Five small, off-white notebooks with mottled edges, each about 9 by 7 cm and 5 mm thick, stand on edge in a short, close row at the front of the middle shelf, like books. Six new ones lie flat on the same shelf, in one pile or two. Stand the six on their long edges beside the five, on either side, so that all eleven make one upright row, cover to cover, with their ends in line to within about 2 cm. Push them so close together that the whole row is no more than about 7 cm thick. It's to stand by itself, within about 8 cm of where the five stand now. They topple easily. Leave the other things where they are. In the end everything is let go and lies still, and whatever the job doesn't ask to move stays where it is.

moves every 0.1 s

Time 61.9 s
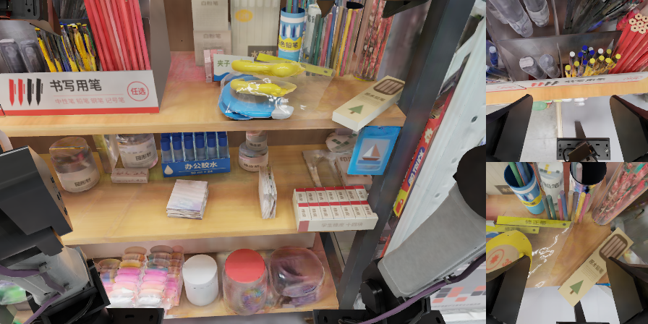C539 R539534385498555584600502501087 L428535363500553585600502499087

L507508496499503500500
L514515492498507500500
L522524488496510501500
L528524484498513502500
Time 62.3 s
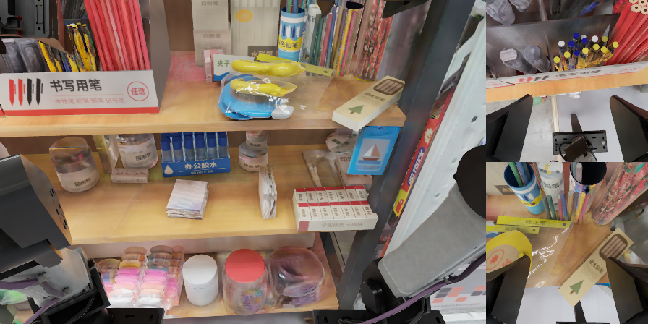C539 R539534385498555584600502501087 L432542362507559581600499492087

L531525482499515503500
L527525483499514504500
L523523487500513504500
L520523490500511504500
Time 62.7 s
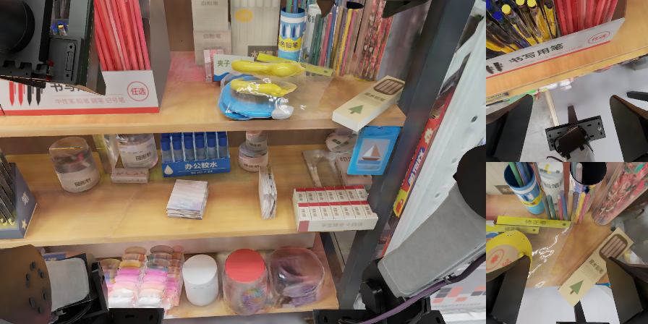C539 R539534385498555584600502501087 L444552355521562576597499474087

L519525491500510504500
L521526490500509503500
L512516495502504502500
L509517498502500501500
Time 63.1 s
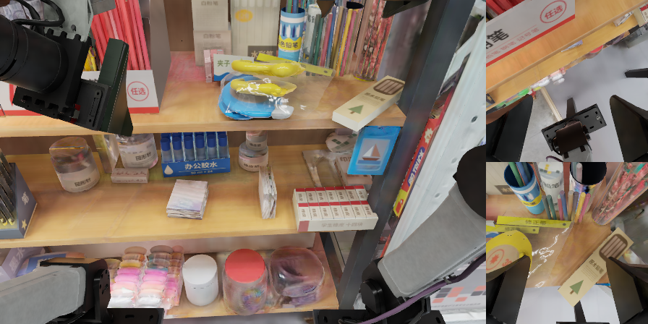C539 R539534385498555584600502501087 L452562350532566568590500457087

L509520500503498501500
L517528497502501501500
L509517501504497500500
L505516507505492499500
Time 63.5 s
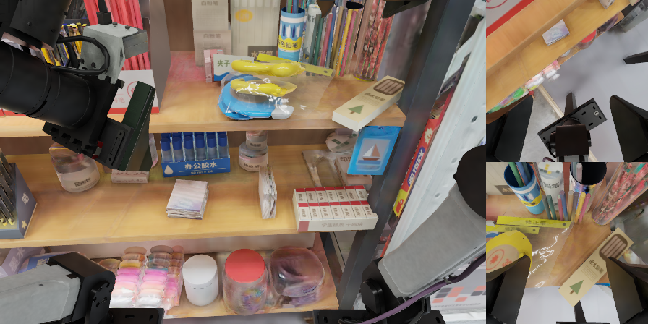C539 R539534385498555584600502501087 L459571345538570561584501445087

L505519510506490498500
L513528505505495498500
L508517506505494497500
L506517511507491496500
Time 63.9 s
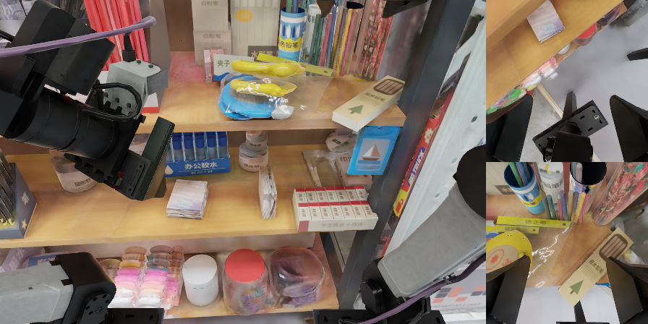C539 R539534385498555584600502501087 L462582345537571560584503445087

L508520513508490496500
L512530510507493497500
L510519509506493497500
L508517513507490495500
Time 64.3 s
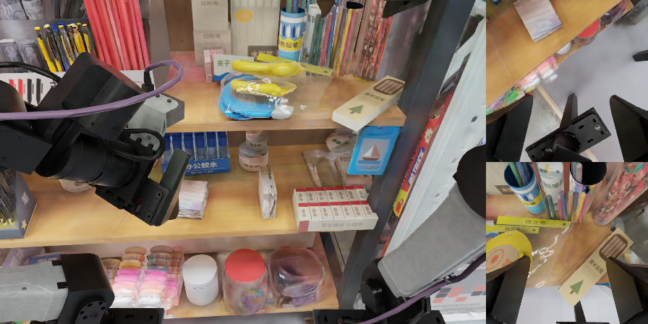C539 R539534385498555584600502501087 L465593344535572561583506445087

L510520514509490495500
L512530512508492496500
L510521511507493496500
L510518514508491495500
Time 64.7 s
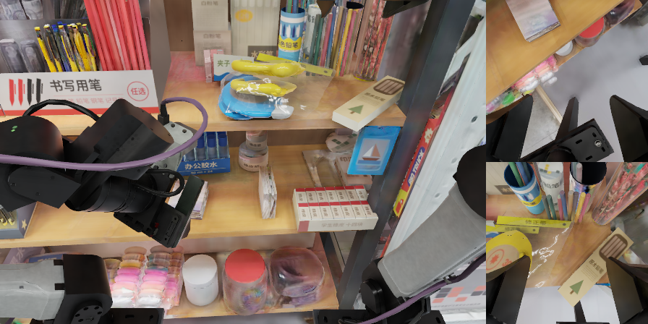C539 R539534385498555584600502501087 L468604345532571563584509447087

L512520516509491494500
L513528515509492496500
L513530519510493498500
L514528525512493499500
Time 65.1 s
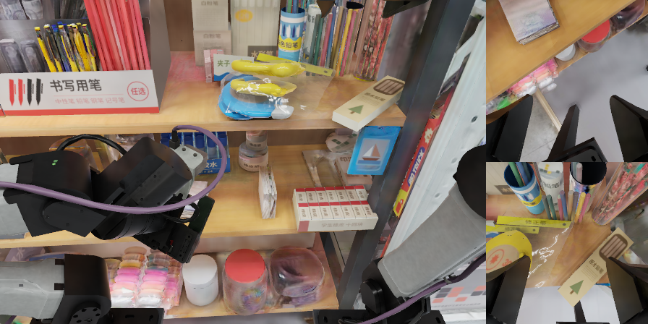C539 R539534385498555584600502501087 L470617348528568568586513452087

L512518524512493499500
L510514530514494501500
L508510537517494503500
L503508545519494506500
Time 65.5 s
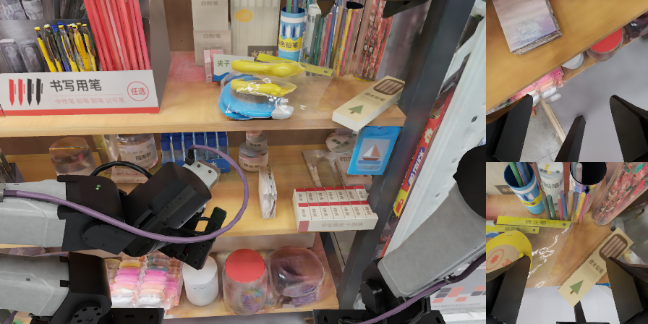C539 R539534385498555584600502501087 L472626354521564574587522456087

L499503546520495508500
L502492539518496504500
L503485535517498503500
L501484532516498503500
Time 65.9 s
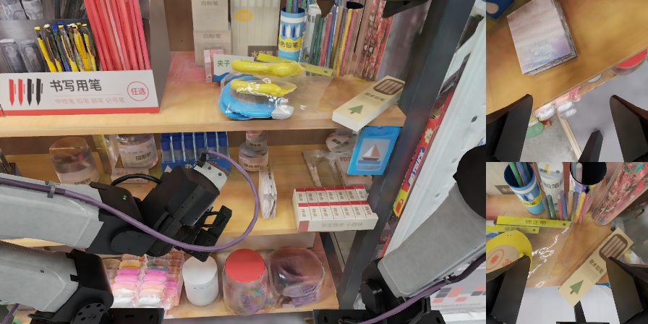C539 R539534385498555584600502501087 L472629364515557581586533461087

L496487529514497504500
L495490524512497504500
L495490521510497504500
L495490518510497503500
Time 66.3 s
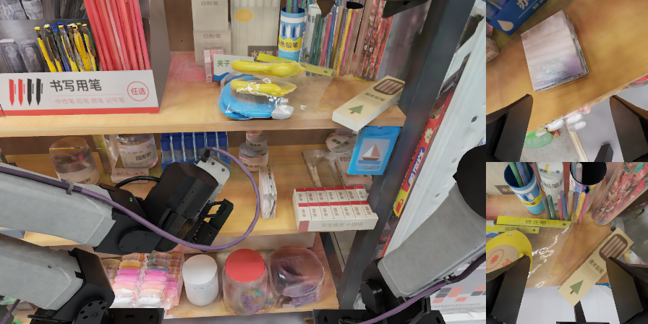C539 R539534385498555584600502501087 L472628369512551585585539464087

L495491517509497503500
L494492516508496503500
L493493516508496503500
L493493513507496503500
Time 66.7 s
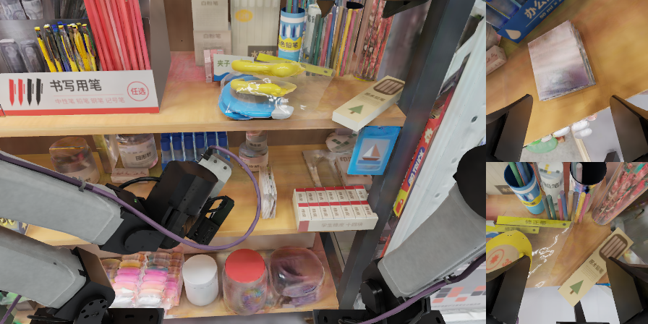C539 R539534385498555584600502501087 L471628373511548587584543466087

L494493510506497502500
L495493507505497501500
L494494506504497501500
L493495505504496501500
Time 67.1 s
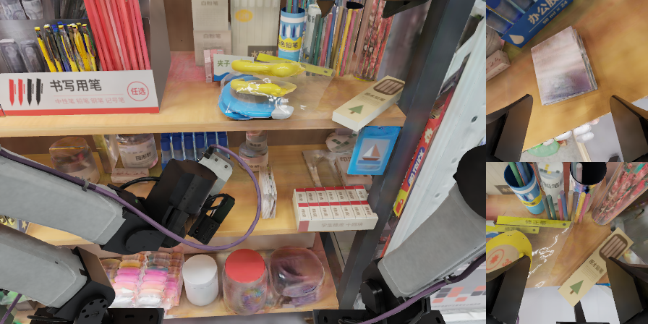C539 R539534385498555584600502501087 L472627374511546588583544467087

L493496505503496501500
L493496504503496501500
L493496504503496501500
L493497504503496501500
L493496504503496501500
L493497504503496501500
L493497504503496501500
L493497504503497501500
L493497504503497501500
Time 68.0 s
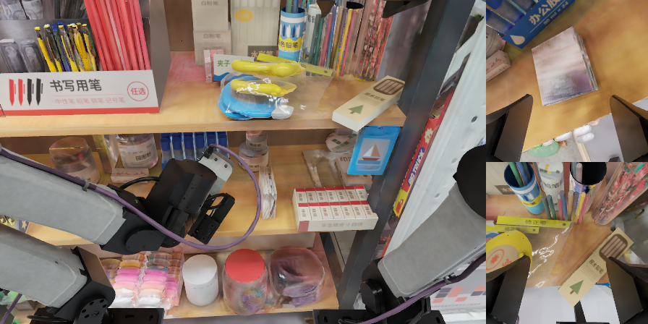C539 R539534385498555584600502501087 L471627374511546588583544467087

L493496504503497501500
L494496504503497501500
L495496504503497501500
L495496504503497501500
L495496504503497501500
L495496504503497501500
L495496504503497501500
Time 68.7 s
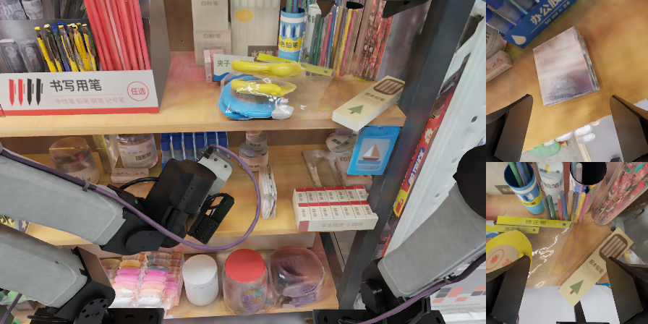C539 R539534385498555584600502501087 L471627374510545589583545468087

L495497503502497501500
L495498502502497501500
L497499501
L498499500
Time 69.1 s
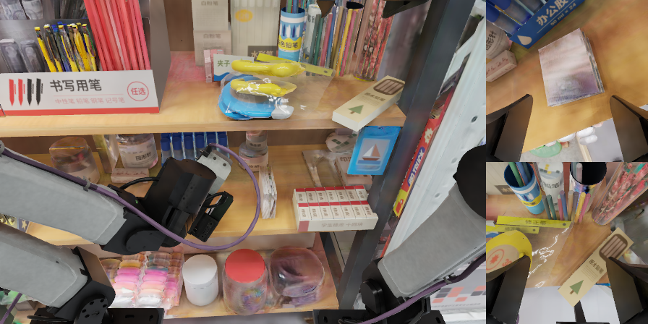C539 R539534385498555584600502501087 L470626375508544590584546470087

L499500500
hold
hold
hold
L509495511502502497500
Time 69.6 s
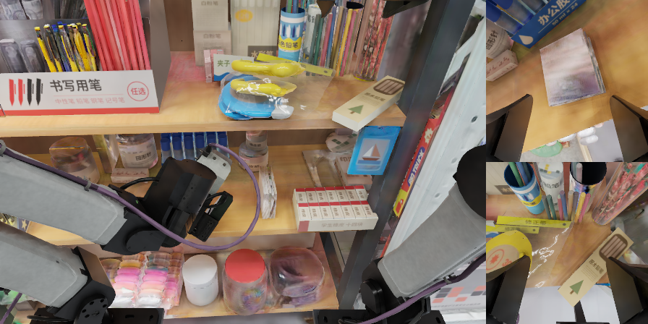C539 R539534385498555584600502501087 L470626375507543590584546471087

L517490522505505494500
L519488523505505493500
L523488532506506493500
L526488539506506493500
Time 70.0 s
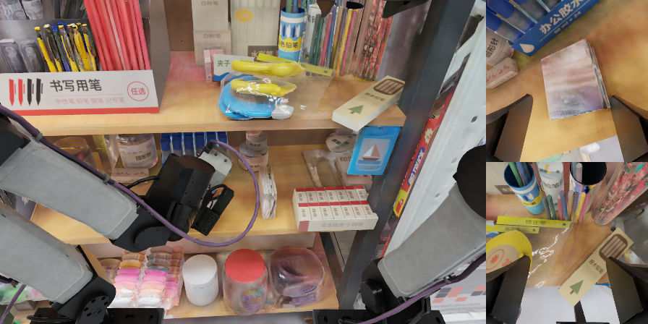C539 R539534385498555584600502501087 L470628381506542591584547472087

L522496540504504495500
L519500535504503495500
L513506522502504495500
L507512511500503496500
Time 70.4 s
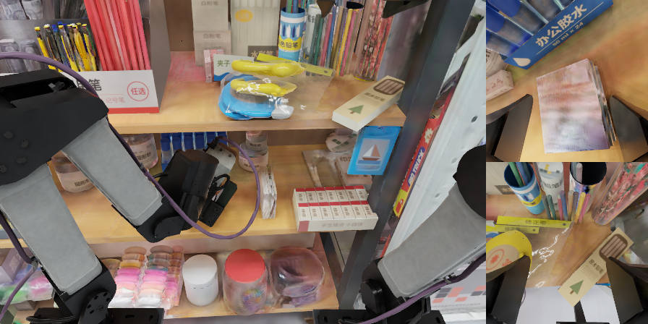C539 R539534385498555584600502501087 L471632389504541591584547475087

L500511503499503496500
L494515497496502497500
L488517492494501495500
L487519490491499492500
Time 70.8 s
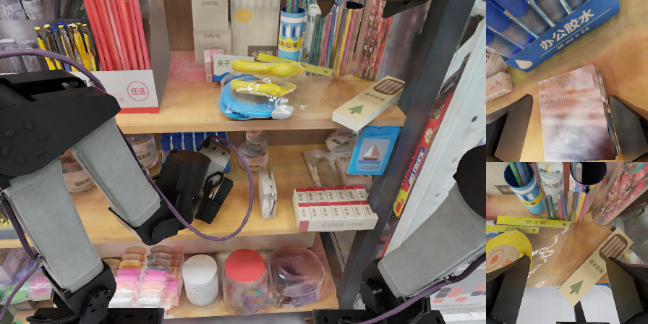C539 R539534385498555584600502501087 L469632391506539592587543477087

L487521489489496489500
L487522488487494486500
L488523487485493484500
L489523486484492483500
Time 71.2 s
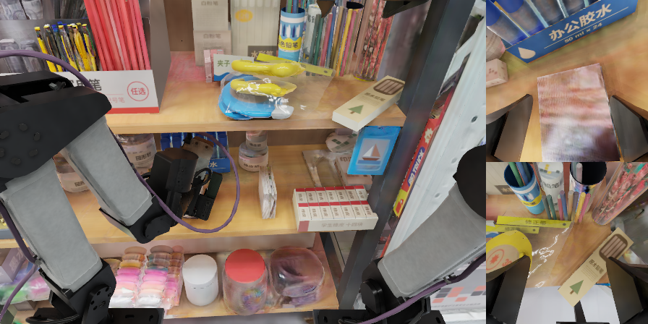C539 R539534385498555584600502501087 L466634391505541591594530482087

L493522485486495488500
L495522485486495488500
L494522485486495486500
L495521485486496489500
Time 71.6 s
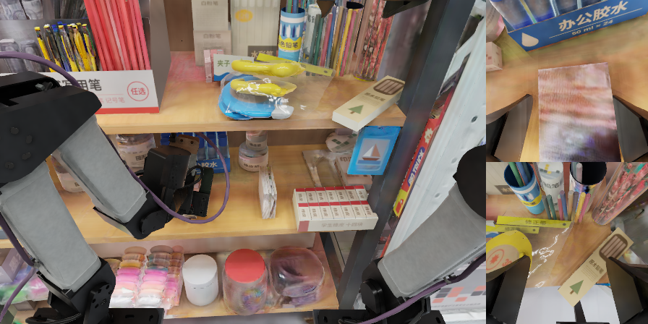C539 R539534385498555584600502501087 L464636391504546589599513489087

L495520485487497490500
L496519485487497491500
L497518485488498493480
L497517485489500496480
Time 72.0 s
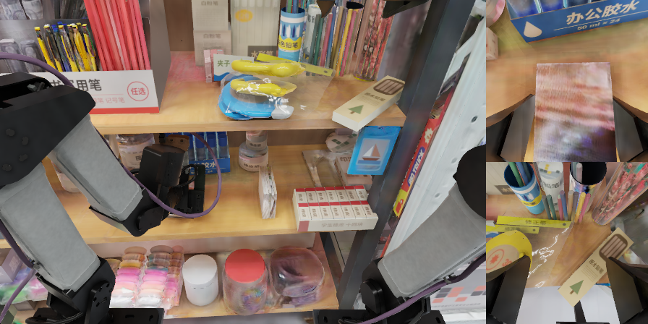C539 R539534385498555584600502501087 L463637390505549587600503493078

L498516486490501499487
L498515487491501500492
L497515487491501500492
L497515487491501500492
L498515487491501500490
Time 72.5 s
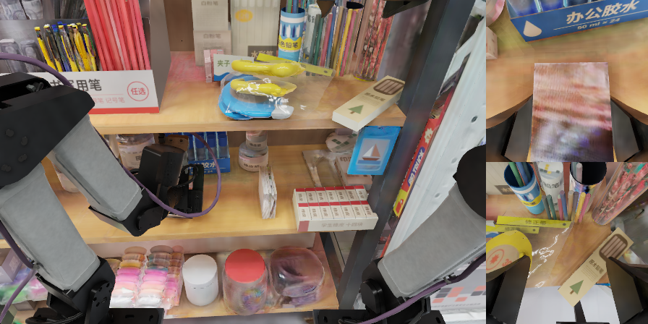C539 R539534385498555584600502501087 L463637390505549587600503493075

L498515487491501500490
L497515487491501500490
L497515487491501500490
L498515487491501500490
L498515487491501500490
L497515487491501500490
L497515487491501500490
L498515487491501500490
L498515487491501500490
L497515487491501500490
L497515487491501500490
L498515487491501500490
L498515487491501500490
L498515487491501500490
L498515487491501500490
L498515487491501500490
L498515487491501500490
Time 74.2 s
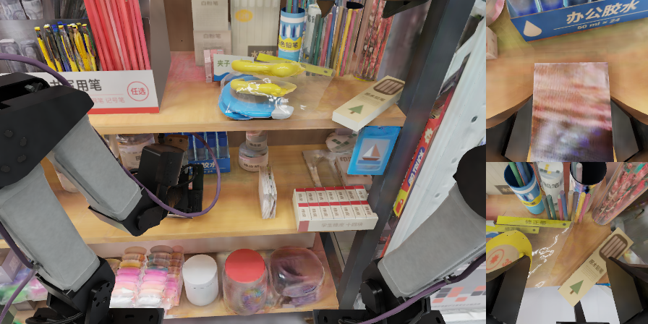C539 R539534385498555584600502501087 L463637390505549587600502493075

L498515487492501500490
L497514488492501501490
L497514488492501501490
L497514488492501501490
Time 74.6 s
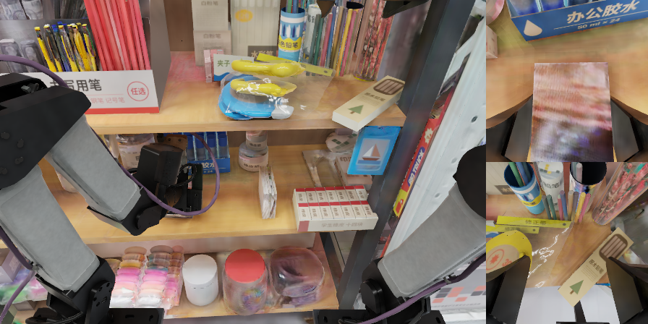C539 R539534385498555584600502501087 L463637390506550587600501493075

L498514489493500501490
L498514489493500502490
L498514489493500502490
L491517481491496502490
L484519473489491503490
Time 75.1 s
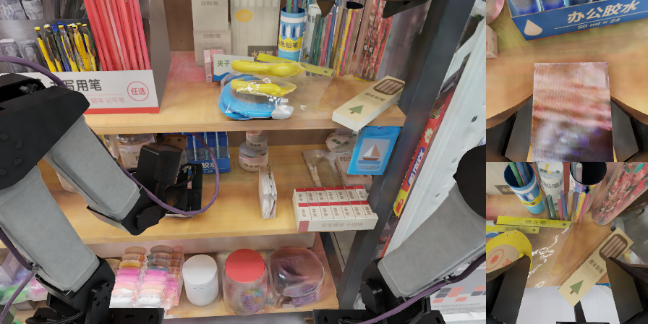C539 R539534385498555584600502501087 L463637389505550586600500494075

L479518464490485504490
L474517458491481506490
L474516455493480507490
L473514457494480507490
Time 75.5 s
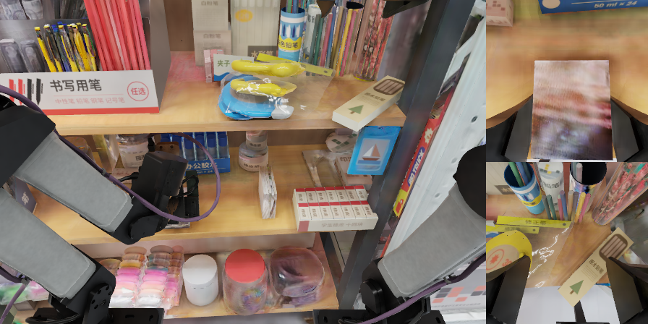C539 R539534385498555584600502501087 L460637381495552585600499507075

L475513464495483507490
L477511468496486507490
L479510471496489507490
L482508474497491507490
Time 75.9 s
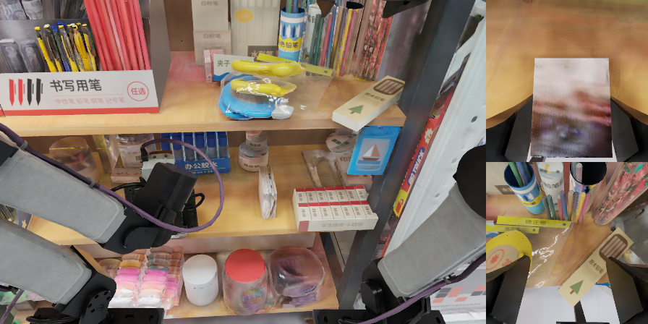C539 R539534385498555584600502501087 L458637375487552585599500516075

L491504481498495504490
L499500487500498501490
L500500492
L499500495
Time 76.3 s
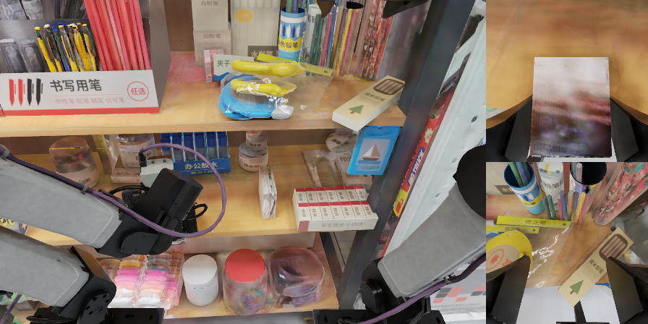C539 R539534385498555584600502501087 L458637371485552584598500518075

L498500497
L498500498
L498500498
L498500498
L498500498
L498500498
L498500498
L498500497
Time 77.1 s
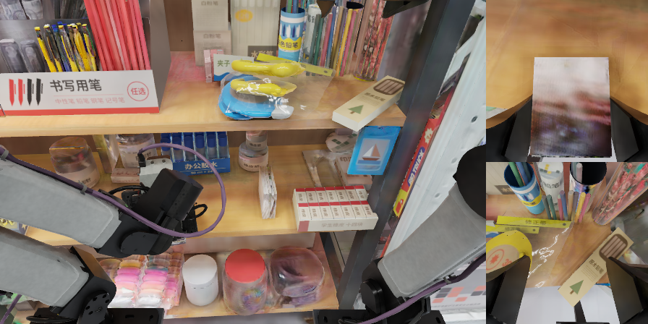C539 R539534385498555584600502501087 L458637371484552584598500519075

L498500498
L498500498
hold
hold
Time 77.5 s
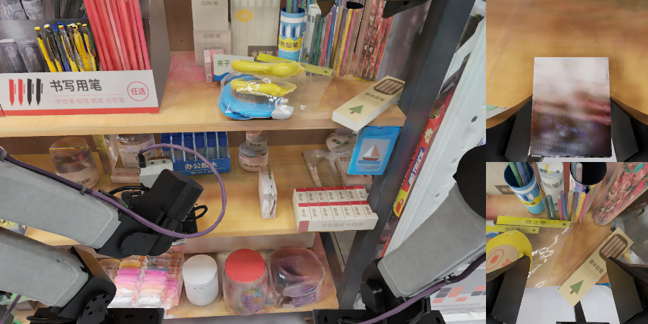C539 R539534385498555584600502501087 L458637370484552584598500519075

L499498500501501502514
L499496500501502503514
L499490502502506506511
L501483505504510508500
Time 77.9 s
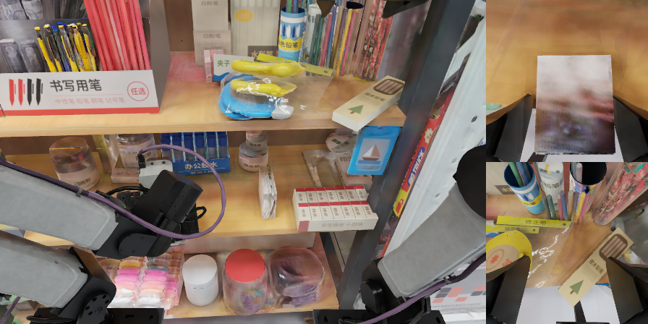C539 R539534385498555584600502501087 L457636370485552584599502517087

L503478506504512511500
L504477506502512514500
L505481503496507517500
L506480504494502519500
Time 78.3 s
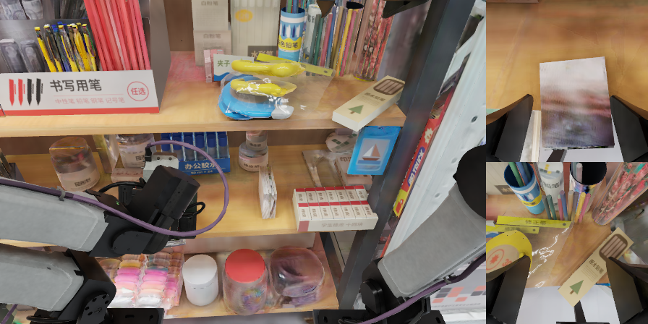C539 R539534385498555584600502501087 L458632370486551585599514508087

L509479503493497521500
L505484500492493523500
L505487496493493524500
L505488493494494525500
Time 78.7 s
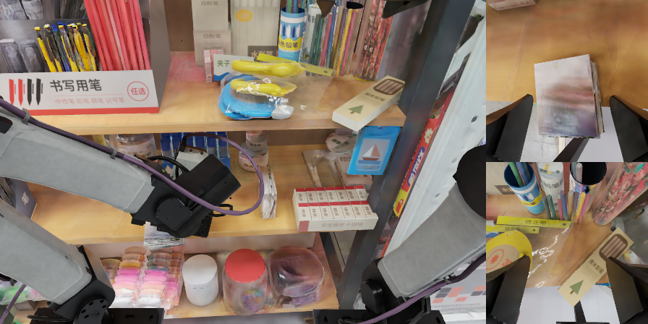C539 R539534385498555584600502501087 L462630369472557578593537506087

L507488491496497525500
L508489490496498526500
L506490488496499527500
L505490487496500528500
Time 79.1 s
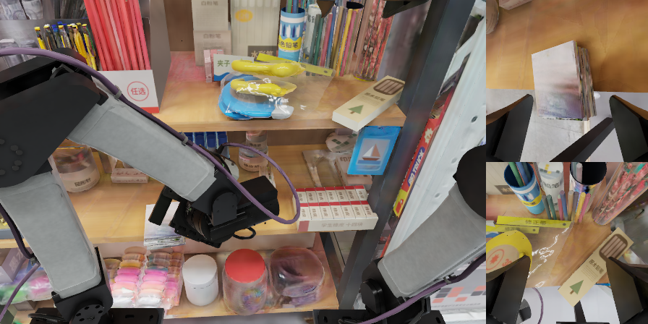C539 R539534385498555584600502501087 L467629365459555573581559501087

L501491485496501528500
L499492484495502529500
L495493484495503529500
L494495485494503530500
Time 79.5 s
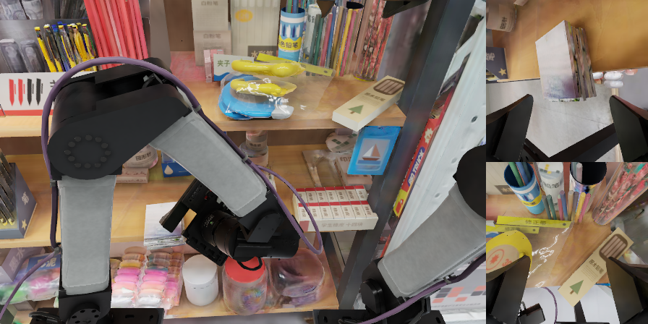C539 R539534385498555584600502501087 L469630360449549571566575495087

L488498487493503530500
L484501490493503530500
L486499494494502522500
L487499497495502519500
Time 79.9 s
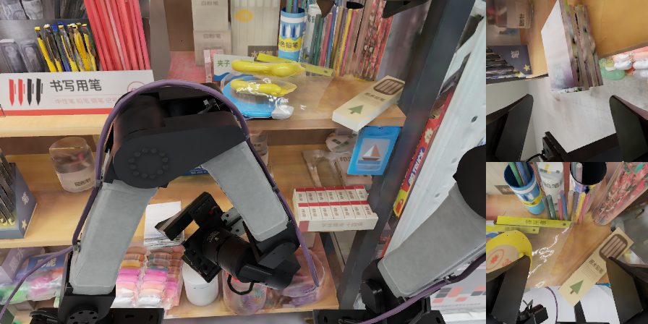C539 R539534385498555584600502501087 L465633356440539570544589489087

L488499498495502517500
L487500498494503518500
L486500498494503518500
L488498499495503516500
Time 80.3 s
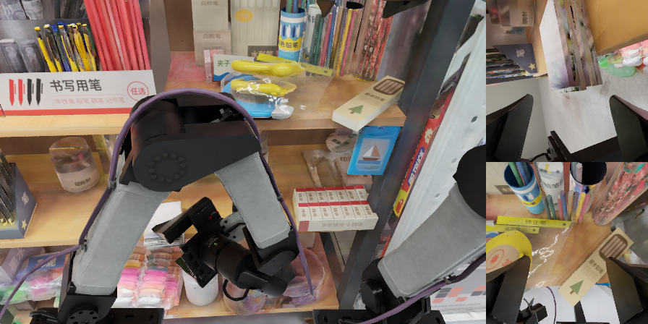C539 R539534385498555584600502501087 L463635355437535569537592486087

L488498499495503516500
L488498499495503517500
L487498499494504517500
L487497500494504517500
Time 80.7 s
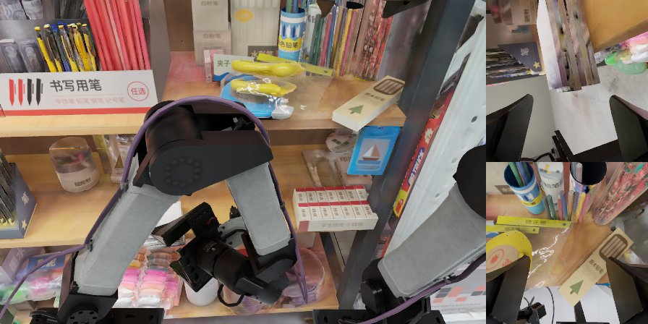C539 R539534385498555584600502501087 L460636354434532568530594484087

L490495500495504514500
L494495502496503512500
L496495502497503510500
L496495502497503510500
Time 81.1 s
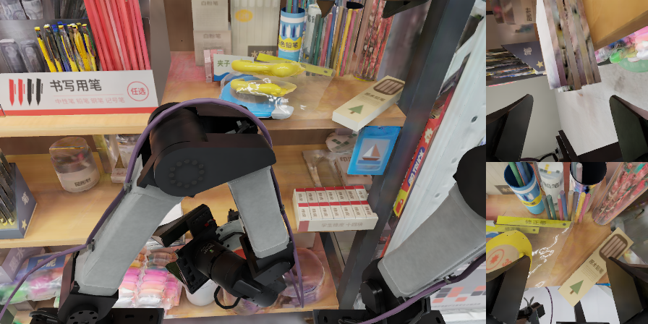C539 R539534385498555584600502501087 L459636354434531568527595483087

L497494502497503510500
L496494502497503510500
L497494502497503509500
L497494502497503509500
L497494502497503509500
L497494502497503509500
L497494502497503509500
L497495501497503509500
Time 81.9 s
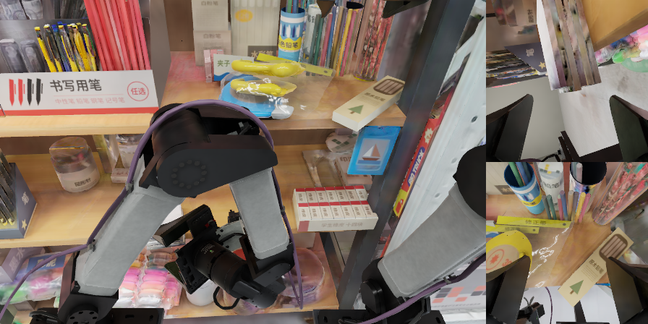C539 R539534385498555584600502501087 L459636354434530569524595481087

L498495501498502507500
L499496501499501504500
L499496501
L500497500
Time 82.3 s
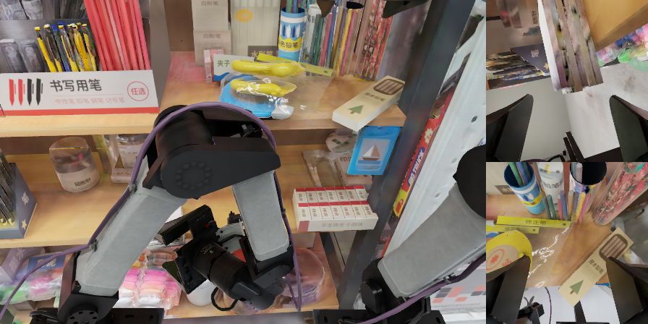C539 R539534385498555584600502501087 L458636355434528569520596480087

L500497500
L500497500
L500497500
L500498500
L500498500
L500498500
L500498500
L500498500
L500498500
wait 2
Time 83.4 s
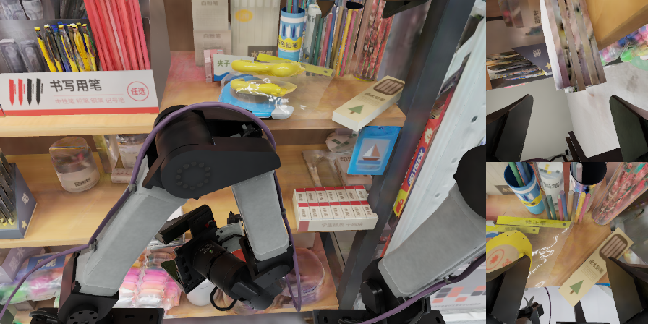C539 R539534385498555584600502501087 L458635355433528569519596480087

hold
hold
hold
L506501515501502499500
L510502529502505497500
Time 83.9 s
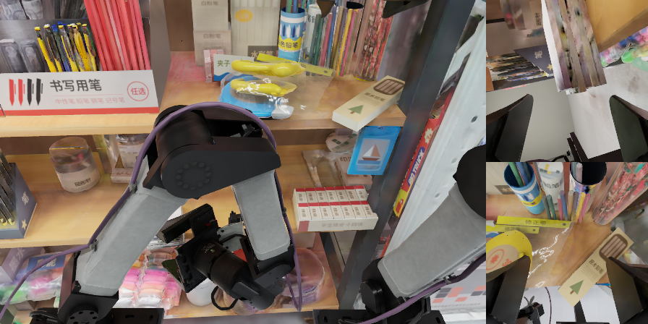C539 R539534385498555584600502501087 L459635356434527570517596479087

L511503529502505497500
L508504531503503495500
L508503531503501494500
L503502522502499495500
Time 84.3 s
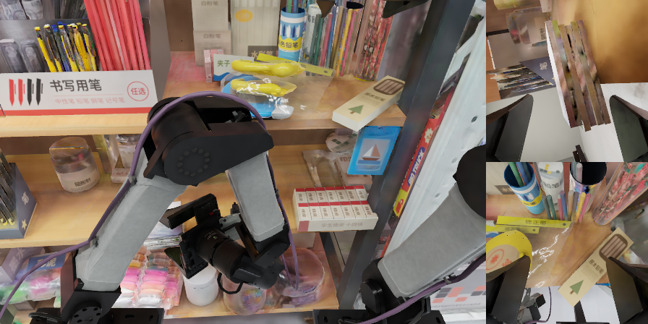C539 R539534385498555584600502501087 L459635364434526570515596478087

L498500513501498496500
L501499506502499496484
L502498504503499495484
L503497504503499494473
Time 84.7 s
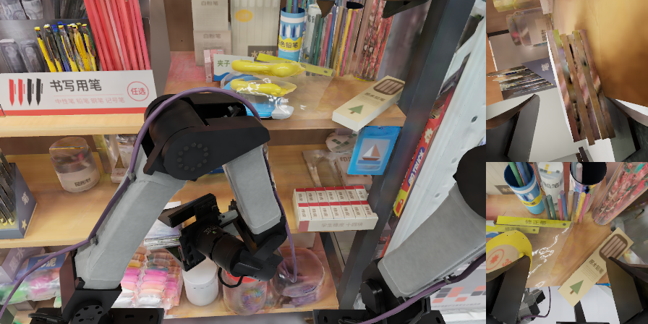C539 R539534385498555584600502501087 L458635365433526569513596476068

L503495504503499494482
L503494504503499494472
L503493504503499494482
L503493504503499494460
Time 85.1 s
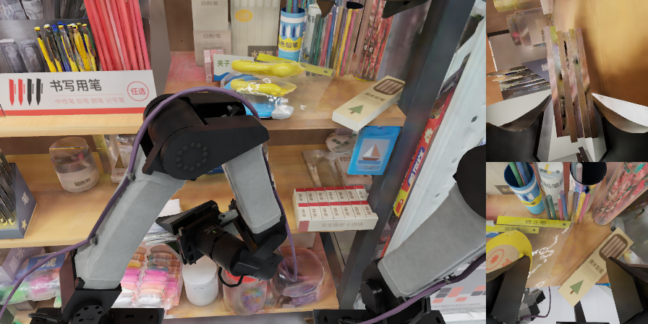C539 R539534385498555584600502501087 L458635365433526569513596476038

L502494504503499494463
L502498502503498493470
L502500501503498492471
L502500501503498492471
L502500501503498492471
L502495499503498491490
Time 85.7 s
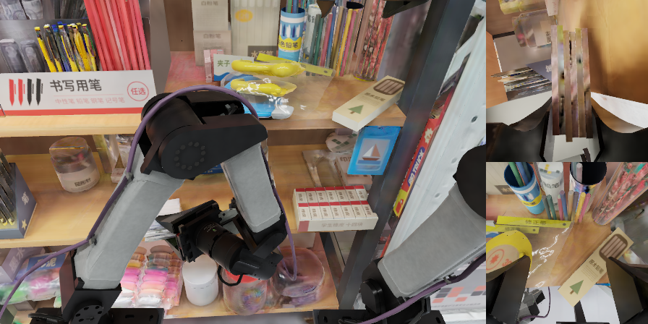C539 R539534385498555584600502501087 L458633366433525570512597477030

L502490497504498490490
L502486495504498487490
L501485492503498486490
L501486490504497483490
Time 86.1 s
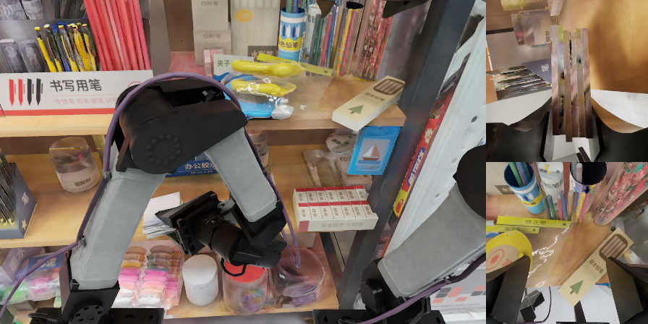C539 R539534385498555584600502501087 L459629366435530570523595481030

L504489490505497479490
L506493491506498476490
L507496491506498474490
L510499493507497471490
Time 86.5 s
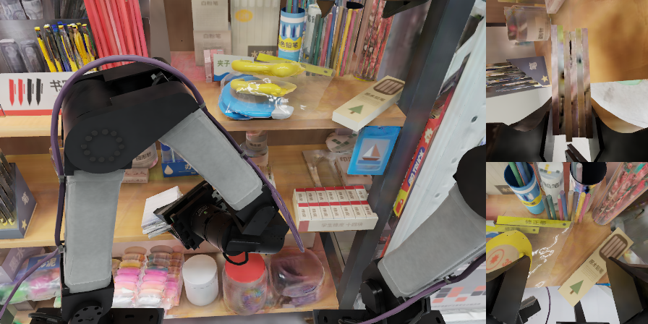C539 R539534385498555584600502501087 L460624364442539571542590485030

L513501494507497469490
L515502496508497469490
L517503497508498468490
L522504498509498468490
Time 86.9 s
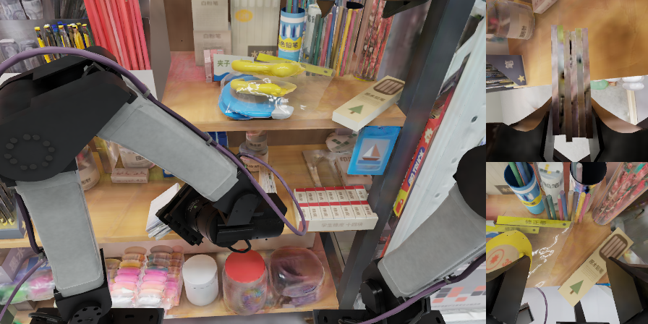C539 R539534385498555584600502501087 L462623362451548573564577492030

L525504500509498467490
L529504502509498466490
L531505503509498466490
L534504504509498465490
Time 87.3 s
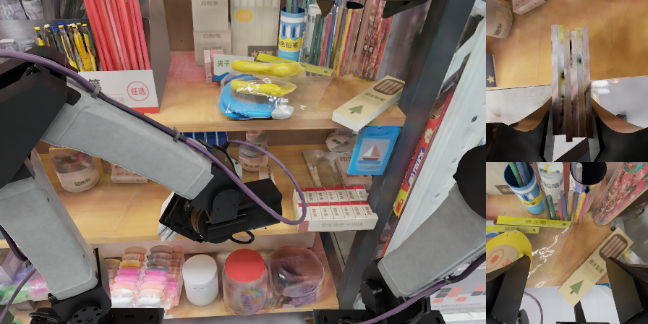C539 R539534385498555584600502501087 L467623362464554576581559497030

L536503504509498465490
L539502506510497464490
L541501507510497463490
L545501509510498462490
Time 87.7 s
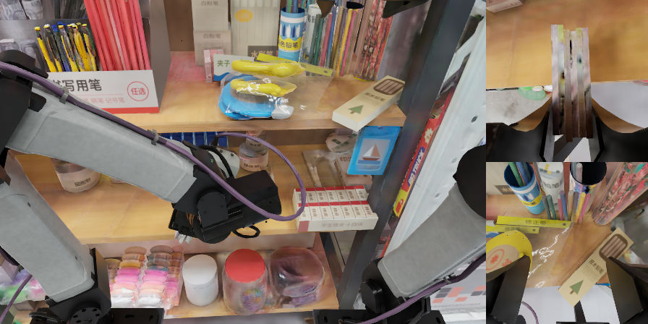C539 R539534385498555584600502501087 L473624362476557578593538501030

L548500510510498461490
L552498512510498462490
L556496514510498463490
L546494512509498470490
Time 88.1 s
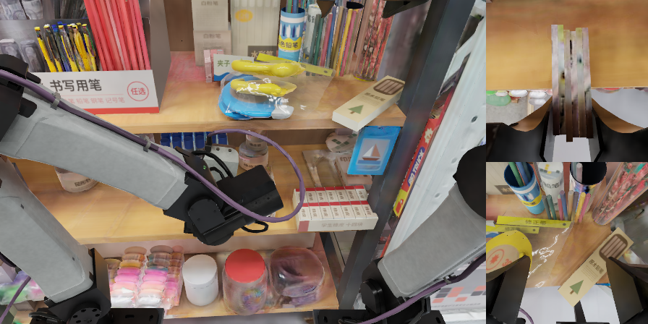C539 R539534385498555584600502501087 L482625364488556582599514505030

L543495513507498474490
L539498512506499479490
L538498512505499481490
L537496512504499483490
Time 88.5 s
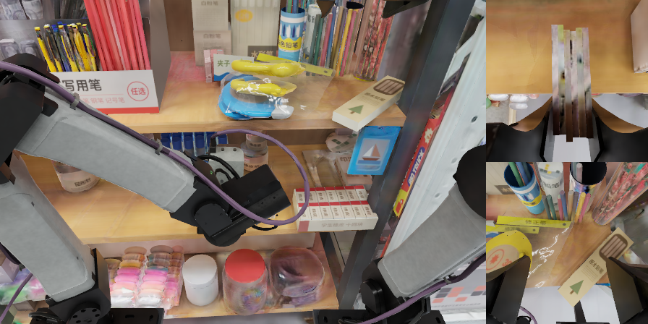C539 R539534385498555584600502501087 L487627366492555583600507505030

L536493512504499484490
L537491512504499484490
L537489512504499484490
L534488511504499484490
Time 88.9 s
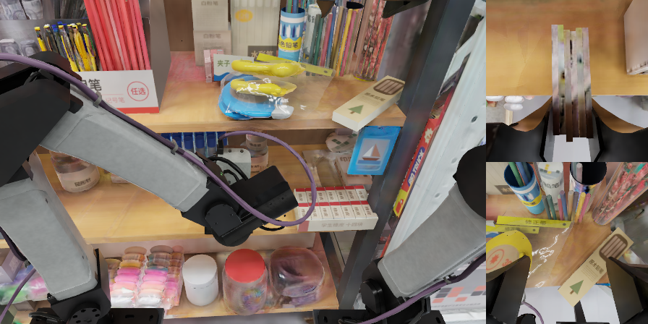C539 R539534385498555584600502501087 L491629367492555583600506506030

L533489511504499485490
L533489511504499485490
L533490511504499486490
L531489510504499485490
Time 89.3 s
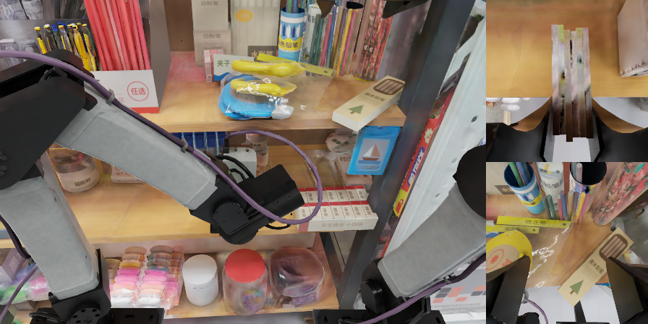C539 R539534385498555584600502501087 L493629368492556583600506506030

L529489509504499485490
L527489509504499485490
L526489509504499486490
L526489508504499486490
L526489508504499486490
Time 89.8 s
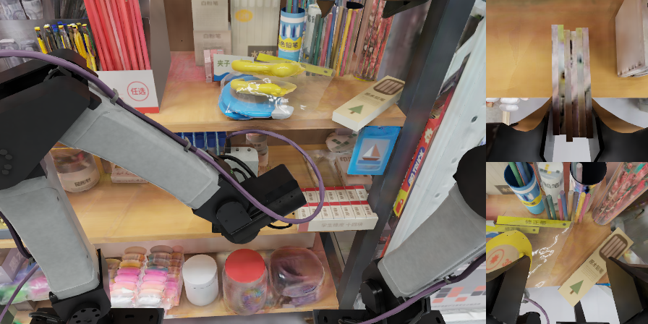C539 R539534385498555584600502501087 L493629368492556583600506506030

L525489508504499486490
L525489508504499486490
L525489508504499486490
L525489508504499486490
L525489508504499486490
L525489508504500486490
L523490507504500487490
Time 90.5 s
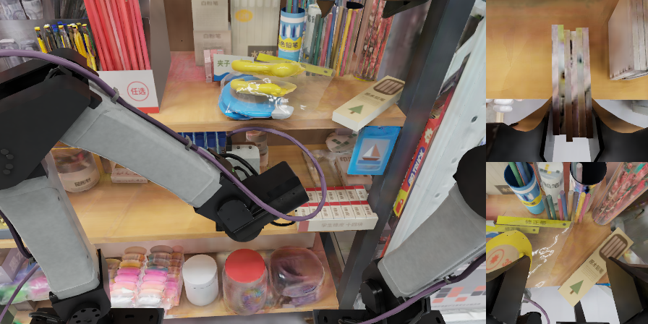C539 R539534385498555584600502501087 L496628369494555583600502506030

L518492506503500490490
L515494505503500491490
L514494504503500492490
L513494504503500492490
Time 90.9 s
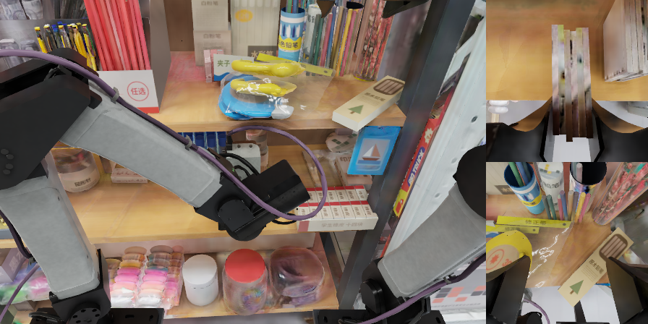C539 R539534385498555584600502501087 L497628369495555584600500507030

L512495504502500493490
L512495504502500493490
L512495504502500493490
L512495504502500493490
L512495504502500493490
L512495504502500493490
L512495504502500493490
L513495504502500493490
L511495503502500493490
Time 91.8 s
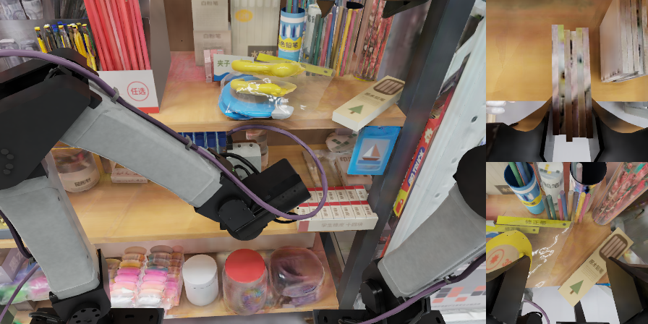C539 R539534385498555584600502501087 L498627369496554584600498507030

L509496503502500495490
L507497502501500496490
L506497502501500497490
L505497501501500497490
L505497501501500497490
L506499501
L508500502
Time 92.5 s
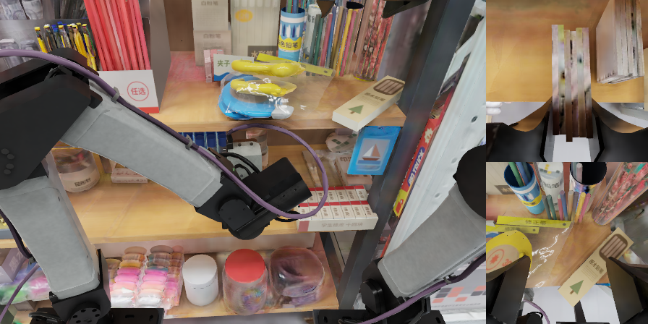C539 R539534385498555584600502501087 L499627370496554584600496507030

L510502502500500499490
L512502503
L511501502
L509502501500500499490
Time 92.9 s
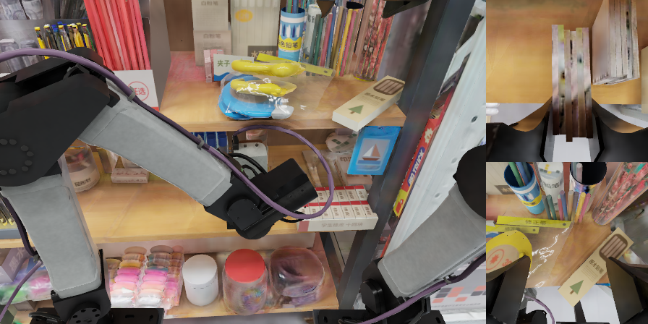C539 R539534385498555584600502501087 L501628370496554584600497507030

L508504501500500500490
L508503501
L507504500500501501490
L506504500
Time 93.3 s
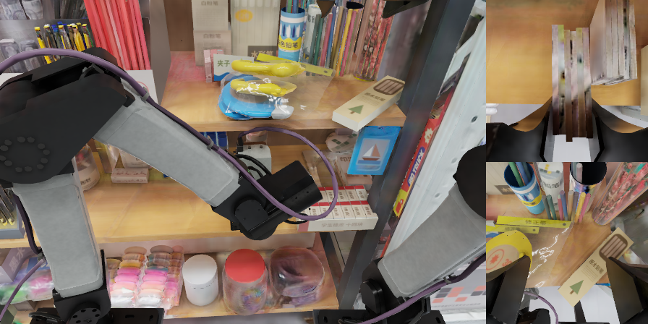C539 R539534385498555584600502501087 L502630371495555583600498507030

L506505500500501501490
L505505500
L505504500500501501490
L504504499
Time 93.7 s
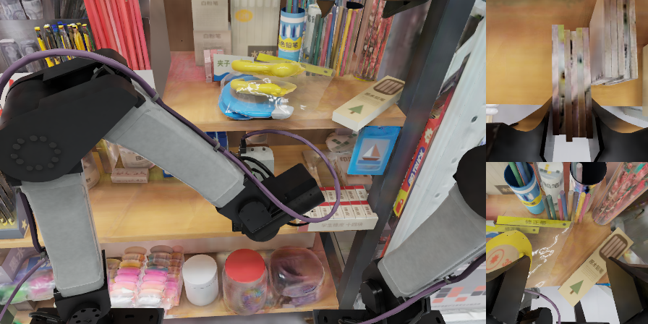C539 R539534385498555584600502501087 L503631371494555583600500507030

L504505499
L500500500500500500490
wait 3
L501501499
L502502499
L502502500500500501514
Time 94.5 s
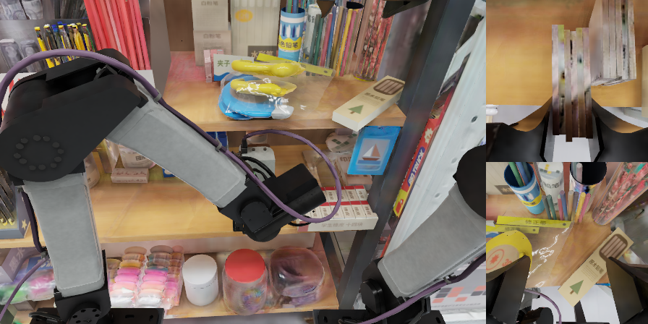C539 R539534385498555584600502501087 L503631371494555583600500508030

L501502500
L501502499500500501515
L499502497
L500503497500500501516
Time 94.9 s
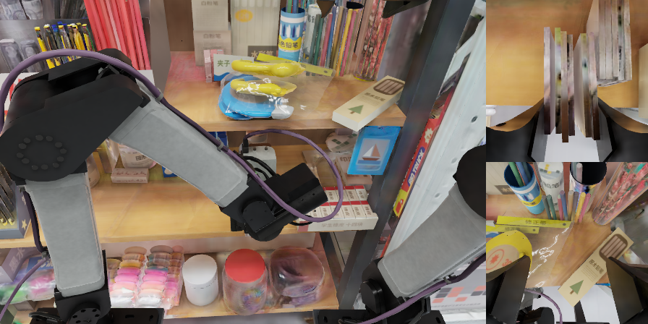C539 R539534385498555584600502501087 L504631372494555584600499508044

L500503496500500501515
L502504496499501502518
L504506496499501504510
L509506498499502503520
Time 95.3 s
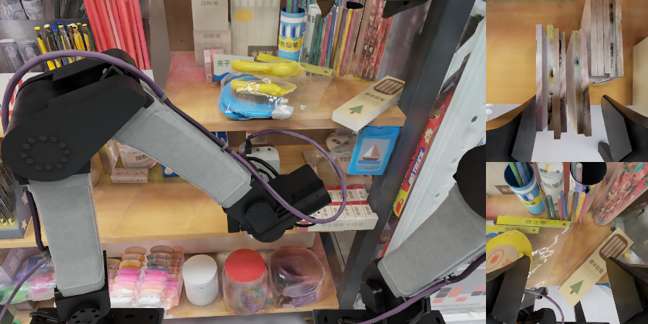C539 R539534385498555584600502501087 L506631371495555584600498507070

L512507499499502502515
L509507504499502502514
L508507508499502501506
L505507514499503501500
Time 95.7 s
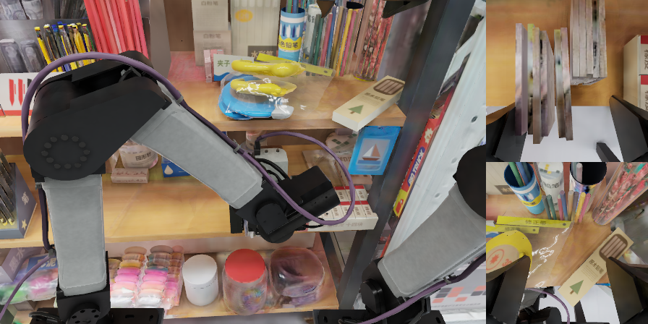C539 R539534385498555584600502501087 L509632372496555584600499506086

L503508518499503501500
L500507523
L499508523500502502500
L500507522500503502500
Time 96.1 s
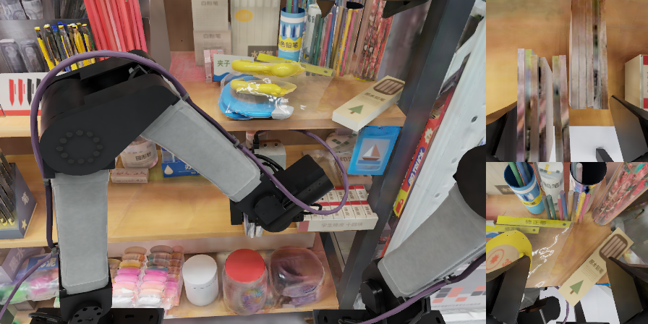C539 R539534385498555584600502501087 L509633379495554584600498506087

L501506521500503502500
L501504521501503501500
L501504521501503501500
L501505521501503501500
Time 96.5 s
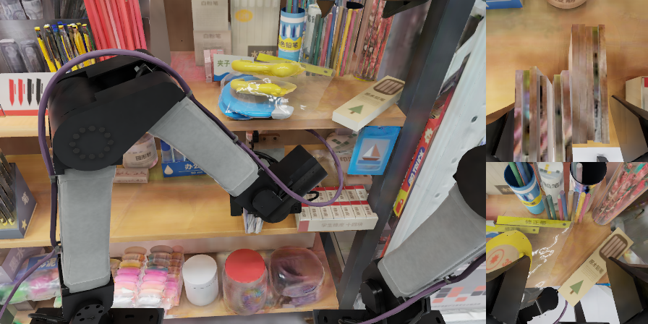C539 R539534385498555584600502501087 L509633384496553585600499506087

L500506521501503502500
L498507519
L497507517500501502500
L497505510501500502500
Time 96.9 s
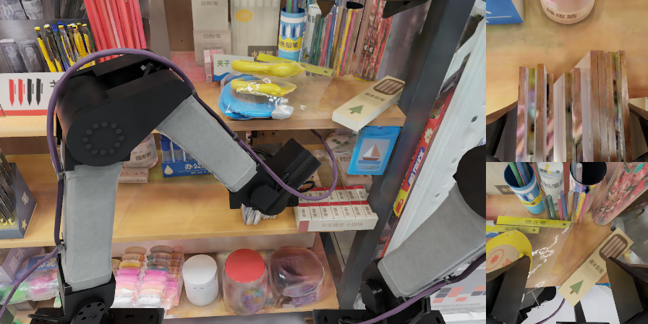C539 R539534385498555584600502501087 L508634389495551586600499506087

L495505503502499502500
L495504496503499502500
L495502493504499502500
L494502491505499502500
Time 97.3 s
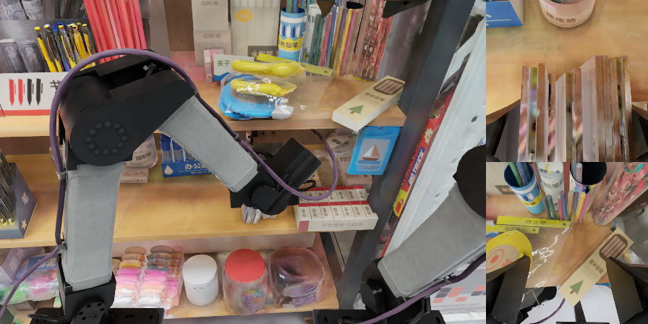C539 R539534385498555584600502501087 L509634390495550587600499506087

L492503491504498502500
L492504491503499502500
L492505491502499502500
L491506490501500503500
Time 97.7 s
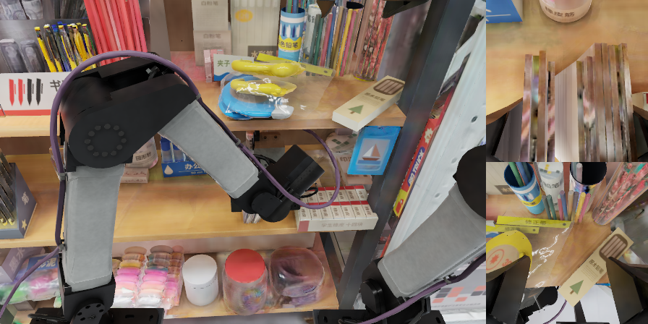C539 R539534385498555584600502501087 L509634388495548587600500506087

L492505491
L491504494
L490504496
L490504496
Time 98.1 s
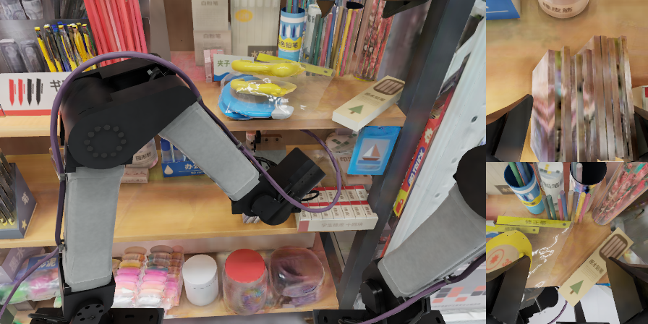C539 R539534385498555584600502501087 L509634387496548587600500505087

L490504496
L490504496
L490503496
L490504496
L491503497
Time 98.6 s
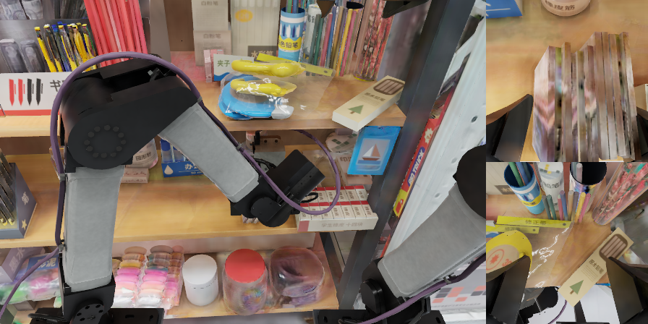C539 R539534385498555584600502501087 L509635386495548587600500505087

L492501498
L493501498
L493501498
L493501498
L493501498
L493501498
L493501498
L495500499
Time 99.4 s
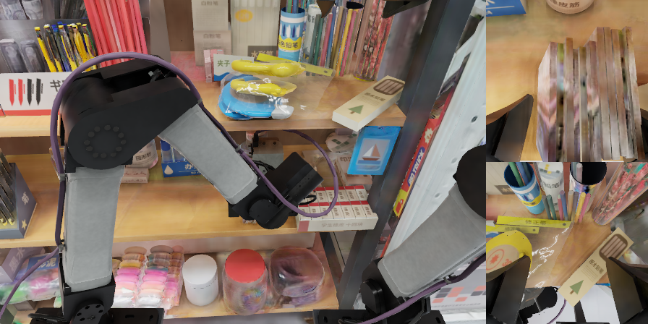C539 R539534385498555584600502501087 L507636386494548587600502506087

L497499500
L499498501
L499498501
L499498500
L499498500
L499498500
L499498501
L500498501
L500498500
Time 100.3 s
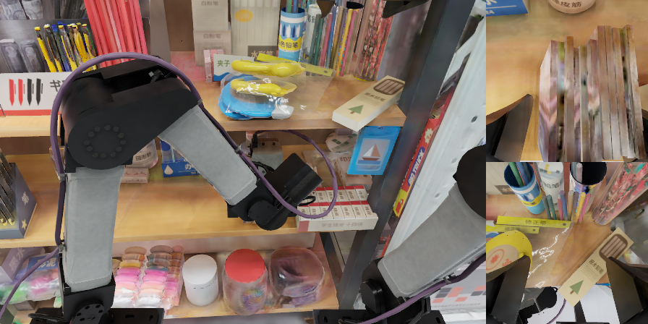C539 R539534385498555584600502501087 L507636386494548588600502506087

L500498500500500500490
L499498500500500500490
L499498500500500500484
L500498500500500500490
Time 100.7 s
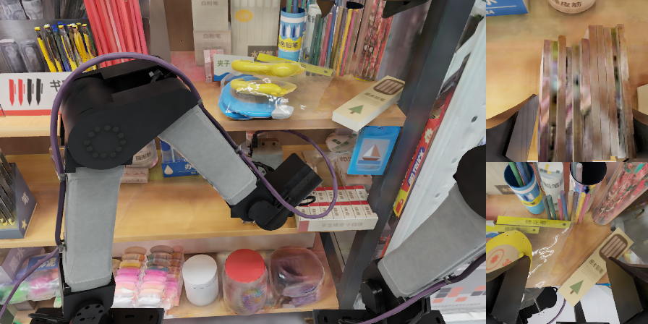C539 R539534385498555584600502501087 L507636386494548588600502506071

L500498500500500500487
L500498500500500500492
L500498500500500500491
L500498500500500500495
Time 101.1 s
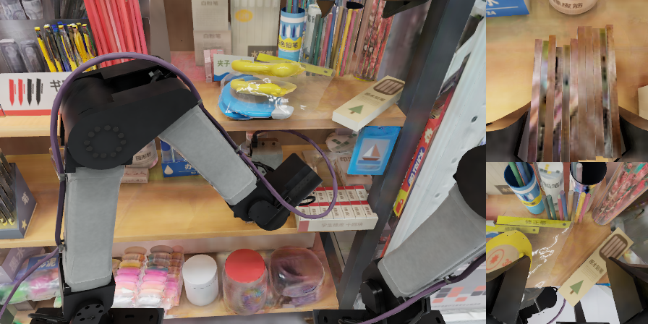C539 R539534385498555584600502501087 L507636386493547588600502506059

L501499500499501500495
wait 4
L501499500
hold
L501499499499501499504
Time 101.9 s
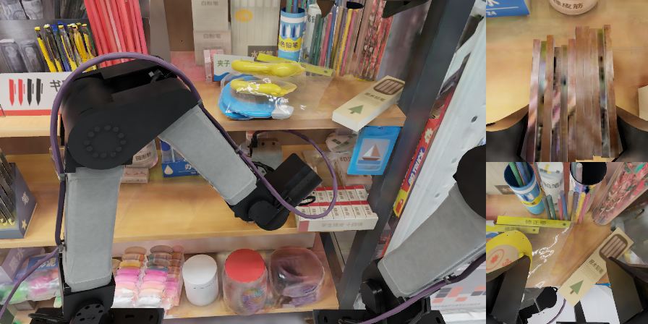C539 R539534385498555584600502501087 L507636386493547588600502507057

L502499499
L502499499499501499506
L502499499
L502499499499501500508
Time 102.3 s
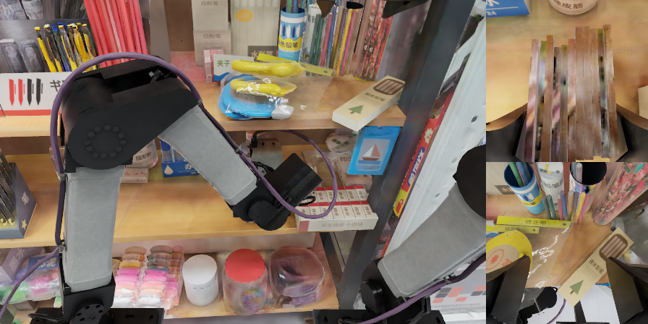C539 R539534385498555584600502501087 L507636386493547588600502507063

L502499499499501500506
L502499499499501500511
L501499499499501500508
L501499499499501500505
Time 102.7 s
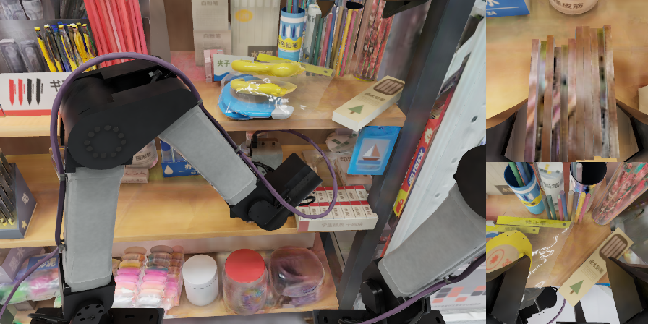C539 R539534385498555584600502501087 L507636386493547588600502507075

hold
L501499499
L501499499
L502499500
hold
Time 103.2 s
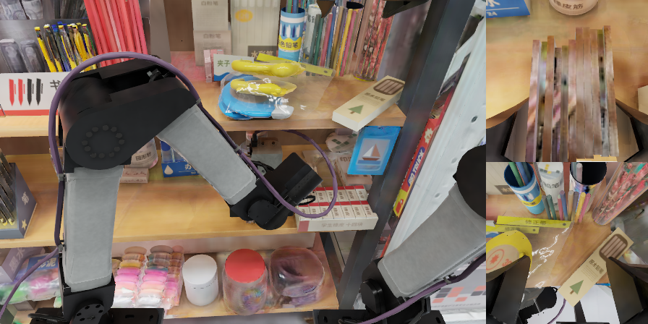C539 R539534385498555584600502501087 L506635386493547588600502506075

hold
L502500500
L502500500
hold
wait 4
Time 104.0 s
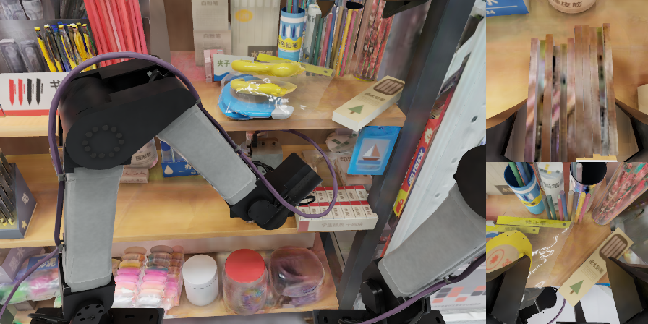C539 R539534385498555584600502501087 L507636386494548588600502506075

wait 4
L503500504499501499500
L505501508497502499500
L505502511496502499500
L503501516497501499500
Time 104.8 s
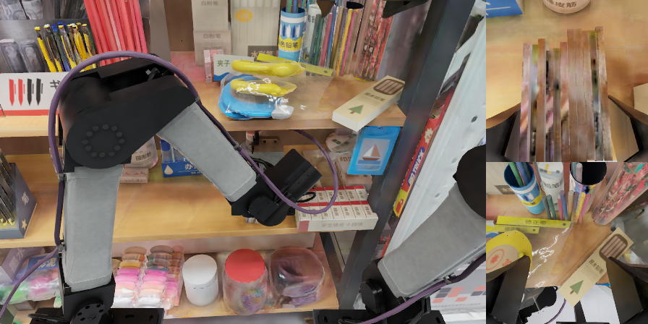C539 R539534385498555584600502501087 L508635387496550586600501504075

L501503516
L500505514497500501500
L501505512
L500506511
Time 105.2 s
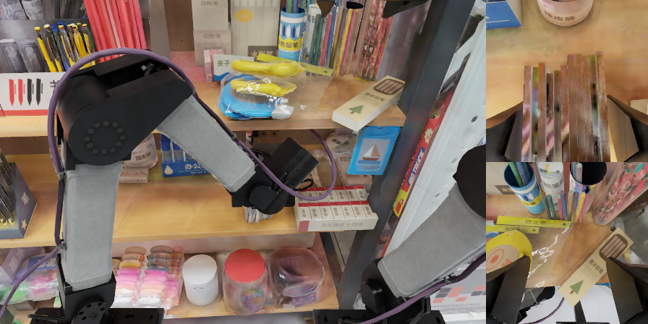C539 R539534385498555584600502501087 L508634390497551586600501503075

L496508506499498501500
L494508504500497502500
L493506499502496501500
L492504496503495501500
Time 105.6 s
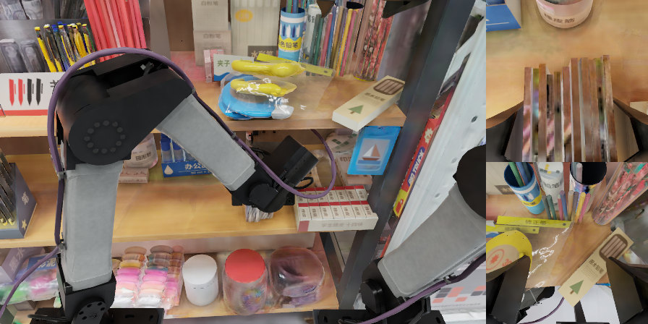C539 R539534385498555584600502501087 L508634391497551586600501503075

L492504492504495501500
L490504490504495501500
L491504488504495501500
L491502492504495501500
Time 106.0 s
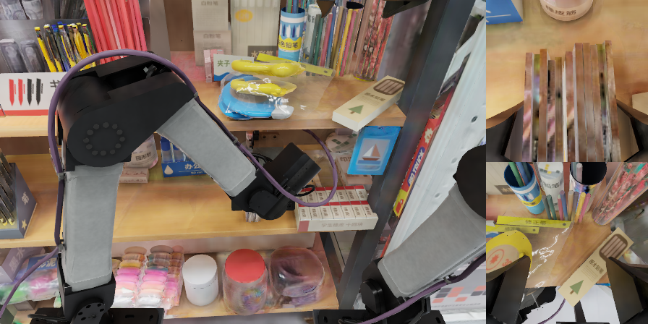C539 R539534385498555584600502501087 L508635389496550586600501504075

L492501494504496500500
L493502494503497501500
L494503493502498501500
L496502495503498500500
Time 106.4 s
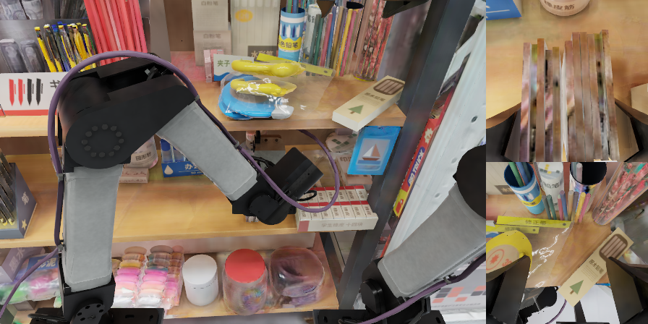C539 R539534385498555584600502501087 L508635386497550587600502503075

L494502497502497500500
L492501499503496500500
L492501500503496500500
L492501500503496500500
L492501500503496500500
L493501500502496500500
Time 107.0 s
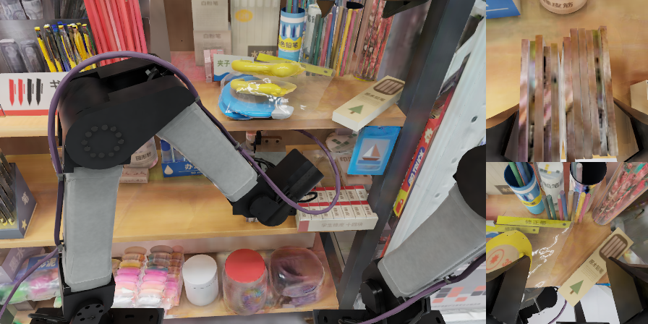C539 R539534385498555584600502501087 L508635386496549587600502503075

L493501500502496500500
L494501500502497500500
L494501499502497500500
L494501499502497500500
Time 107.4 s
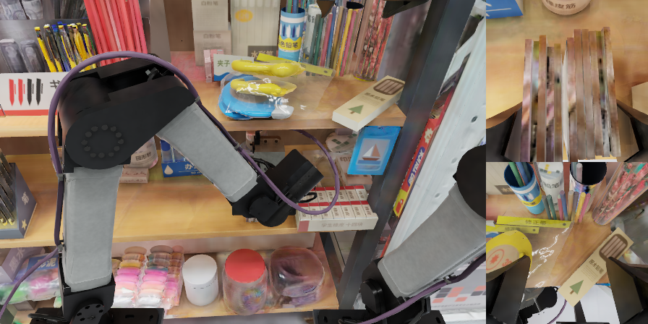C539 R539534385498555584600502501087 L508635386496549587600502504075

L494501499
L495501500
L495501500
L495501500
L495501500
L495501500
L495501500
L495501499
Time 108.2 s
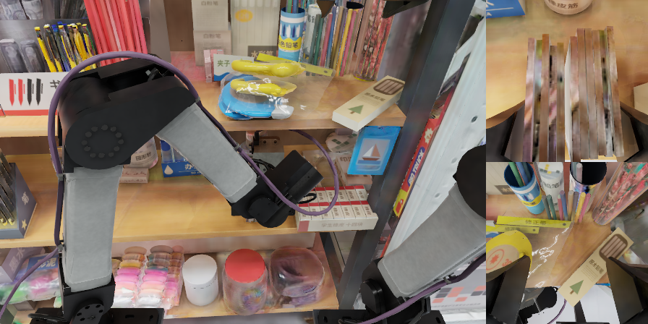C539 R539534385498555584600502501087 L507635386495549587600502505075

L497501500
hold
hold
hold
L500500500501500500492
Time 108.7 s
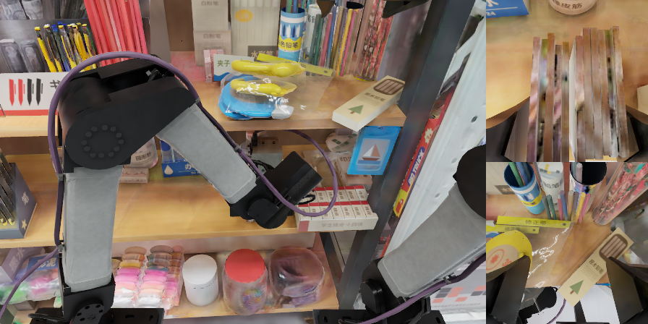C539 R539534385498555584600502501087 L507635386494548588600502506074

L500500500500500500492
L500500500500500500488
L500500500500500499493
L500500500500500500491
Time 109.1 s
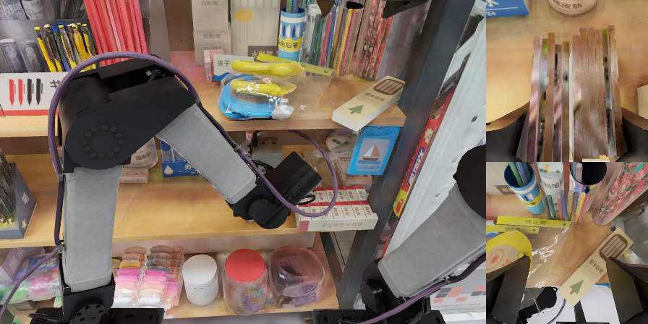C539 R539534385498555584600502501087 L507635386494548588600502506061

L500500500500500500495
L501500500500500500495
hold
hold
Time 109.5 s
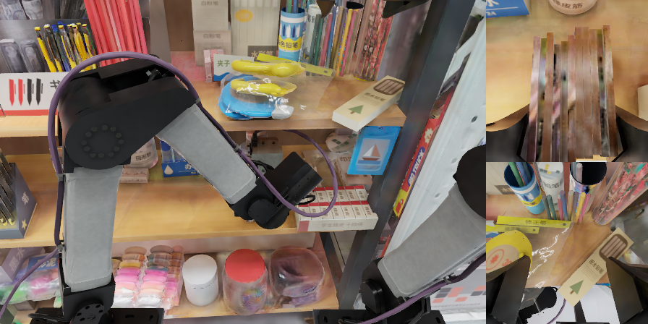C539 R539534385498555584600502501087 L507635386494548588600502506057

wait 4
L500500500500500500504
hold
L500500500500500500506
hold
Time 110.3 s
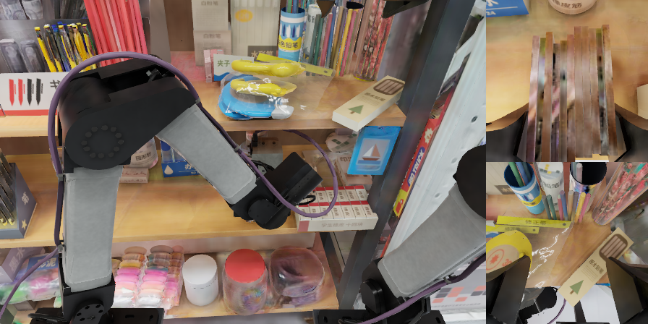C539 R539534385498555584600502501087 L507635386494548588600502506062

L500500501500500500508
L500500501500500500506
L500500501500500500511
L500500501500500500508
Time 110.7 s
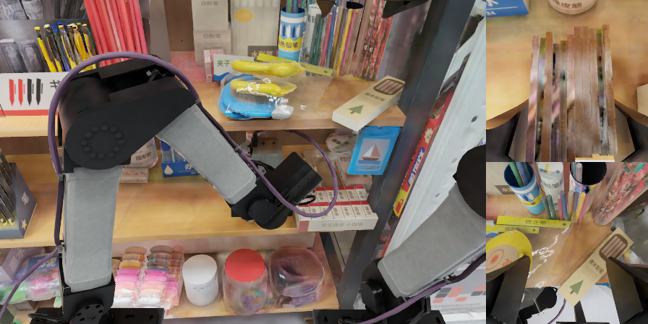C539 R539534385498555584600502501087 L507635386494548588600502506073

L500500501500500500505
hold
hold
hold
L500499500500500500512
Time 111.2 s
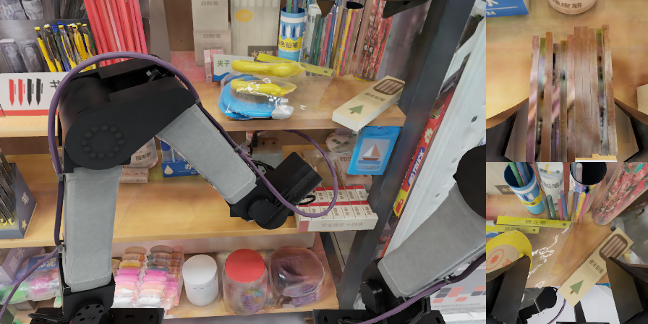C539 R539534385498555584600502501087 L507635386494548588600502506075

L501498500500500500512
L496498494500499501508
L492497487499497503500
L492495479498497503500
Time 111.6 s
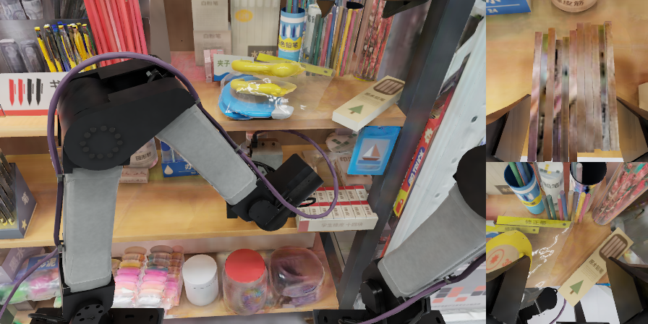C539 R539534385498555584600502501087 L506635384493548587600503507087

L494492473497497502500
L495490470497498501500
L495489469496497501500
L495490478497497501500
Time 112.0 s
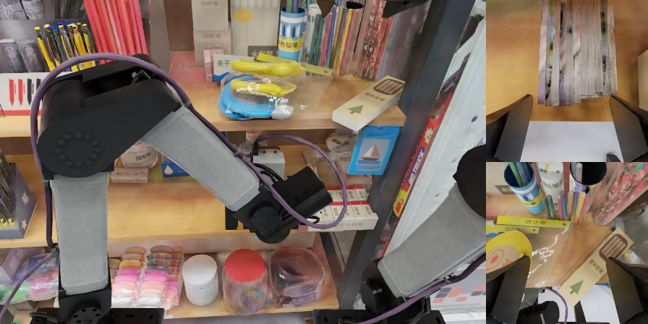C539 R539534385498555584600502501087 L506634375493551586600504506087

L495490481497497501500
L495491483497498501500
L497490483497498501500
L499490484
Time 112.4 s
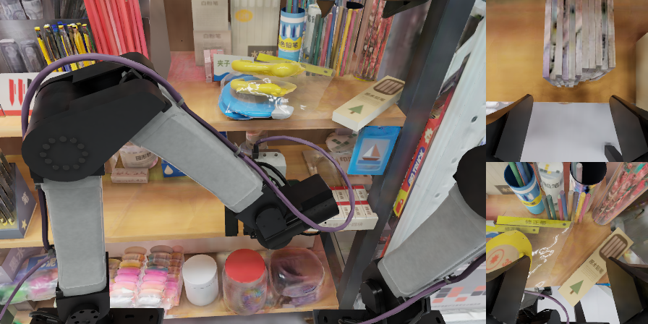C539 R539534385498555584600502501087 L506632369492553584600503507087

L499492488498499500500
L499494491
L500494492498500499500
L503494492
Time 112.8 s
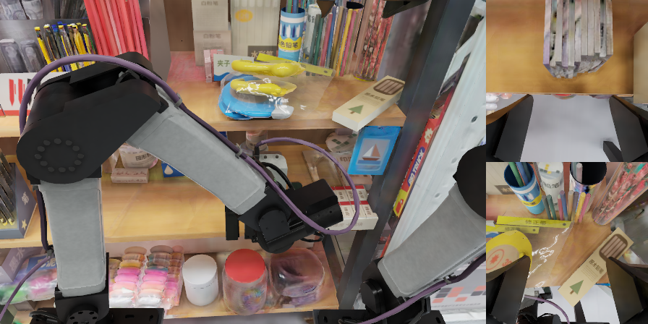C539 R539534385498555584600502501087 L507631367492554584600503508087

L506494492498502498500
L506494493
L504495494
L503495496
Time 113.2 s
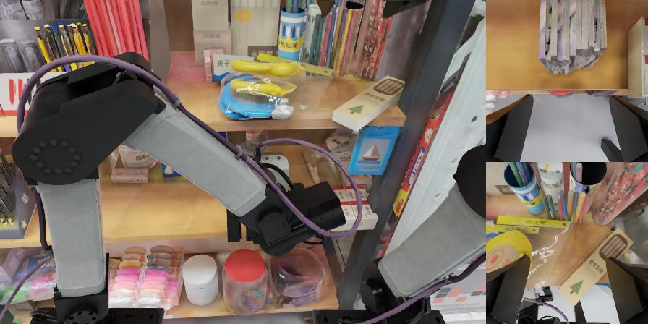C539 R539534385498555584600502501087 L508631366494554584600502506087

L502496497
L502496497
L502496497
L502496497
L502496497
L502496497
L502497497
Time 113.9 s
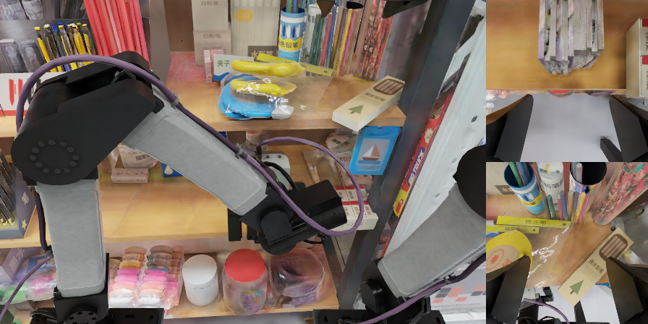C539 R539534385498555584600502501087 L508630366494554584600501506087

L501499497
L500501497
L500501498
L500501498
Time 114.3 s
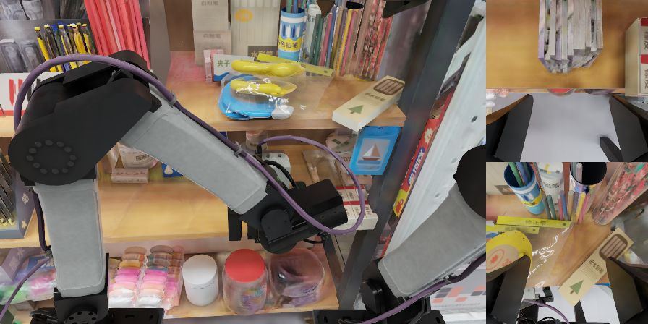C539 R539534385498555584600502501087 L508630365494555584600502506087

hold
hold
hold
hold
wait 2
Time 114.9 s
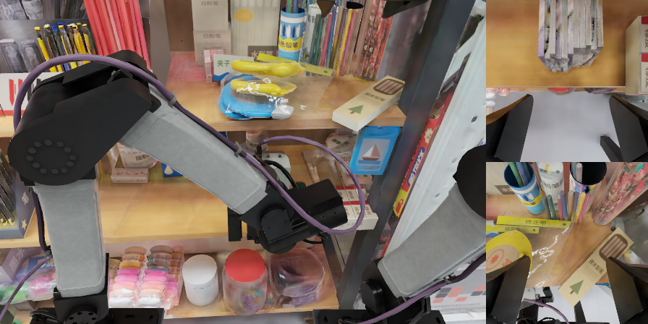C539 R539534385498555584600502501087 L508630365494555583600502506087

hold
hold
hold
hold
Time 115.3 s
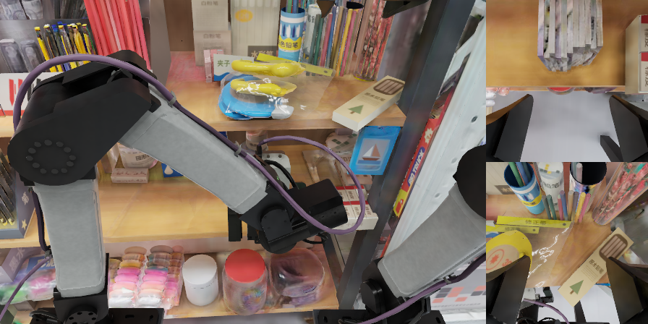C539 R539534385498555584600502501087 L508630365494555583600502506087

hold
hold
hold
hold
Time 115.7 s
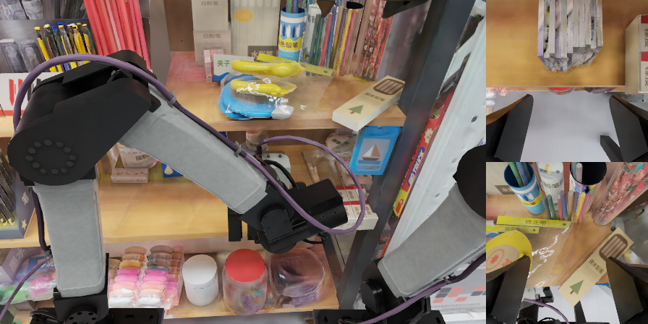C539 R539534385498555584600502501087 L508630365494555583600502506087

done
